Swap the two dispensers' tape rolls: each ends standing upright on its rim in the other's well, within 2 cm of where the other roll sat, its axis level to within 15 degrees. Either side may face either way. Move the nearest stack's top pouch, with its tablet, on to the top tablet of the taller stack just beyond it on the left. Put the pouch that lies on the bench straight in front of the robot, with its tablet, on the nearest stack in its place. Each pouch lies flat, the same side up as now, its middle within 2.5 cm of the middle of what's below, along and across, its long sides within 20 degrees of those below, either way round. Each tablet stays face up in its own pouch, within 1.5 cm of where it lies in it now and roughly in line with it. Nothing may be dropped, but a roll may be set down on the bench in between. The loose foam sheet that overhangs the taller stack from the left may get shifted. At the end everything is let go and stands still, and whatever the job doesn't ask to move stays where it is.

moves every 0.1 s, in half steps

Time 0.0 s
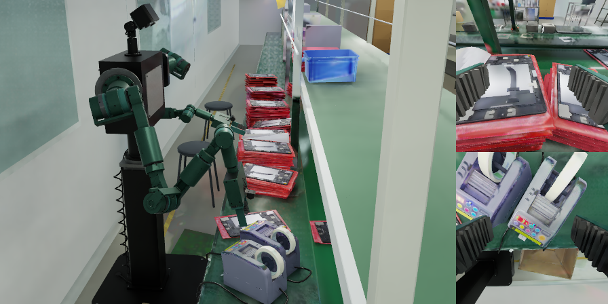C519 R513672583523597498485501401081e453649570 L526667814593536489488500401080e386648831

R515506490500512498500e502498502
R551516470501538494500e511496509 L500502496
R583532437499564490500e518494512 L500502496
R591542416493574489500e522490513
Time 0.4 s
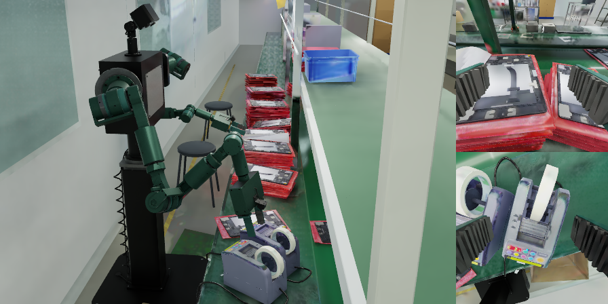C519 R525678571525596487452500412081e454648571 L526667814593536489488500401080e386648831

R575540418489564489500e522490511
R546524446491540491500e515494508
R516506484498514496500e507498505
R504498503
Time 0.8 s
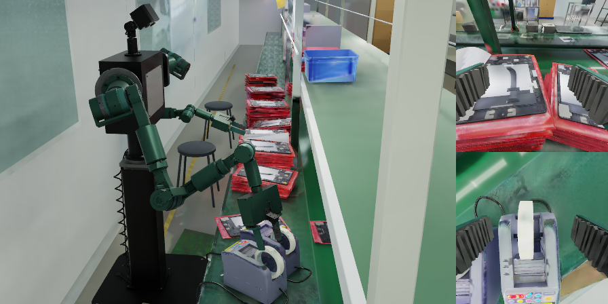C519 R533683561524594475432498427081e456647572 L526667814593536489488500401080e386648831

R503498508
R503498508
R503496508
R501498506
hold
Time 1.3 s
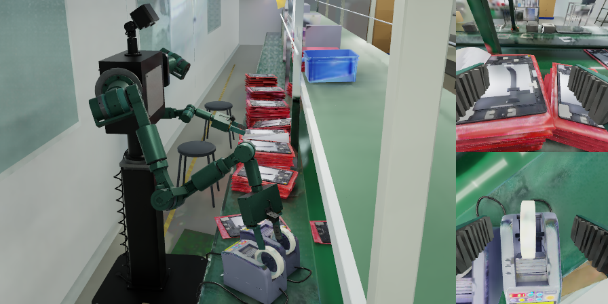C519 R533682561524594475432499427081e456647572 L526667814593536489488500401080e386648831

hold
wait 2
R500520504e493508505
R497558510e475522513
R495564513e472524516
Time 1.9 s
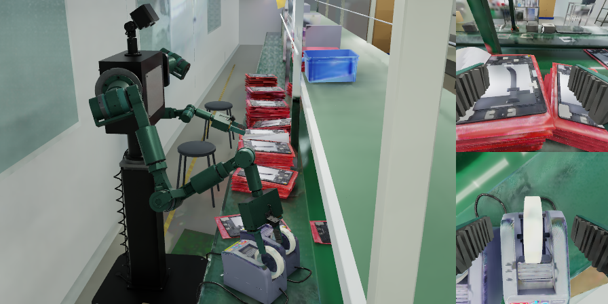C519 R533689563525594476432499427081e454649573 L526667814593536489488500401080e386648831

R495536509e485512508
R498506500
hold
hold
hold
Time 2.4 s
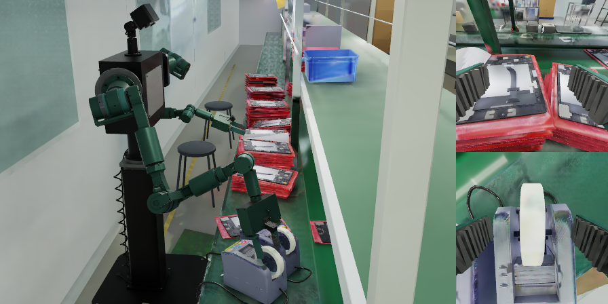C519 R532692564524594476432499427081e452651574 L526667814593536489488500401080e386648831

R500500500500498500460
R500500500500498500460
R500500500500500500460
R500500500500500500460
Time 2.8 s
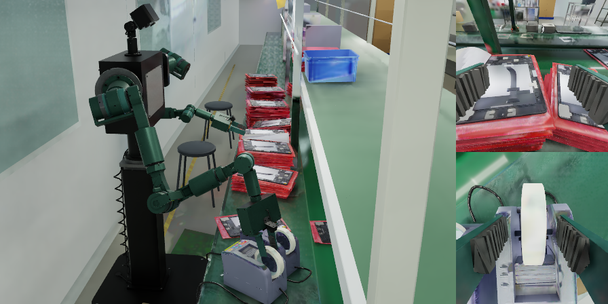C519 R533692564524594476432499427043e452651574 L526667814593536489488500401080e386648831

R500500500500500500460
R500500500500500500472
R500502500500500500483
R500500500500500500489
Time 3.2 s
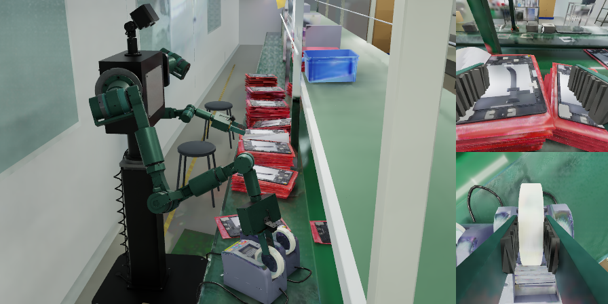C519 R533692564524594476432499427022e452651574 L526667814593536489488500401080e386648831

R500500500500500500489
R500500500500500500489
R500488500
R502476500
R502472500
R500472500
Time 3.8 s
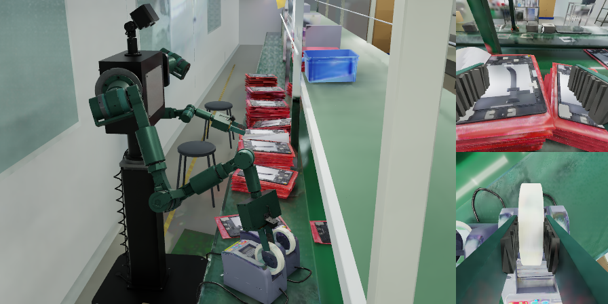C519 R533688564524594476432499427022e454649574 L526667814593536489488500401080e386648831

R500470500
R502478500
R502480500
R500474500
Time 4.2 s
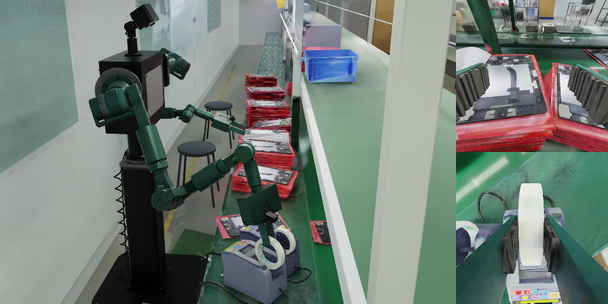C519 R533683564524594476432499427022e456648573 L526667814593536489488500401080e386648831

R500470500
R502470498
R502472498
R500480500
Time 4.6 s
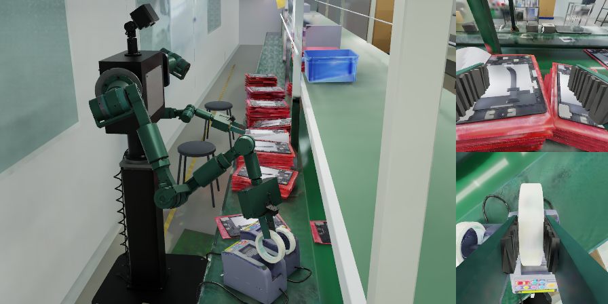C519 R533677564524594476432499427022e459645572 L526667814593536489488500401080e386648831

R500478500
R500474500
R502470498
R502472498
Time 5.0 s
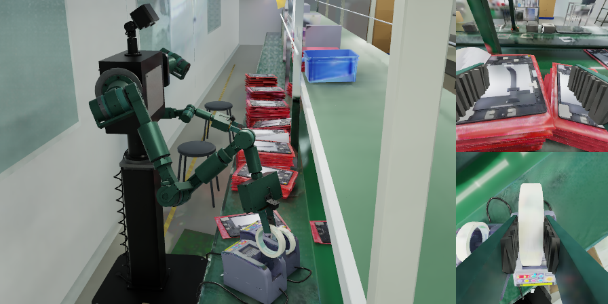C519 R533672564524594476432499427022e461643571 L526667814593536489488500401080e386648831

R502472500
R500478500
R500490500
hold
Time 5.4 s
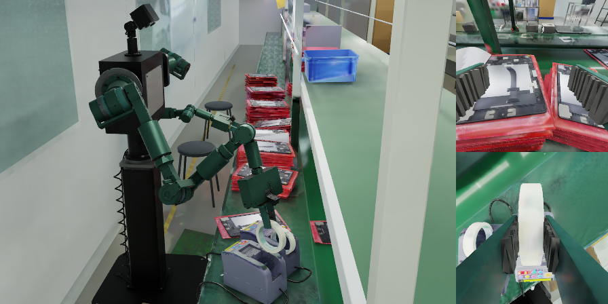C519 R533668564524594476432499427022e463642571 L526667814593536489488500401080e386648831

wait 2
R493502493e496502497
R477508475504500502490e480510486
R456510451e465516474
R435510429504502502490e449522464
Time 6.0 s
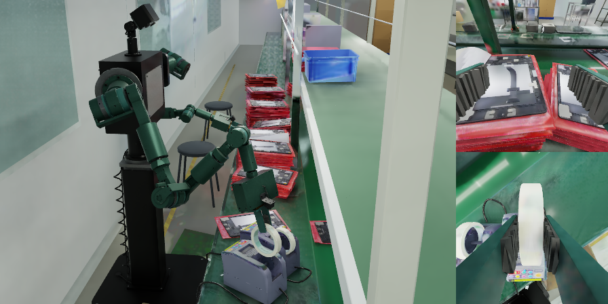C519 R527669557524595479432501427022e458644567 L526667814593536489488500401080e386648831

R426508420e441520459
R424500419e439516459
R426494424496500498490e443512461
R443490443494500499490e454508469
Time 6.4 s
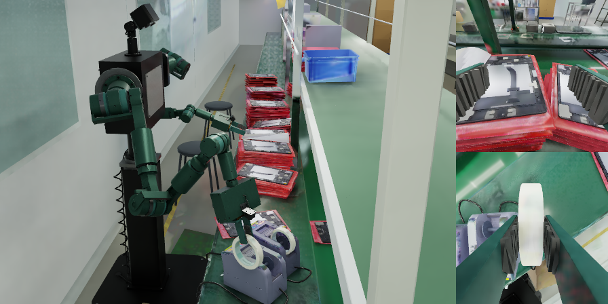C519 R512668541525594478432501427021e447647559 L526667814593536489488500401080e386648831

R463492464e472502481
R486498488e489500493
hold
hold
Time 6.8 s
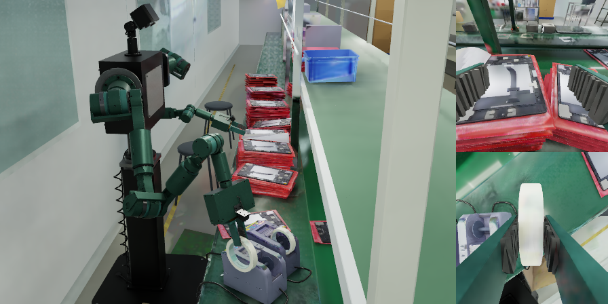C519 R509668538525594477432500427021e443648558 L526667814593536489488500401080e386648831

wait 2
R502510500e497506504
R510536499e486518518
R514570498502500498490e474532533
R512600501e462542549
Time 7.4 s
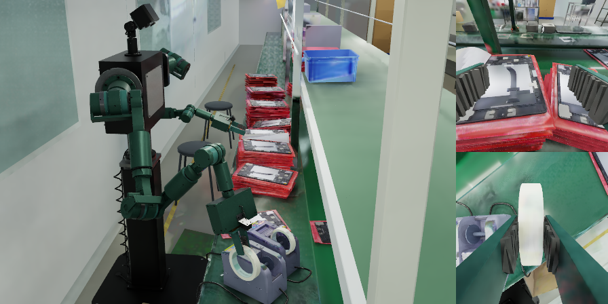C519 R511677537526594477432501427021e440651562 L526667814593536489488500401080e386648831

R504618502e454544556
R496618500e454540556
R486612504e456534554
R482590504498500502490e463526545
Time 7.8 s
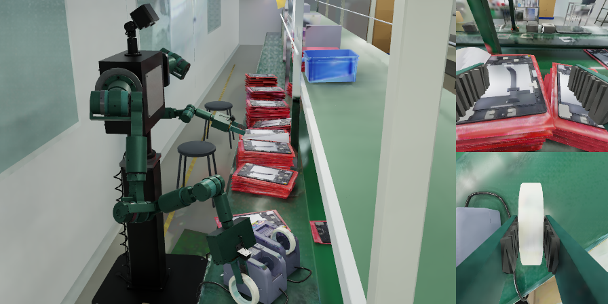C519 R510701537526594477432501427021e431659573 L526667814593536489488500401080e386648831

R486558504e477514529
R494524503e491506511
R500504502
hold
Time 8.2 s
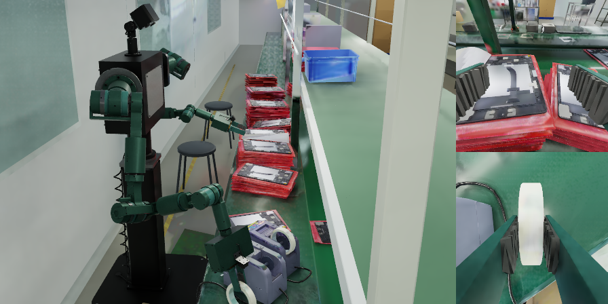C519 R509707537525594477432500427021e429661576 L526667814593536489488500401080e386648831

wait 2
R500508500500500500505
R500516500
R500510500500500500523
R500502500500500500523
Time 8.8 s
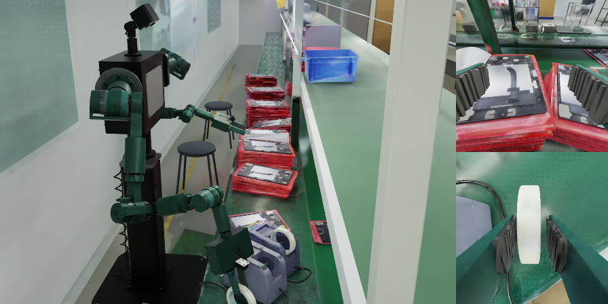C519 R509708537525594476432500427034e428661576 L526667814593536489488500401080e386648831

R500500500500500500516
hold
hold
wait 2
R500488500
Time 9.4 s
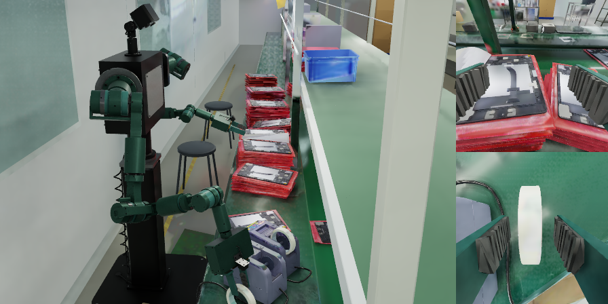C519 R509708537525594476432500427044e428661576 L526667814593536489488500401080e386648831

R500476500
R500472500
R500472500
R500472500
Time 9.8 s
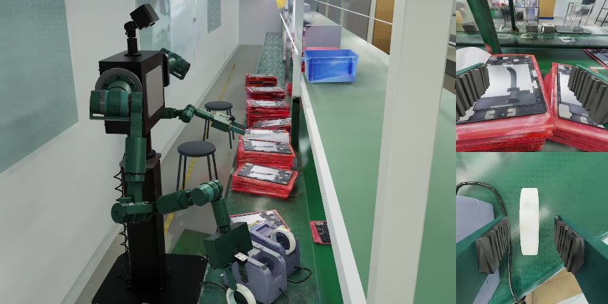C519 R508703538524594476432499427044e430660575 L526667814593536489488500401080e386648831

R500472500
R502472500
R502472500
R500472500
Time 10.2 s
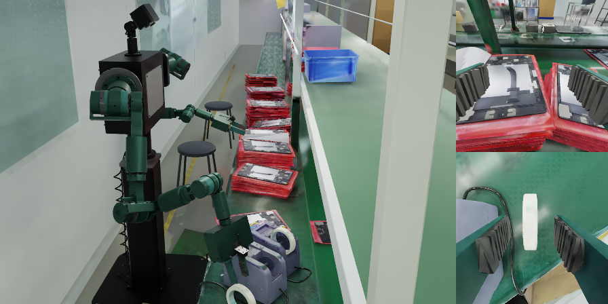C519 R508697538524594476432499427044e432659573 L526667814593536489488500401080e386648831

R500472500
R500472500
R502472500
R502470500
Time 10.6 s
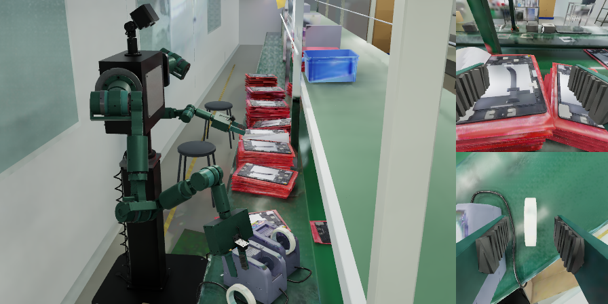C519 R508691538524594476432499427044e434658572 L526667814593536489488500401080e386648831

R500470500
R500470498
R500472498
R502484500
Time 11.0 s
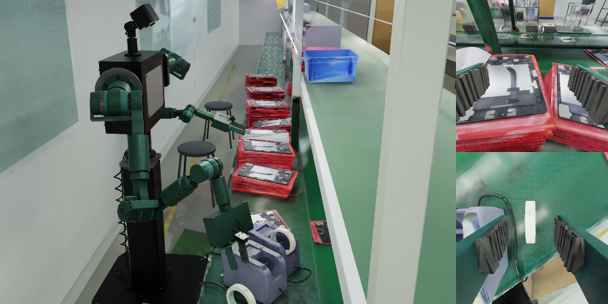C519 R508686537524594476432499427044e437656570 L526667814593536489488500401080e386648831

hold
hold
hold
R508506513502500502500e507500507
R532518545506504503500e530500529
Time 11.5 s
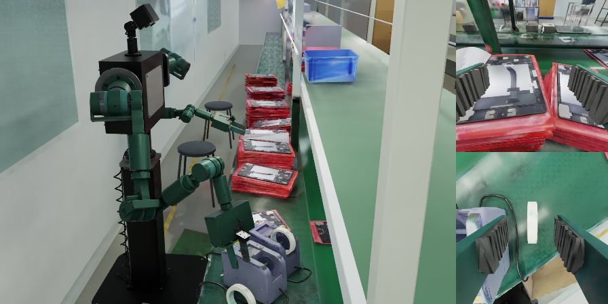C519 R510686539523595477431499427044e440656572 L526667814593536489488500401080e386648831

R563526587512508503500e557496557
R590522628513508505500e582488579
R605504648507506505500e596474591
R615478663e601460599
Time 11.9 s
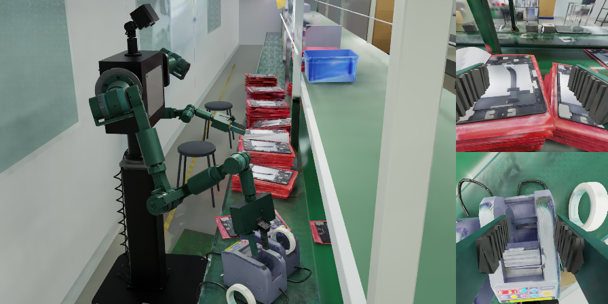C519 R528690566519597482427502431044e455652587 L526667814593536489488500401080e386648831

R612454660494498499500e594448595
R600438639487496494500e579444585
R575436602489496491500e556452564
R544458563493496495500e533468538
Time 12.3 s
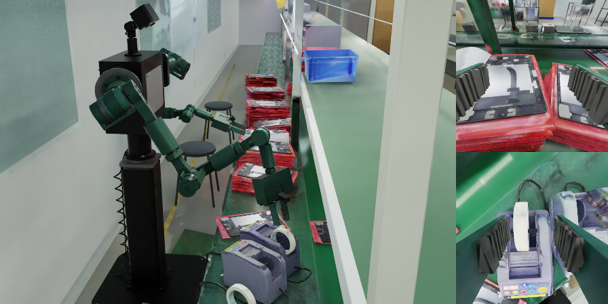C519 R547678593523594476429500430044e470643603 L526667814593536489488500401080e386648831

R519480524e514486514
R504494503
hold
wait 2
R500534500e486512502
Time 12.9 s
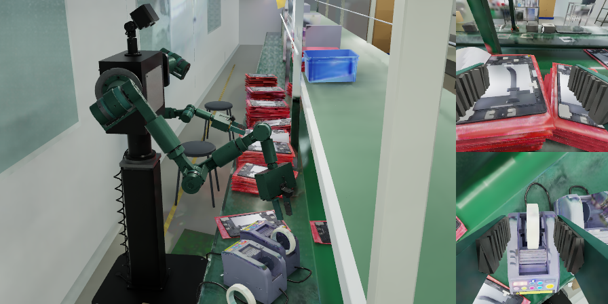C519 R549678594524594476429500429044e471642604 L526667814593536489488500401080e386648831

R498596500500498500500e464534500
R494606501e458536501
R492556501e478518501
R496512500
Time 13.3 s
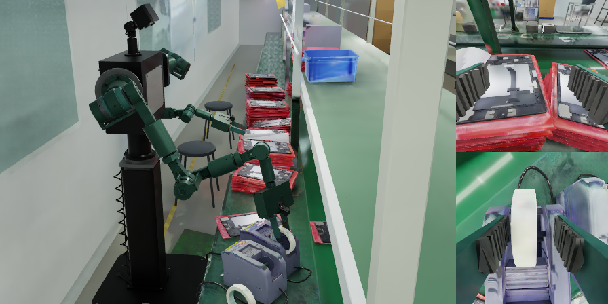C519 R547693593523594475430499429044e465647604 L526667814593536489488500401080e386648831

hold
hold
hold
hold
R500500500500500500465
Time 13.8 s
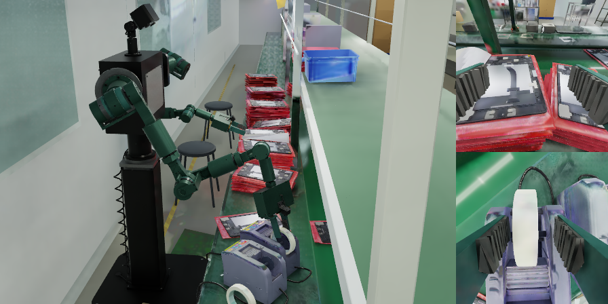C519 R547693594524594475430499429040e465647604 L526667814593536489488500401080e386648831

R500500500500500500465
R500500500500500500474
R500500500500500500485
R500500500500500500489
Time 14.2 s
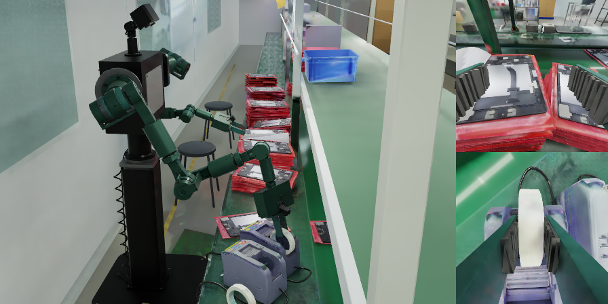C519 R547693594524594475430499429022e465647604 L526667814593536489488500401080e386648831

R500502500500500500489
R500500500500500500489
R500500500
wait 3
R502474500e510492501
R504416500e532472498
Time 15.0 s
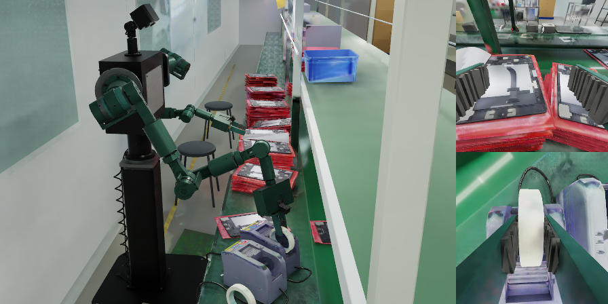C519 R547689594523594476430499429022e467646604 L526667814593536489488500401080e386648831

R504374500e548458496
R498400500e538464497
R500454500e518482500
R502490500
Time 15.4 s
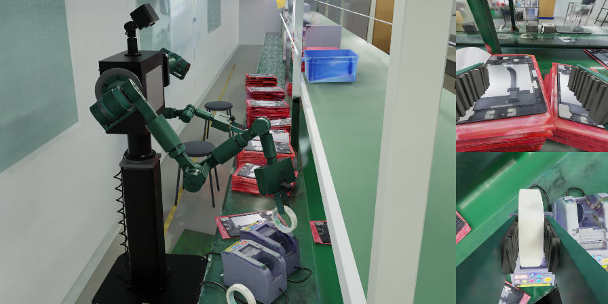C519 R548672595524594476430500429022e473640604 L526667814593536489488500401080e386648831

hold
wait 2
R492502485e495506495
R475504441502498502490e483518480
R453506393504496502490e471530463
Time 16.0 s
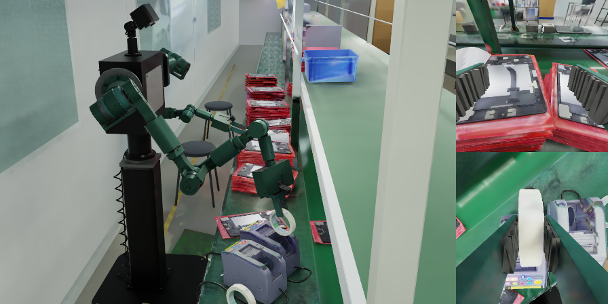C519 R545672586524594478431501427022e471642601 L526667814593536489488500401080e386648831

R438504369500498500490e464534456
R432500373496498498490e464530456
R451496413e474520469
R480498466e490506487
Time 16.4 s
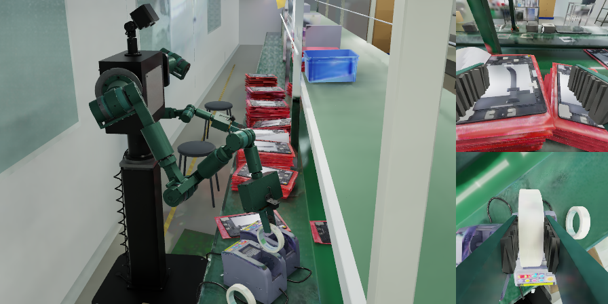C519 R533672564524594476432499427022e465647594 L526667814593536489488500401080e386648831

R497500494
hold
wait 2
R502524500e488510503
R504580500e463528513
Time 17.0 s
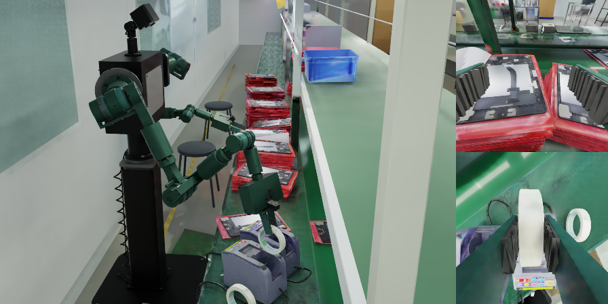C519 R534676563526594476432499426022e463649594 L526667814593536489488500401080e386648831

R498620500e444540519
R494600501e452532516
R494544501e479514507
R498510500
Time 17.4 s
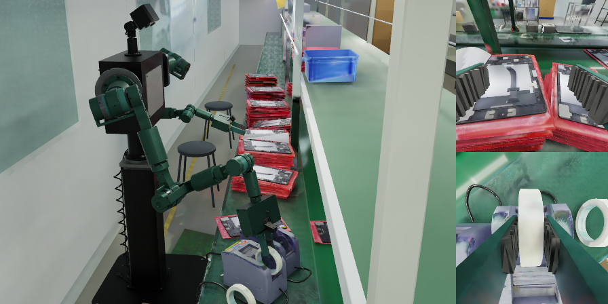C519 R532693564524594476433499426022e455654597 L526667814593536489488500401080e386648831

hold
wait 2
R500508500500500500505
R500516500
R500512500500500500523
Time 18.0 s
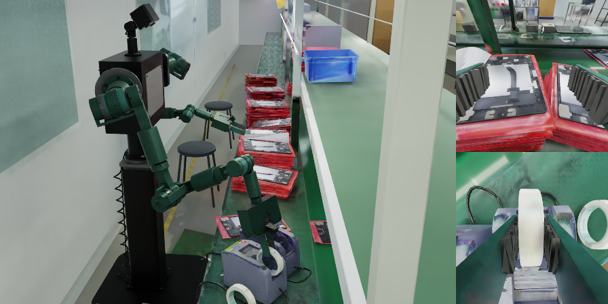C519 R533694563525594476432499426025e455654597 L526667814593536489488500401080e386648831

R500504500500500500523
R500500500500500500515
hold
hold
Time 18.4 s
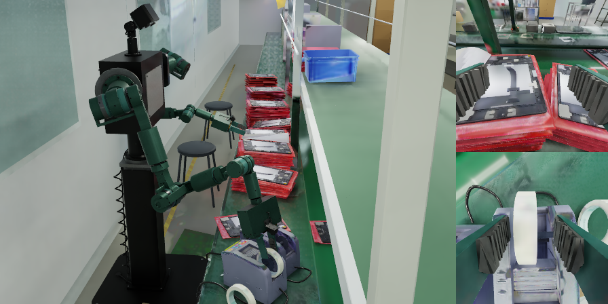C519 R533694563525594476432499426044e455654597 L526667814593536489488500401080e386648831

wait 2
R500488500
R500476500
R500472500
R502470500
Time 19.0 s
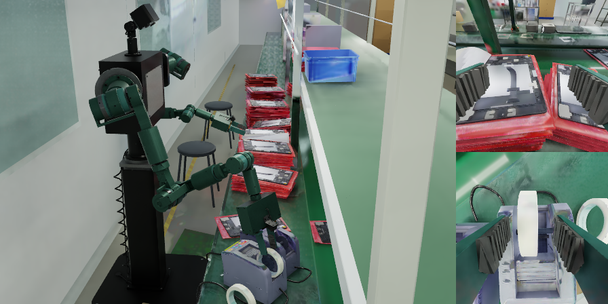C519 R533690565525594477432500426044e456654597 L526667814593536489488500401080e386648831

R502470500
R500474500
R500476500
R500474500
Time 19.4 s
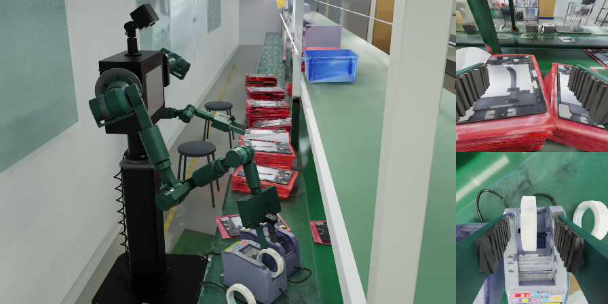C519 R533685564525594477432500427044e459652596 L526667814593536489488500401080e386648831

R502470500
R502470498
R500470498
R500476500
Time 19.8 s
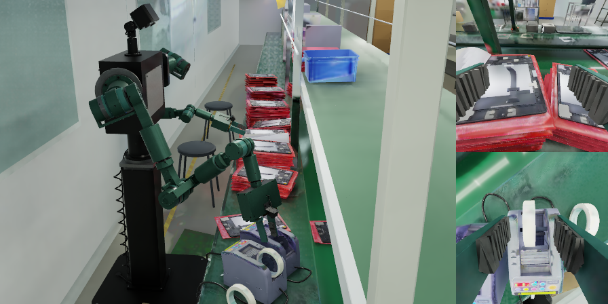C519 R533679564525594477432500427044e461650595 L526667814593536489488500401080e386648831

R502488500
hold
hold
hold
R493508489e494504499
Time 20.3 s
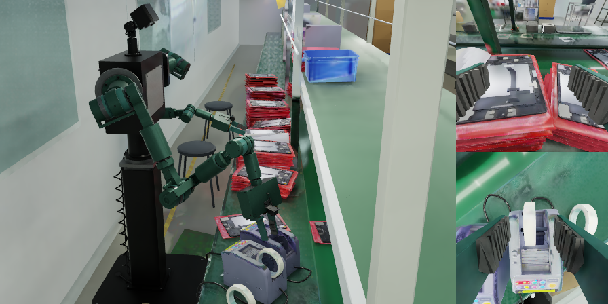C519 R533678564525594477432500426044e461650595 L526667814593536489488500401080e386648831

R473530463502498500500e477516497
R445552430504498502500e457530493
R422564407e444536491
R407564395500504500500e436536490
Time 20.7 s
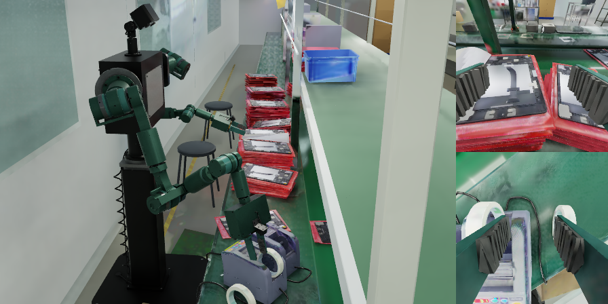C519 R520688547525594478433500426044e454655593 L526667814593536489488500401080e386648831

R410550404498504498500e440530491
R436530435496502500500e461518495
R473512475e484508498
R496504497
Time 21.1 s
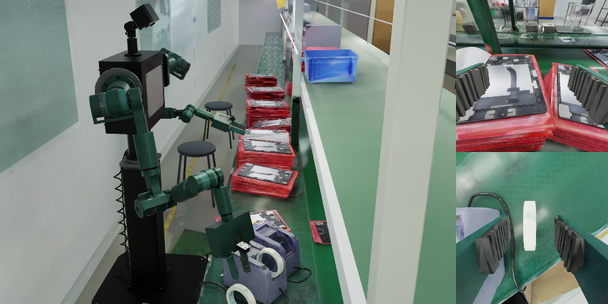C519 R509694536524594476432499427044e446659592 L526667814593536489488500401080e386648831

hold
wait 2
R500518500e493504505
R502562502e476512517
R501596506e465516526
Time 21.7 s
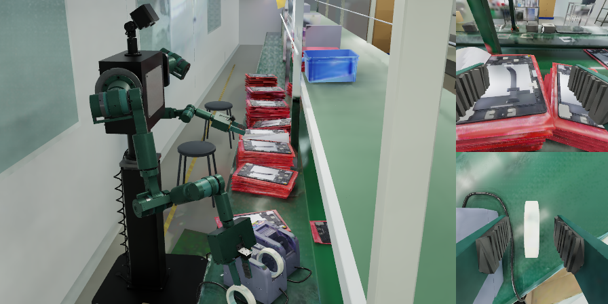C519 R510702536525594476432499426044e444660594 L526667814593536489488500401080e386648831

R495582509e470514522
R498532504e487506510
R500506500
R500500500
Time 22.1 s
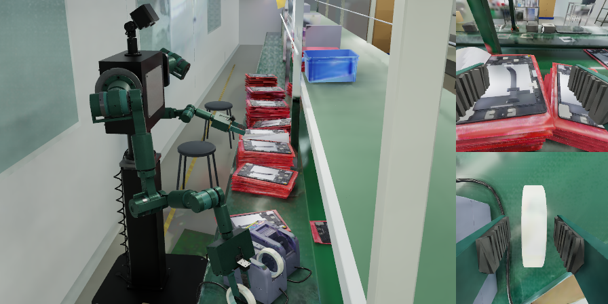C519 R510709537524594476432499426044e440661596 L526667814593536489488500401080e386648831

hold
hold
R500500500500500500465
R500500500500500500465
R500500498500500500474
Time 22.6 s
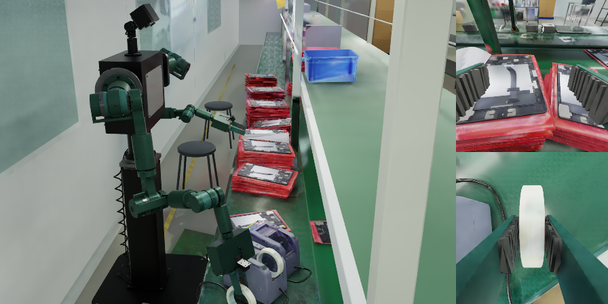C519 R510709537524594476432499426023e440661596 L526667814593536489488500401080e386648831

R500500500500500500486
R500500500500500500489
R500500500500500500489
R500500500500500500489
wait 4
R504488498e508498499
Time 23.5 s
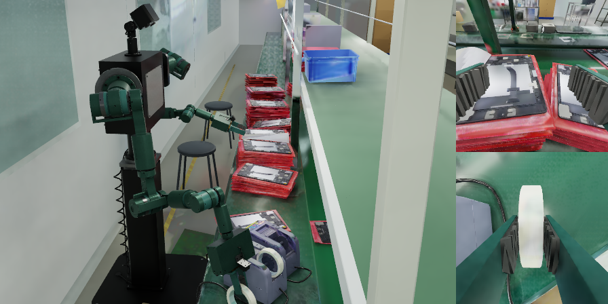C519 R509709538524594476432499426022e442661596 L526667814593536489488500401080e386648831

R511454493498498500490e528490495
R517410488496496502490e551478488
R518376486494496503490e572466481
R509360491e580456480
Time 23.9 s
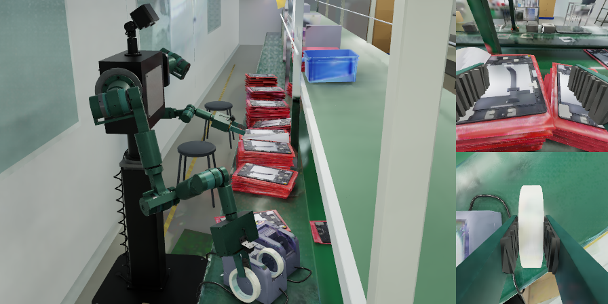C519 R512689536523594475434496425022e452656593 L526667814593536489488500401080e386648831

R500354496e582448478
R492360503502504498490e580444476
R489380509503506496490e568446478
R490408513505504495490e550456484
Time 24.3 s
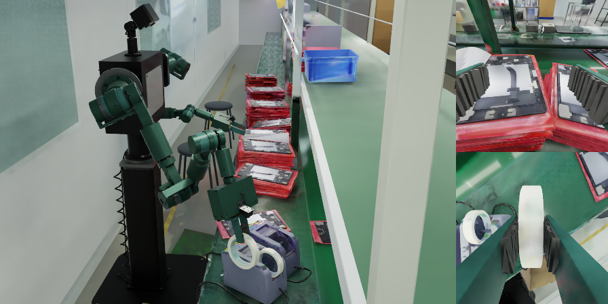C519 R510662537524594476433498426022e467646589 L526667814593536489488500401080e386648831

R493444511e531470490
R498478502e512488497
hold
hold
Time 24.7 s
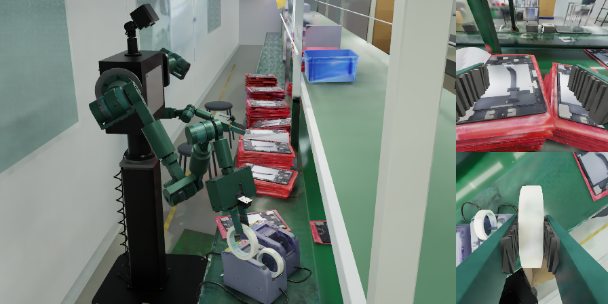C519 R510657538524594477432499426022e470642589 L526667814593536489488500401080e386648831

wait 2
R509504511502502500490e503500510
R535516540506504501490e510496531
R566526577509504505490e517492554
R592528614509502505490e521484576
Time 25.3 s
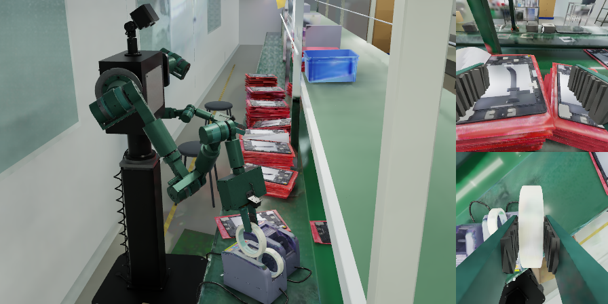C519 R519661549521596480430501429022e473641596 L526667814593536489488500401080e386648831

R603522637505502505490e523478590
R610510656e522470596
R602496659494498499490e515468593
R582486643491498495490e508470582
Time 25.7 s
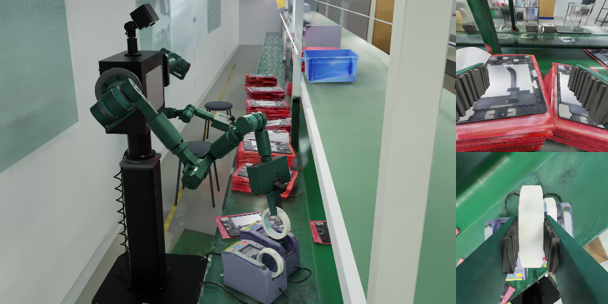C519 R541663580520595478429499430022e477636614 L526667814593536489488500401080e386648831

R562480615493498493490e506474562
R539484574493498495490e503482538
R514494529e500494516
R503498506
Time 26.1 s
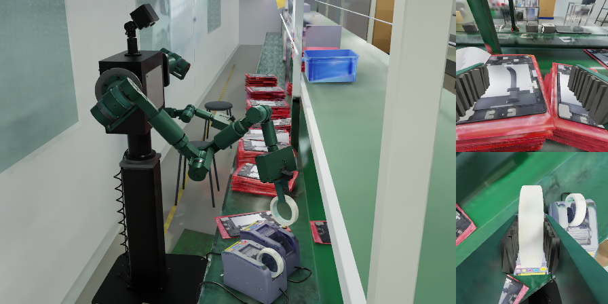C519 R548661594523594475430499428022e477633622 L526667814593536489488500401080e386648831

hold
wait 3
R504534498e488516499
R506610497e460546499
R498666500e437568498
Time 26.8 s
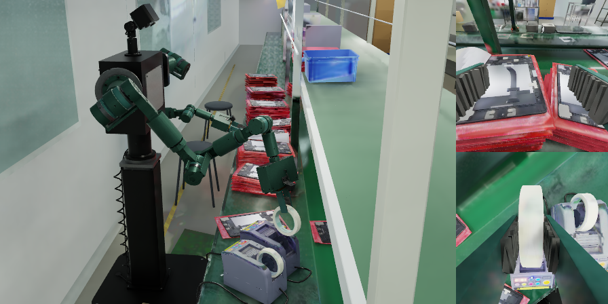C519 R550675593525594475430499429022e473637622 L526667814593536489488500401080e386648831

R490636501e447554496
R492564501e474524499
R498514500
hold
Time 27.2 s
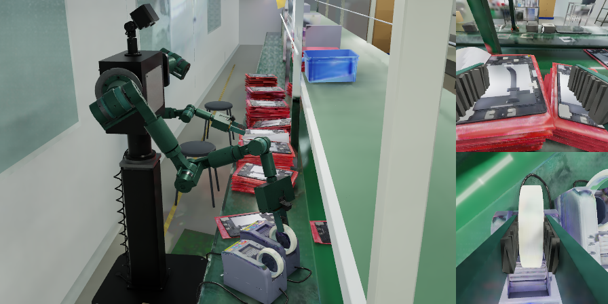C519 R548688593523594475430498429022e467643622 L526667814593536489488500401080e386648831

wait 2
R500508500500500500505
R500516500
R500512500500500500523
R500504500500500500523
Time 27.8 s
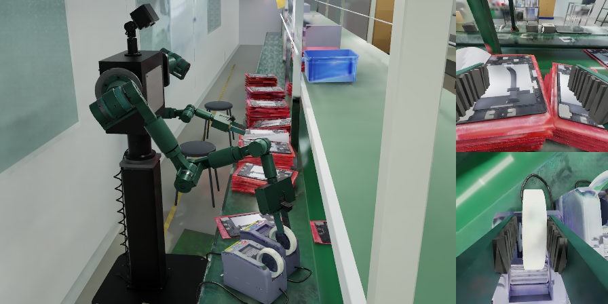C519 R549689593524594475430499429034e467643622 L526667814593536489488500401080e386648831

R500500500500500500515
hold
hold
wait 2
R500488500
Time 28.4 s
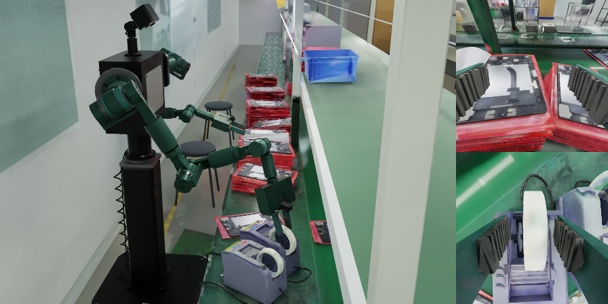C519 R549689593524594475430499429044e467643622 L526667814593536489488500401080e386648831

R500476500
R500472500
R500472500
R500476502
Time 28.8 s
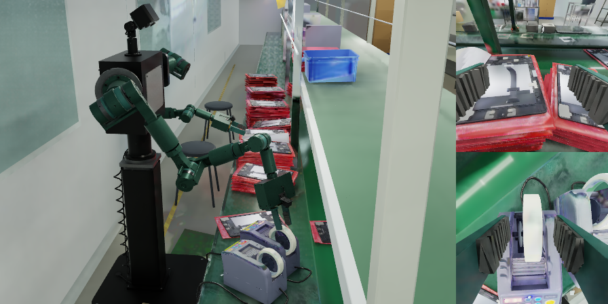C519 R548685593524594475429499429044e468642622 L526667814593536489488500401080e386648831

R500476502
R500474500
R502470500e511492489
R502472500e511492489
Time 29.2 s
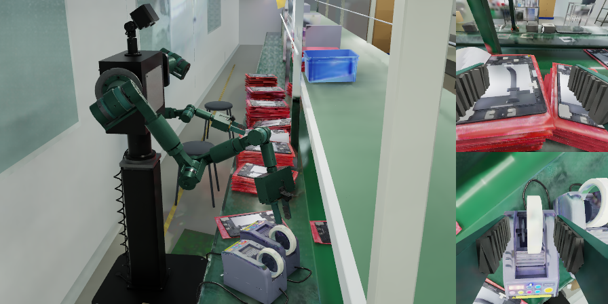C519 R548679594523594476430499428044e470640622 L526667814593536489488500401080e386648831

R502476498
R500488500
hold
hold
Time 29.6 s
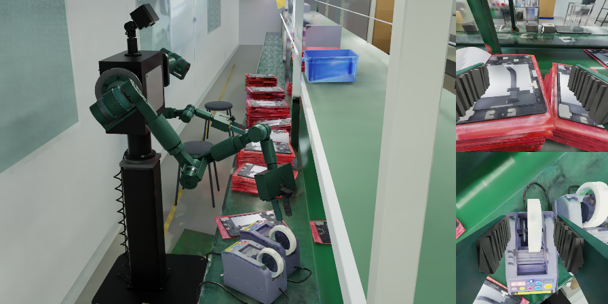C519 R548677594524594476430499429044e471640621 L526667814593536489488500401080e387648831

hold
L505504489498502500500e506504501
L515514462492506503500e522516499
L529526424485510506500e546530498
L540536384479516509500e570540497
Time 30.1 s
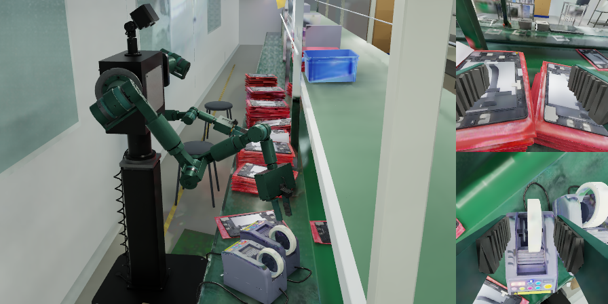C519 R548677594524594475430499429044e471640621 L530672803591538481483492402080e393652831

L547540355477524511500e590546495
L552542328478528515500e614550492
L550540317482530516500e634546490
L546538315488534518500e648538488
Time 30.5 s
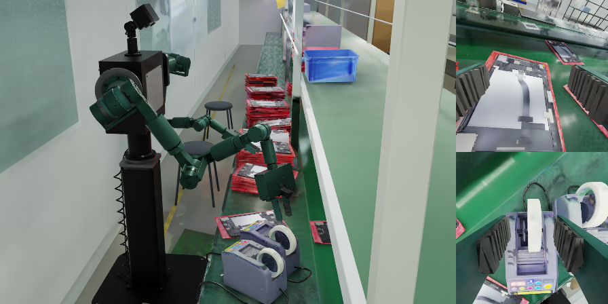C519 R548677594524594475430499429044e471640621 L540682766579544457465474410080e418661829

L541540324494534521500e659524485
L540542350502528520500e663508482
L548544383512524519500e665492480
L559544420522518517500e665474480
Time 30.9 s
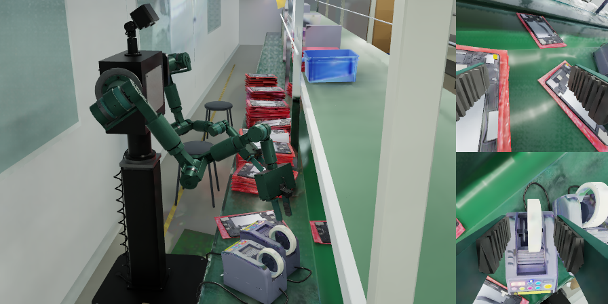C519 R548677594524594475430499429044e471640621 L549693736561558445452471417080e452662825

L573538457528510515500e661458482
L588530495532502512500e649446484
L600518528531496510500e633436486
L605504554531490506500e618430490
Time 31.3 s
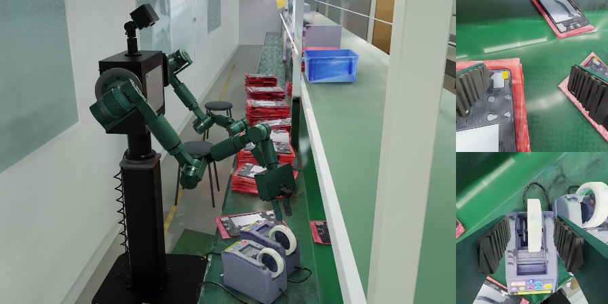C519 R548677594524594475430499429044e471640621 L567700737554574460454486412080e482651822

L601490568527484505500e596432494
L596480575525482503500e580434494
L578474565518482502500e560446497
L559476553512486501500e544458499
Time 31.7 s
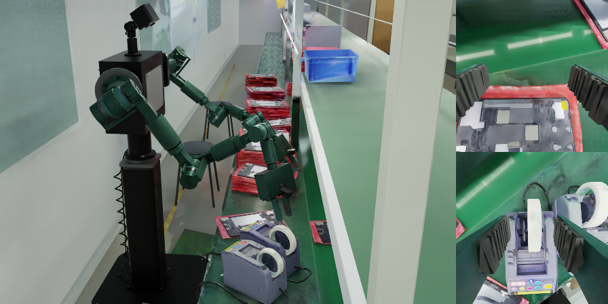C519 R548677594524594475430499429044e471640621 L585696751555581479465500406080e497639821

L534484530506492499500e522476501
L514494512e510490499
hold
hold
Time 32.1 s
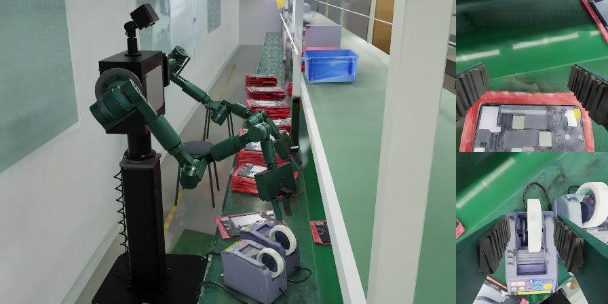C519 R548677594524594475430499429044e471640621 L588695754556581482468502405080e500637821

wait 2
L511516509e500500498
L531552526e500500496
L546574547e499502494
L537556540e499502494
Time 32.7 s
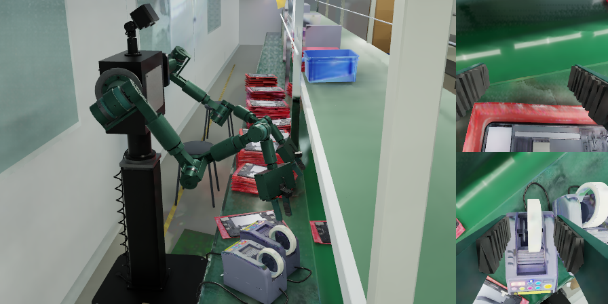C519 R548677594524594475430499429044e471640621 L595706761556581483469502405080e500637821

L517524520e500500496
L502504502
hold
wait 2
L500506500
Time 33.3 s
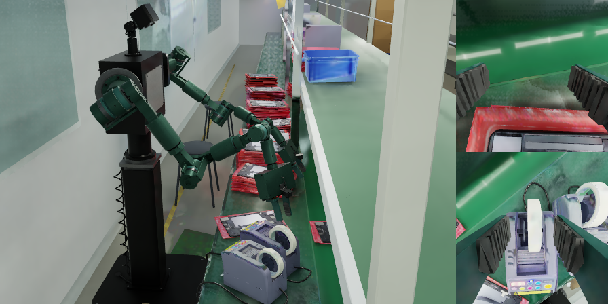C519 R548677594524594475430499429044e471640621 L596708763556581483469502405080e500637820

L500514500
L498518500
L498518500
L470508500
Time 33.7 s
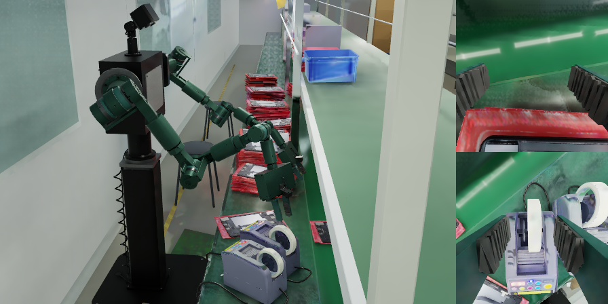C519 R548677594524594475430499429044e471640621 L595710762556581482468501405080e499638820

L441500499
L442502503
L468504506
L488502503
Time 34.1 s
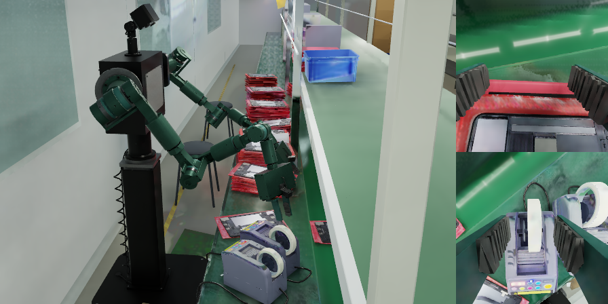C519 R548677594524594475430499429044e471640621 L587710761557580482468502405080e495641825

L500486500
L506474501
L504454500500500500460
L498438498500500500460
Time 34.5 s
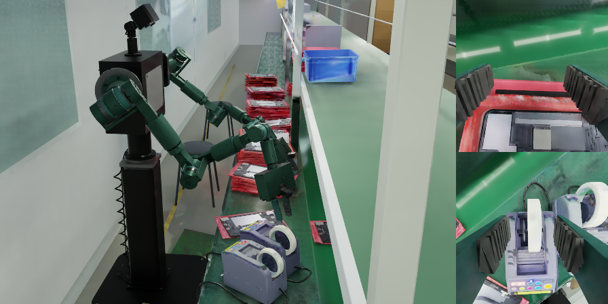C519 R548677594524594475430499429044e471640621 L586703761556581483468502405066e496640826

L498462500500500500460
L500490502500500500465
L500500502500500500476
L500500502500500500487
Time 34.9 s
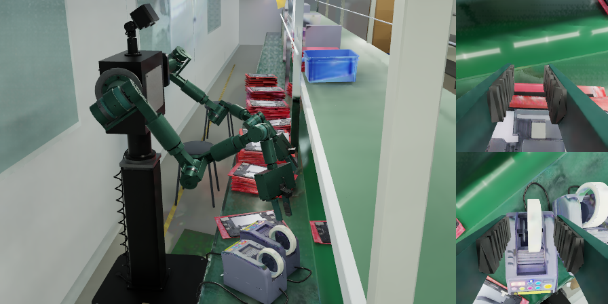C519 R548677594524594475430499429044e471640621 L586700761556581482468501405028e497639827

L500500500500500500495
hold
hold
hold
L498500502504500500500e500500498
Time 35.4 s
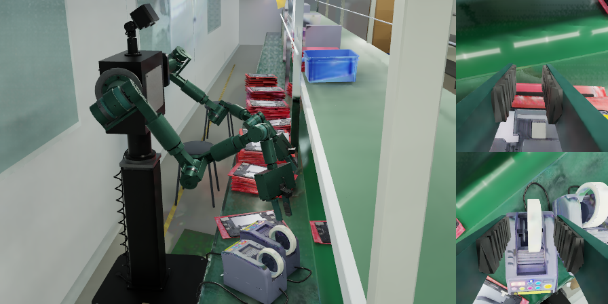C519 R548677594524594475430499429044e471640621 L586700761556581483468502405025e497639828

L495502511512506497500e500500500
L488504520523512491500e497500506
L481504526535516486500e495502509
L478500533544522481500e495502513
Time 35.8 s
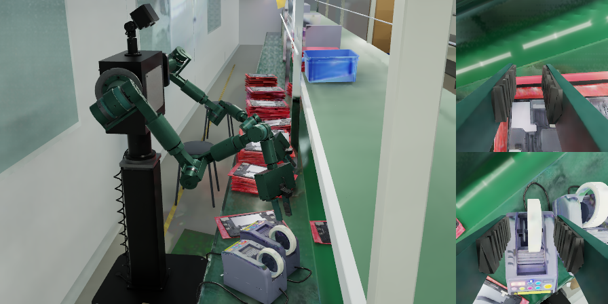C519 R548677594524594475430499429044e471640621 L583700766561579493460523411025e496639829

L474494535550526478500e494502515
L468488536555530473500e492502517
L461478531557532471500e490502519
L454468522556534467500e490504519
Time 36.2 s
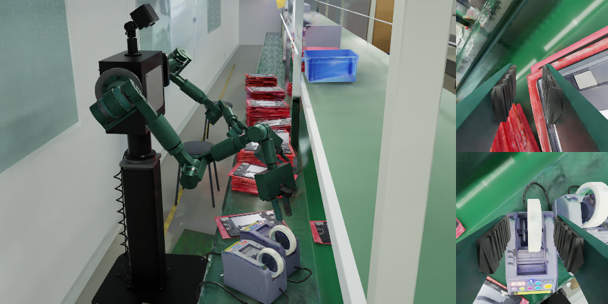C519 R548677594524594475430499429044e471640621 L576696772576564506452564440025e495639833

L443460513556536463500e489504522
L428456505552536461500e489504522
L415450494546536462500e487504522
L400446490540538463500e485504524
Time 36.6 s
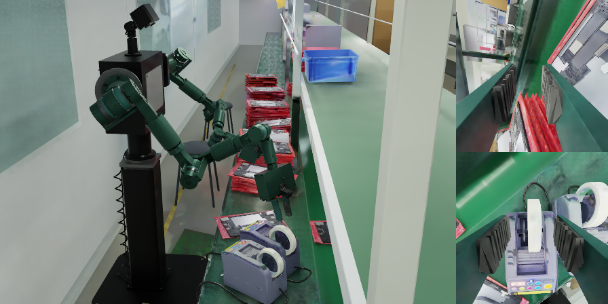C519 R548677594524594475430499429044e471640621 L559686772593538502463591482025e492640838

L392444487530536466500e485504524
L380444492524534469500e483504524
L377446499517530472500e485504522
L378446509509526477500e483504522
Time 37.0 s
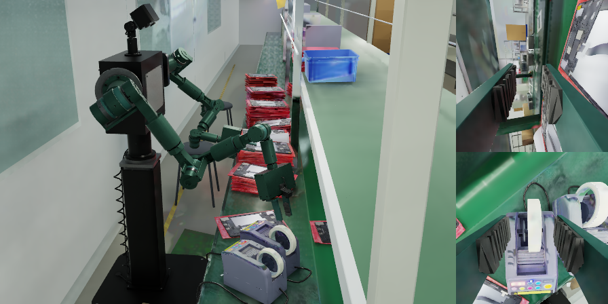C519 R548677594524594475430499429044e471640621 L534674771597517483483599504025e489641843

L385446516504524481500e483504524
L398448524500518486500e485502522
L411452531497514492500e486502520
L423456534495510495500e486502520
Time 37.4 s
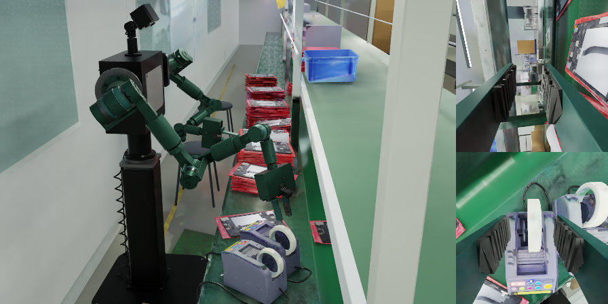C519 R548677594524594475430499429044e471640621 L512663776595508471493600505025e486641848

L440462536496506497500e488502516
L455470530496504498500e492500513
L470478522e493500509
L484486514498500500500e497500504
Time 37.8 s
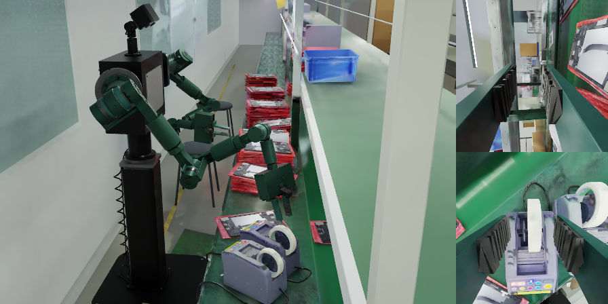C519 R548677594524594475430499429044e471640621 L504658781595507468494600504025e484642850

L495494507e500498502
hold
hold
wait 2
L498506498e500500500
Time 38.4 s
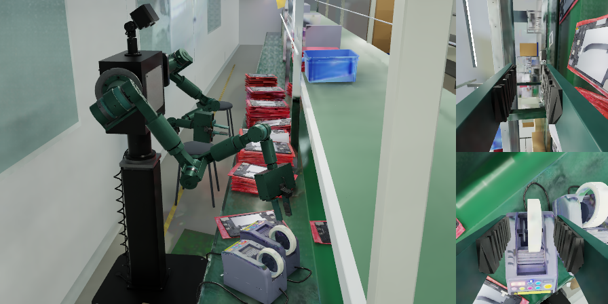C519 R548677594524594475430499429044e471640621 L503658782595507468494600504025e483642850

L495526493500502500500e496506497
L493552489500504500500e491512491
L490574487e484518486
L488590487502504500500e478522483
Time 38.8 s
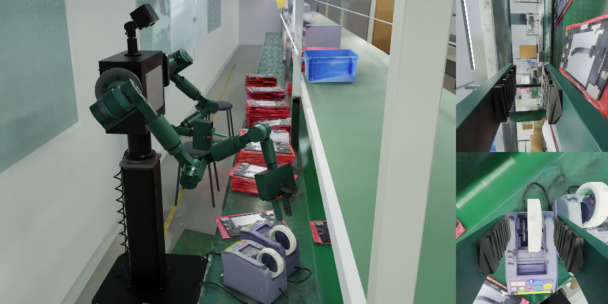C519 R548677594524594475430499429044e471640621 L502670780594507466494600504025e481645848

L491600491e476524481
L496604497e473526479
L500598502e471526479
L505592507e471524479
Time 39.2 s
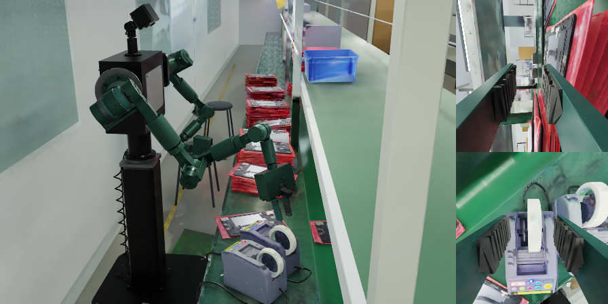C519 R548677594524594475430499429044e471640621 L501692780593507465494600504025e475650844

L507582511500496500500e472522481
L510564513e476518483
L507548511498496500500e482512488
L505526507e489508493
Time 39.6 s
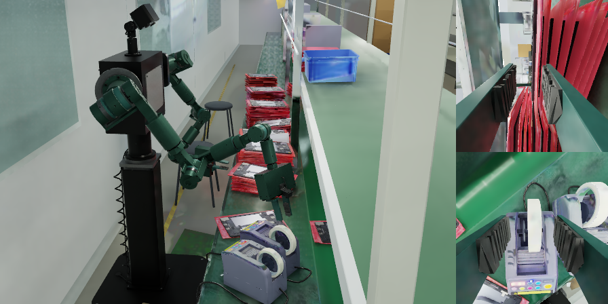C519 R548677594524594475430499429044e471640621 L503704782594507467494600504025e471653841

L500510502e496502498
hold
hold
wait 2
L515502494e508496499
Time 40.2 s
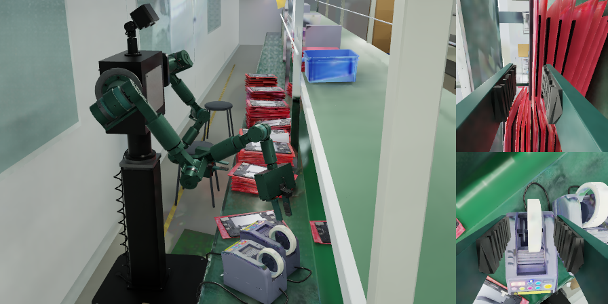C519 R548677594524594475430499429044e471640621 L503705782594507467494600504025e471653840

L542506485e521492493
L548506484e525492491
L525502493e514494496
L506500499
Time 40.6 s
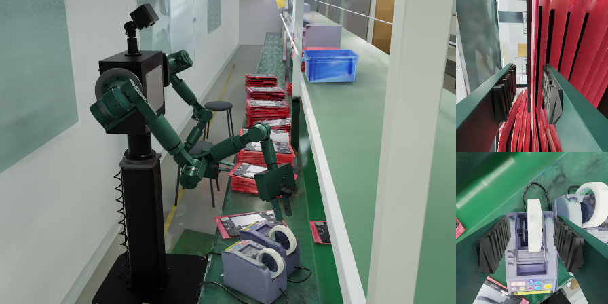C519 R548677594524594475430499429044e471640621 L510706780594506467494600503025e474652839

hold
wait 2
L506500497
L513500494
L510500497500500500475
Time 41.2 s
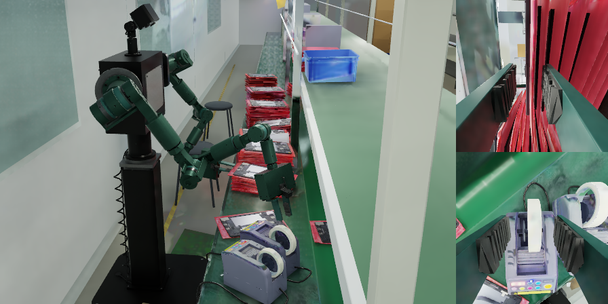C519 R548677594524594475430499429044e471640621 L511706779594507467494600503021e474652839

L502500500500500500475
L500500500500500500484
hold
hold
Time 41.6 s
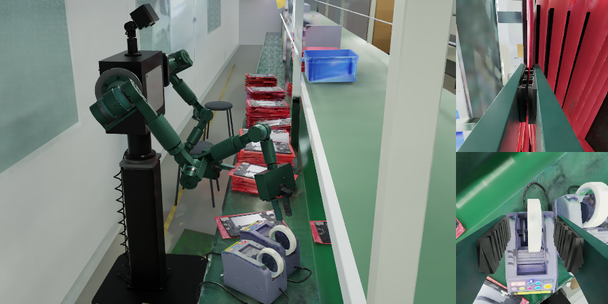C519 R548677594524594475430499429044e471640621 L511706779594507467494600504003e474652839

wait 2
L499496492497500494499
L500492482493500489499
L499460488494500487499
L500428496495500489498
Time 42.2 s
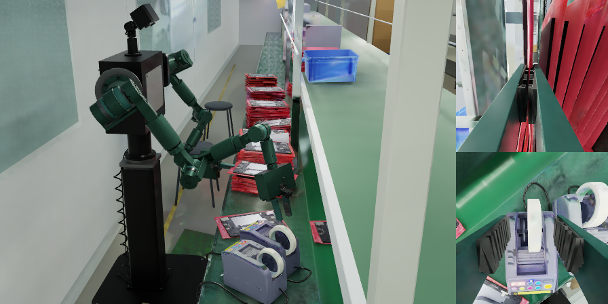C519 R548677594524594475430499429044e471640621 L511701777594499467500600499003e474653837

L502420500497500494498
L502418502
L502418502
L504420502
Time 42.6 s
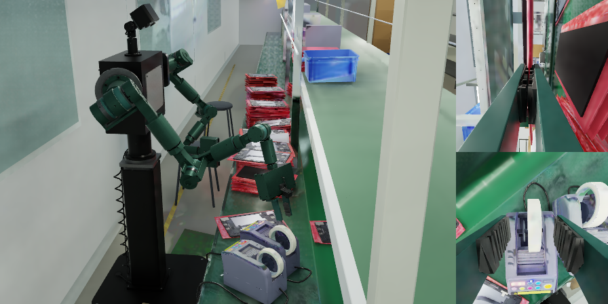C519 R548677594524594475430499429044e471640621 L511684777594498467502600499003e480648842

L504454502
L502486500
hold
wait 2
L505502528500492500499e490500515
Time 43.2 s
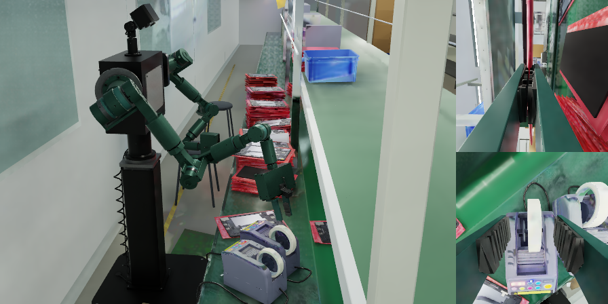C519 R548677594524594475430499429044e471640621 L512681778595498468502600499003e480646845

L518508595498478500499e465494559
L527508668500462502499e442480602
L523500707504456500499e430464617
L516488698505462495499e434456607
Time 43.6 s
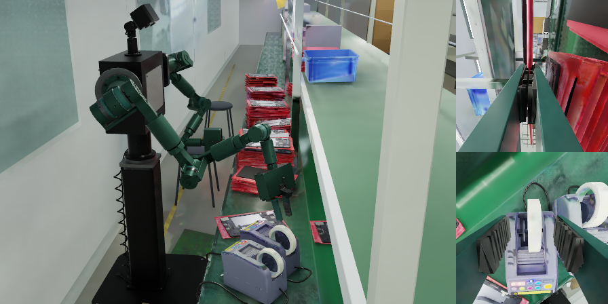C519 R548677594524594475430499429044e471640621 L517681812600497494503600500003e470642862

L508484634505476495499e458464570
L503492554502490498499e483484528
L499498510
hold
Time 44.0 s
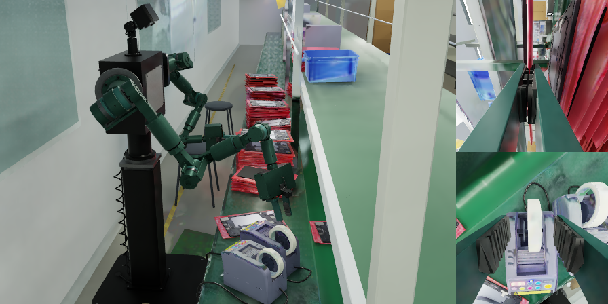C519 R548677594524594475430499429044e471640621 L517679824600496501504600502003e466637870

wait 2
L504512500501500508499
L508524499504502516499
L508526499504502518499
L508526501504500518499
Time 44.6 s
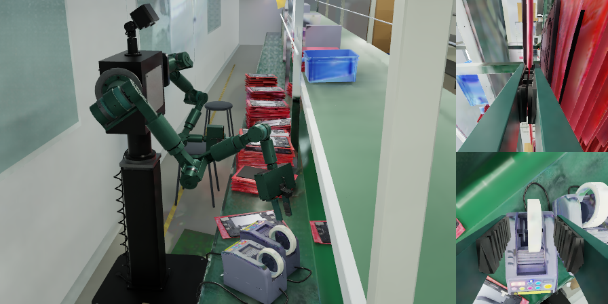C519 R548677594524594475430499429044e471640621 L519684824600507500493600503003e467636871

L506520501501500510499
L502514502
L500508500500500500514
L500502500502500500507
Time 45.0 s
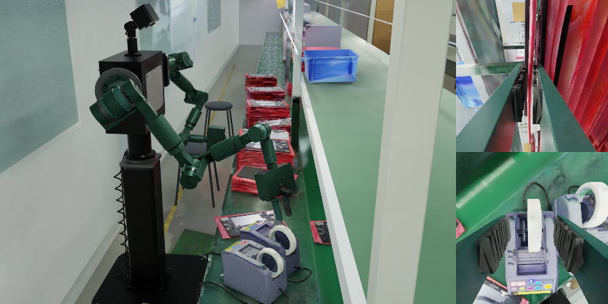C519 R548677594524594475430499429044e471640621 L519686824600509501491600504009e467635872

hold
hold
hold
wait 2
L476498501
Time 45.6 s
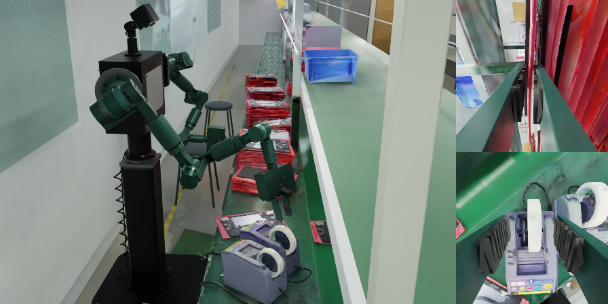C519 R548677594524594475430499429044e471640621 L519686824600508501492600504008e467636871

L458496499
L458496499
L466496500
L480498500
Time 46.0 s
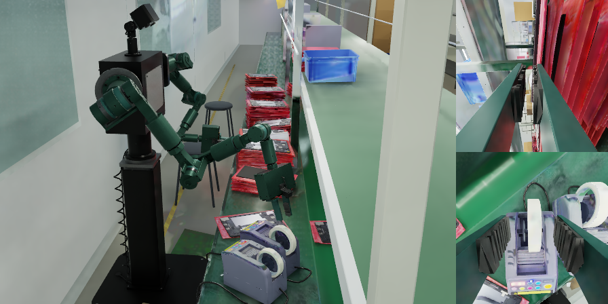C519 R548677594524594475430499429044e471640621 L512685824600508501492600504008e464637871

L484478500500500500523
L480458498500500500523
L486474502500500500514
L496494500
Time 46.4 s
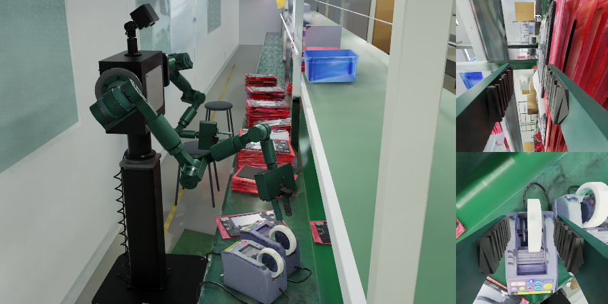C519 R548677594524594475430499429044e471640621 L508679824600508501492600503031e463636872

hold
hold
L497512492500502502500e499506494
L488540471501506508500e500520480
L478576438502512514500e501536460
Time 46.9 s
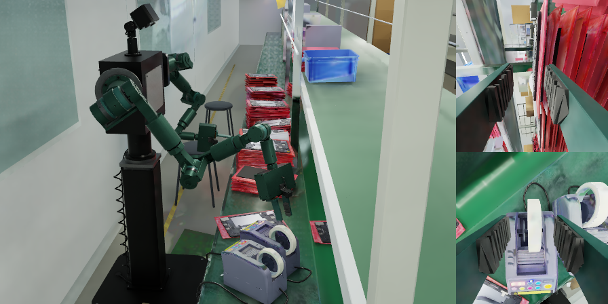C519 R548677594524594475430499429044e471640621 L507685820599512498488599505031e463639869

L466606405500520518500e502552435
L455624381500526520500e504560417
L446634355502532520500e503566395
L440634336502536518500e501564377
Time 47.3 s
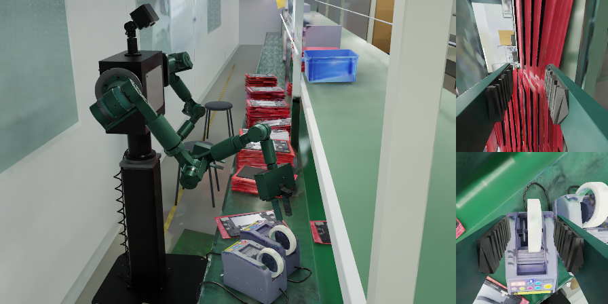C519 R548677594524594475430499429044e471640621 L496713793594526478475596510031e463651850

L438624320500538516500e497558363
L441606310499538512500e494546354
L450584305499536506500e489534346
L461558299498534500500e485520347
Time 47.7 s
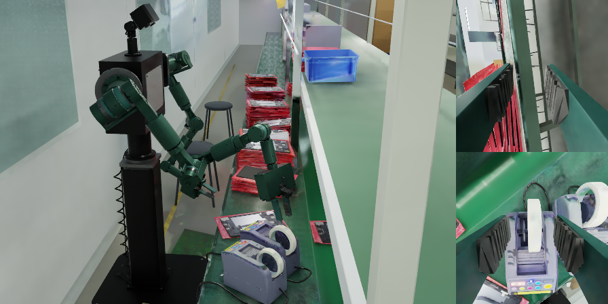C519 R548677594524594475430499429044e471640621 L485734753582533454472594518031e461660820

L472530300496532497500e480506351
L483506315495528495500e480494365
L490484320491522493500e477486376
L497468339489518491500e473482393
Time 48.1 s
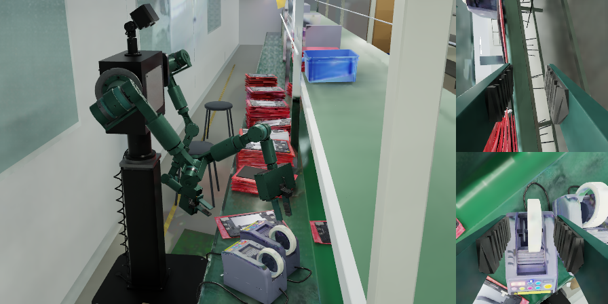C519 R548677594524594475430499429044e471640621 L481735714573527437480596518031e457660793

L498460367491514491500e478480418
L500462399493510493500e483482440
L497476440496506497500e490488465
L497490476e494496487
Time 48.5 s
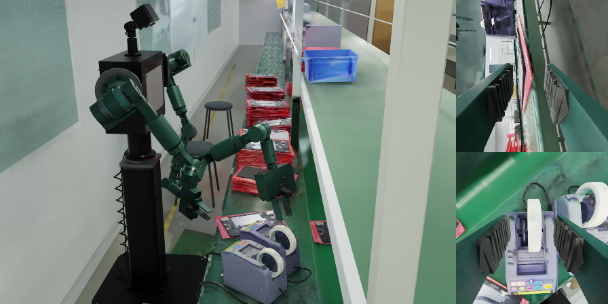C519 R548677594524594475430499429044e471640621 L481729696570521431485598515031e454657781

hold
hold
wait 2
L511506491e493500495
L531510470e478498485
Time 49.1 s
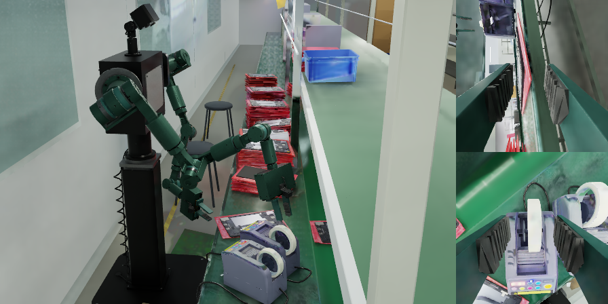C519 R548677594524594475430499429044e471640621 L484730695570521431485598515031e453657780

L534508466e474498483
L516502482e485498492
L502500496
hold
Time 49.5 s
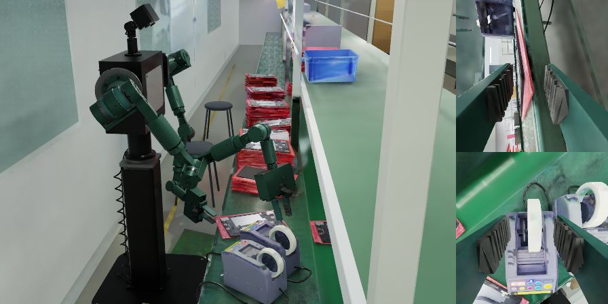C519 R548677594524594475430499429044e471640621 L487731691570521431486598515031e450656778

hold
hold
L505502495
L509504491
L505502493498500500470
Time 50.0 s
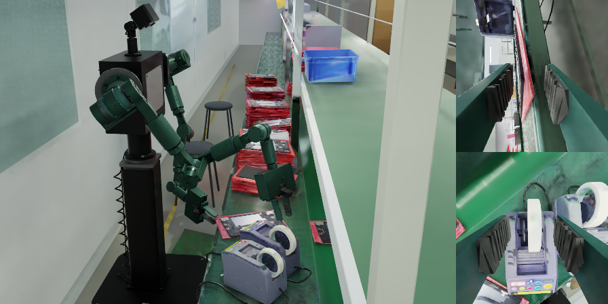C519 R548677594524594475430499429044e471640621 L488731690570520431486598515026e449656778

L500500498500500500470
L498500500500500502479
L500500500500500502490
L500502500502500500494
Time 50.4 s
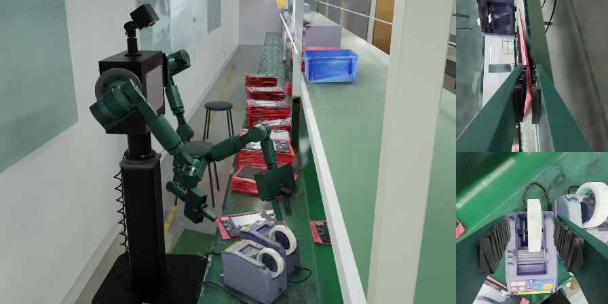C519 R548677594524594475430499429044e471640621 L488730690570520431484598513006e449656778

L500502500502500498495e492502501
L500502500502500498495
L498460500493500489495
L500418500481500478495
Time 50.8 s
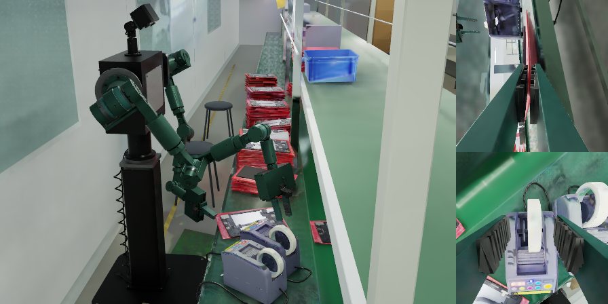C519 R548677594524594475430499429044e471640621 L487725690571514431492599511004e450656778

L502402500477500477500
L500400500479500476500
L504398500486500486500
L504396500493500495500
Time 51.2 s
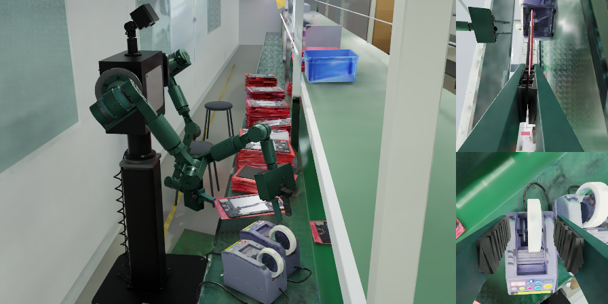C519 R548677594524594475430499429044e471640621 L486705690571498429502600500003e459654778

L508434499e558484509
L508480501e509502511
hold
hold
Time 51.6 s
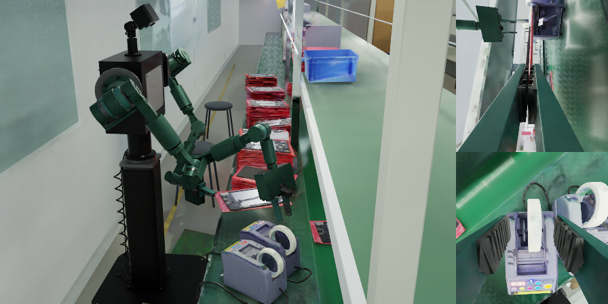C519 R548677594524594475430499429044e471640621 L487700690571498430503600499003e466652779

hold
hold
hold
hold
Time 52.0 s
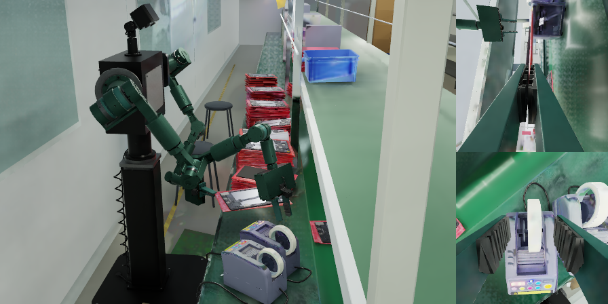C519 R548677594524594475430499429044e471640621 L488700690571497430503600499003e467652780

hold
L509500527500504498499
L517500556500506498499
L523502570500506500499
L522500568500506500499
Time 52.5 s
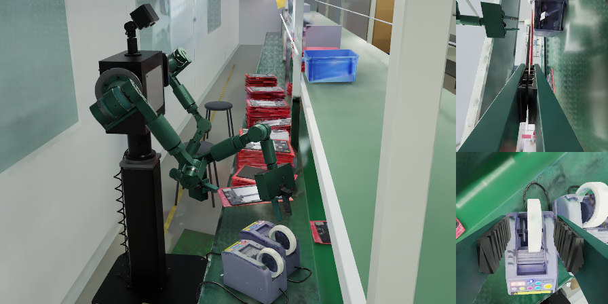C519 R548677594524594475430499429044e471640621 L490700701568496427503600498003e474651786

L522500566500506500499
L522502568500506500499
L522502568500506500499
L522500568500508498499
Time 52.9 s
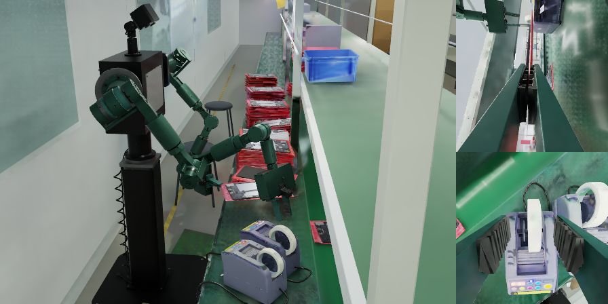C519 R548677594524594475430499429044e471640621 L494700715564496423503600497003e483649796

L520500564500508500499
L520502564500506500499
L520502566500506500498
L520502566502506500499
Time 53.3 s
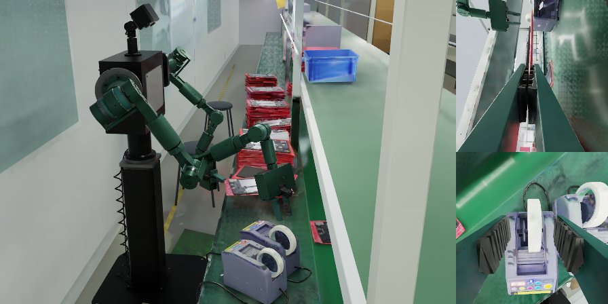C519 R548677594524594475430499429044e471640621 L498701729560496420503600497003e489647806

L522500566500506498499
L522500568500506498499
L520502568500506500499
L520502568500508500499
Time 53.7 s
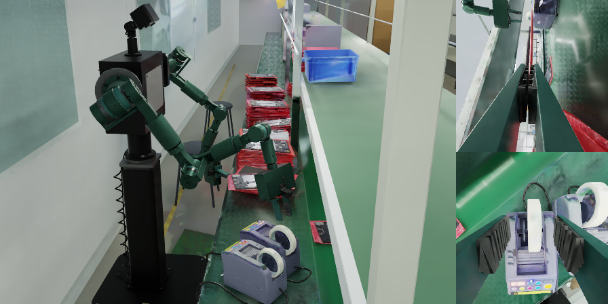C519 R548677594524594475430499429044e471640621 L502701744556496417502600497003e493644816

L520500566500508500499
L522500566500506500499
L520500568500506498499
L520502568502506498499
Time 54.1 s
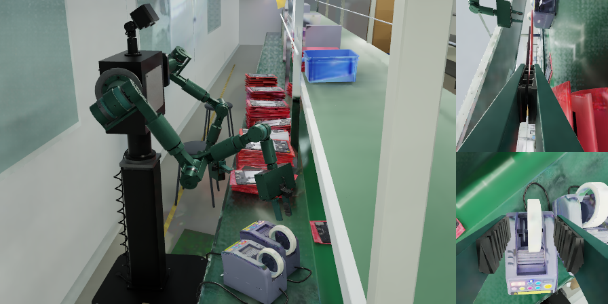C519 R548677594524594475430499429044e471640621 L506701758551496414502600497003e496641825

L520502566502506500499
L520500568500506500499
L520500568500506500499
L518502564500506500499
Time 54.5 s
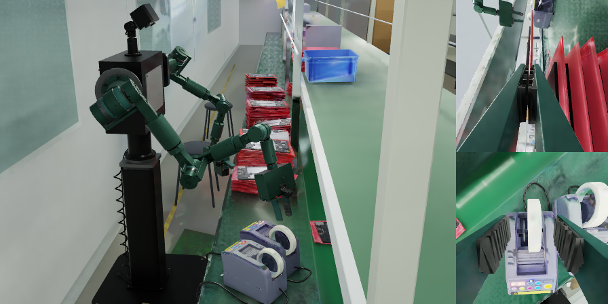C519 R548677594524594475430499429044e471640621 L510701772547496412502600496003e496639833

L518502562500506498499
L518500564500506498499
L517500556500506500499
L514502551502506500499
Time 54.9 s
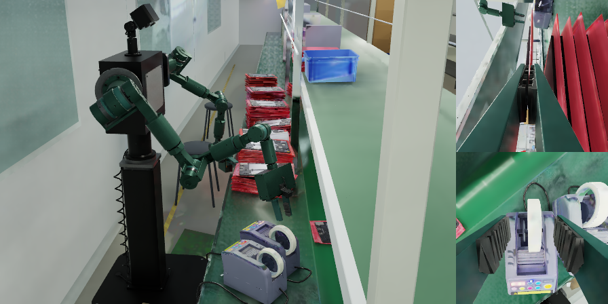C519 R548677594524594475430499429044e471640621 L514701784543496410502600496003e495638840

L510508533504502503499
L506514517505500509499
L508514513506500513499
L508514515506500513499
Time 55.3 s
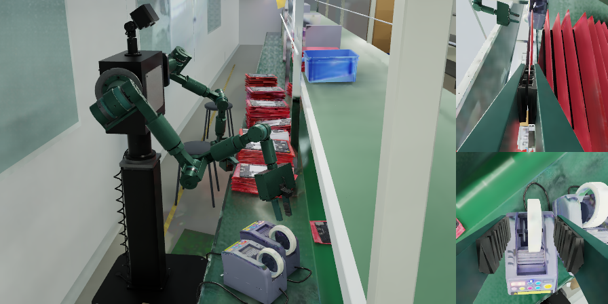C519 R548677594524594475430499429044e471640621 L515704789542502409494600500003e495637842

L505514509503500506499
L502514502
L502508502500498500514
L500502500500498500507
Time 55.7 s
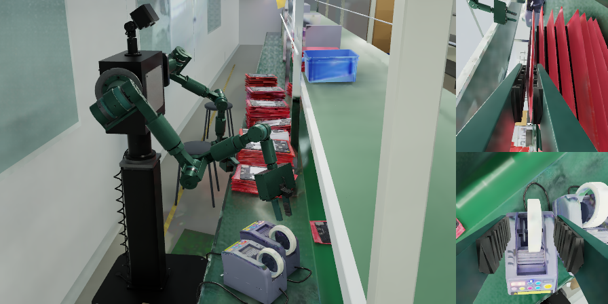C519 R548677594524594475430499429044e471640621 L516706790542503409494600501010e495637842

hold
hold
hold
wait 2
L478498505
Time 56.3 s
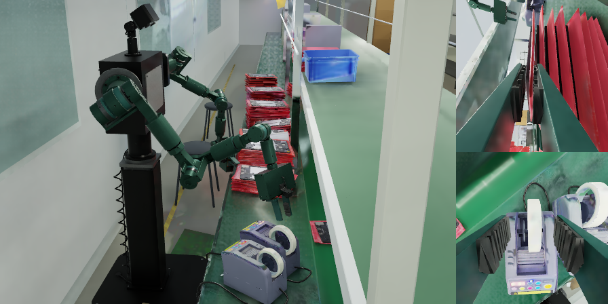C519 R548677594524594475430499429044e471640621 L515706790543503410494600501009e495637842

L459496507
L458496505
L466496504
L480498502
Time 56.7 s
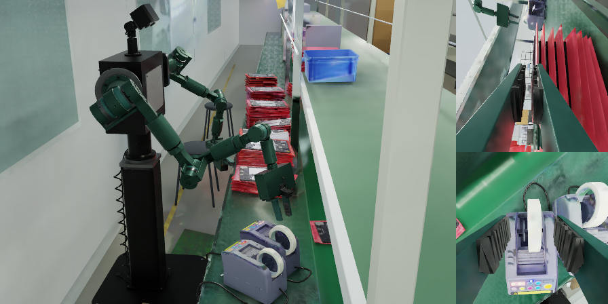C519 R548677594524594475430499429044e471640621 L508704790543502410494600500008e494637843

L482480504500500502528
L480460504500500500528
L490472501500500500519
L498494500500500500508
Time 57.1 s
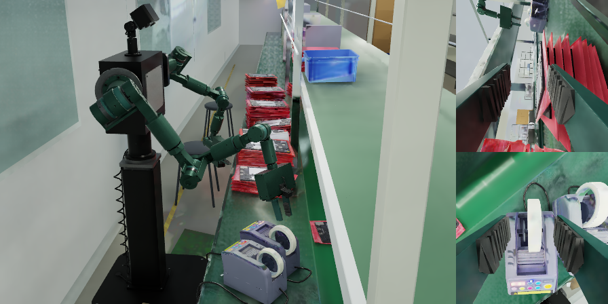C519 R548677594524594475430499429044e471640621 L505699791543502410494600500036e496635844

hold
hold
hold
hold
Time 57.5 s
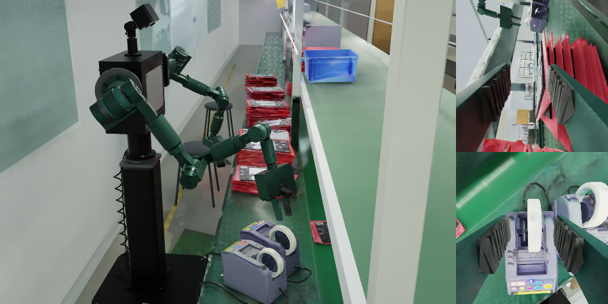C519 R548677594524594475430499429044e471640621 L505699790543502410494600500036e497635844

hold
hold
hold
hold
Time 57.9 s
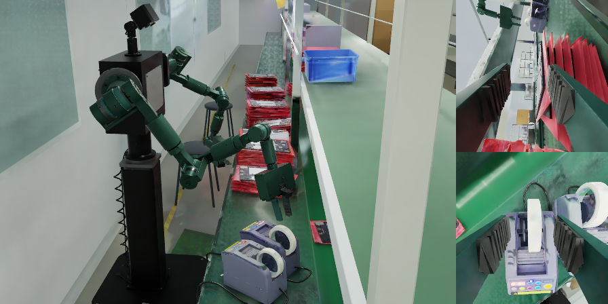C519 R548677594524594475430499429044e471640621 L505699791543502410494600500036e497635844

hold
hold
hold
hold
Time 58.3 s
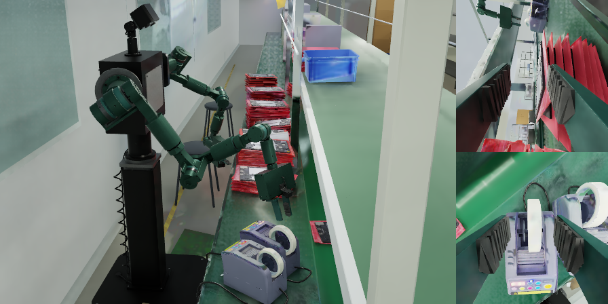C519 R548677594524594475430499429044e471640621 L505699791543502410494600500036e497635844

done
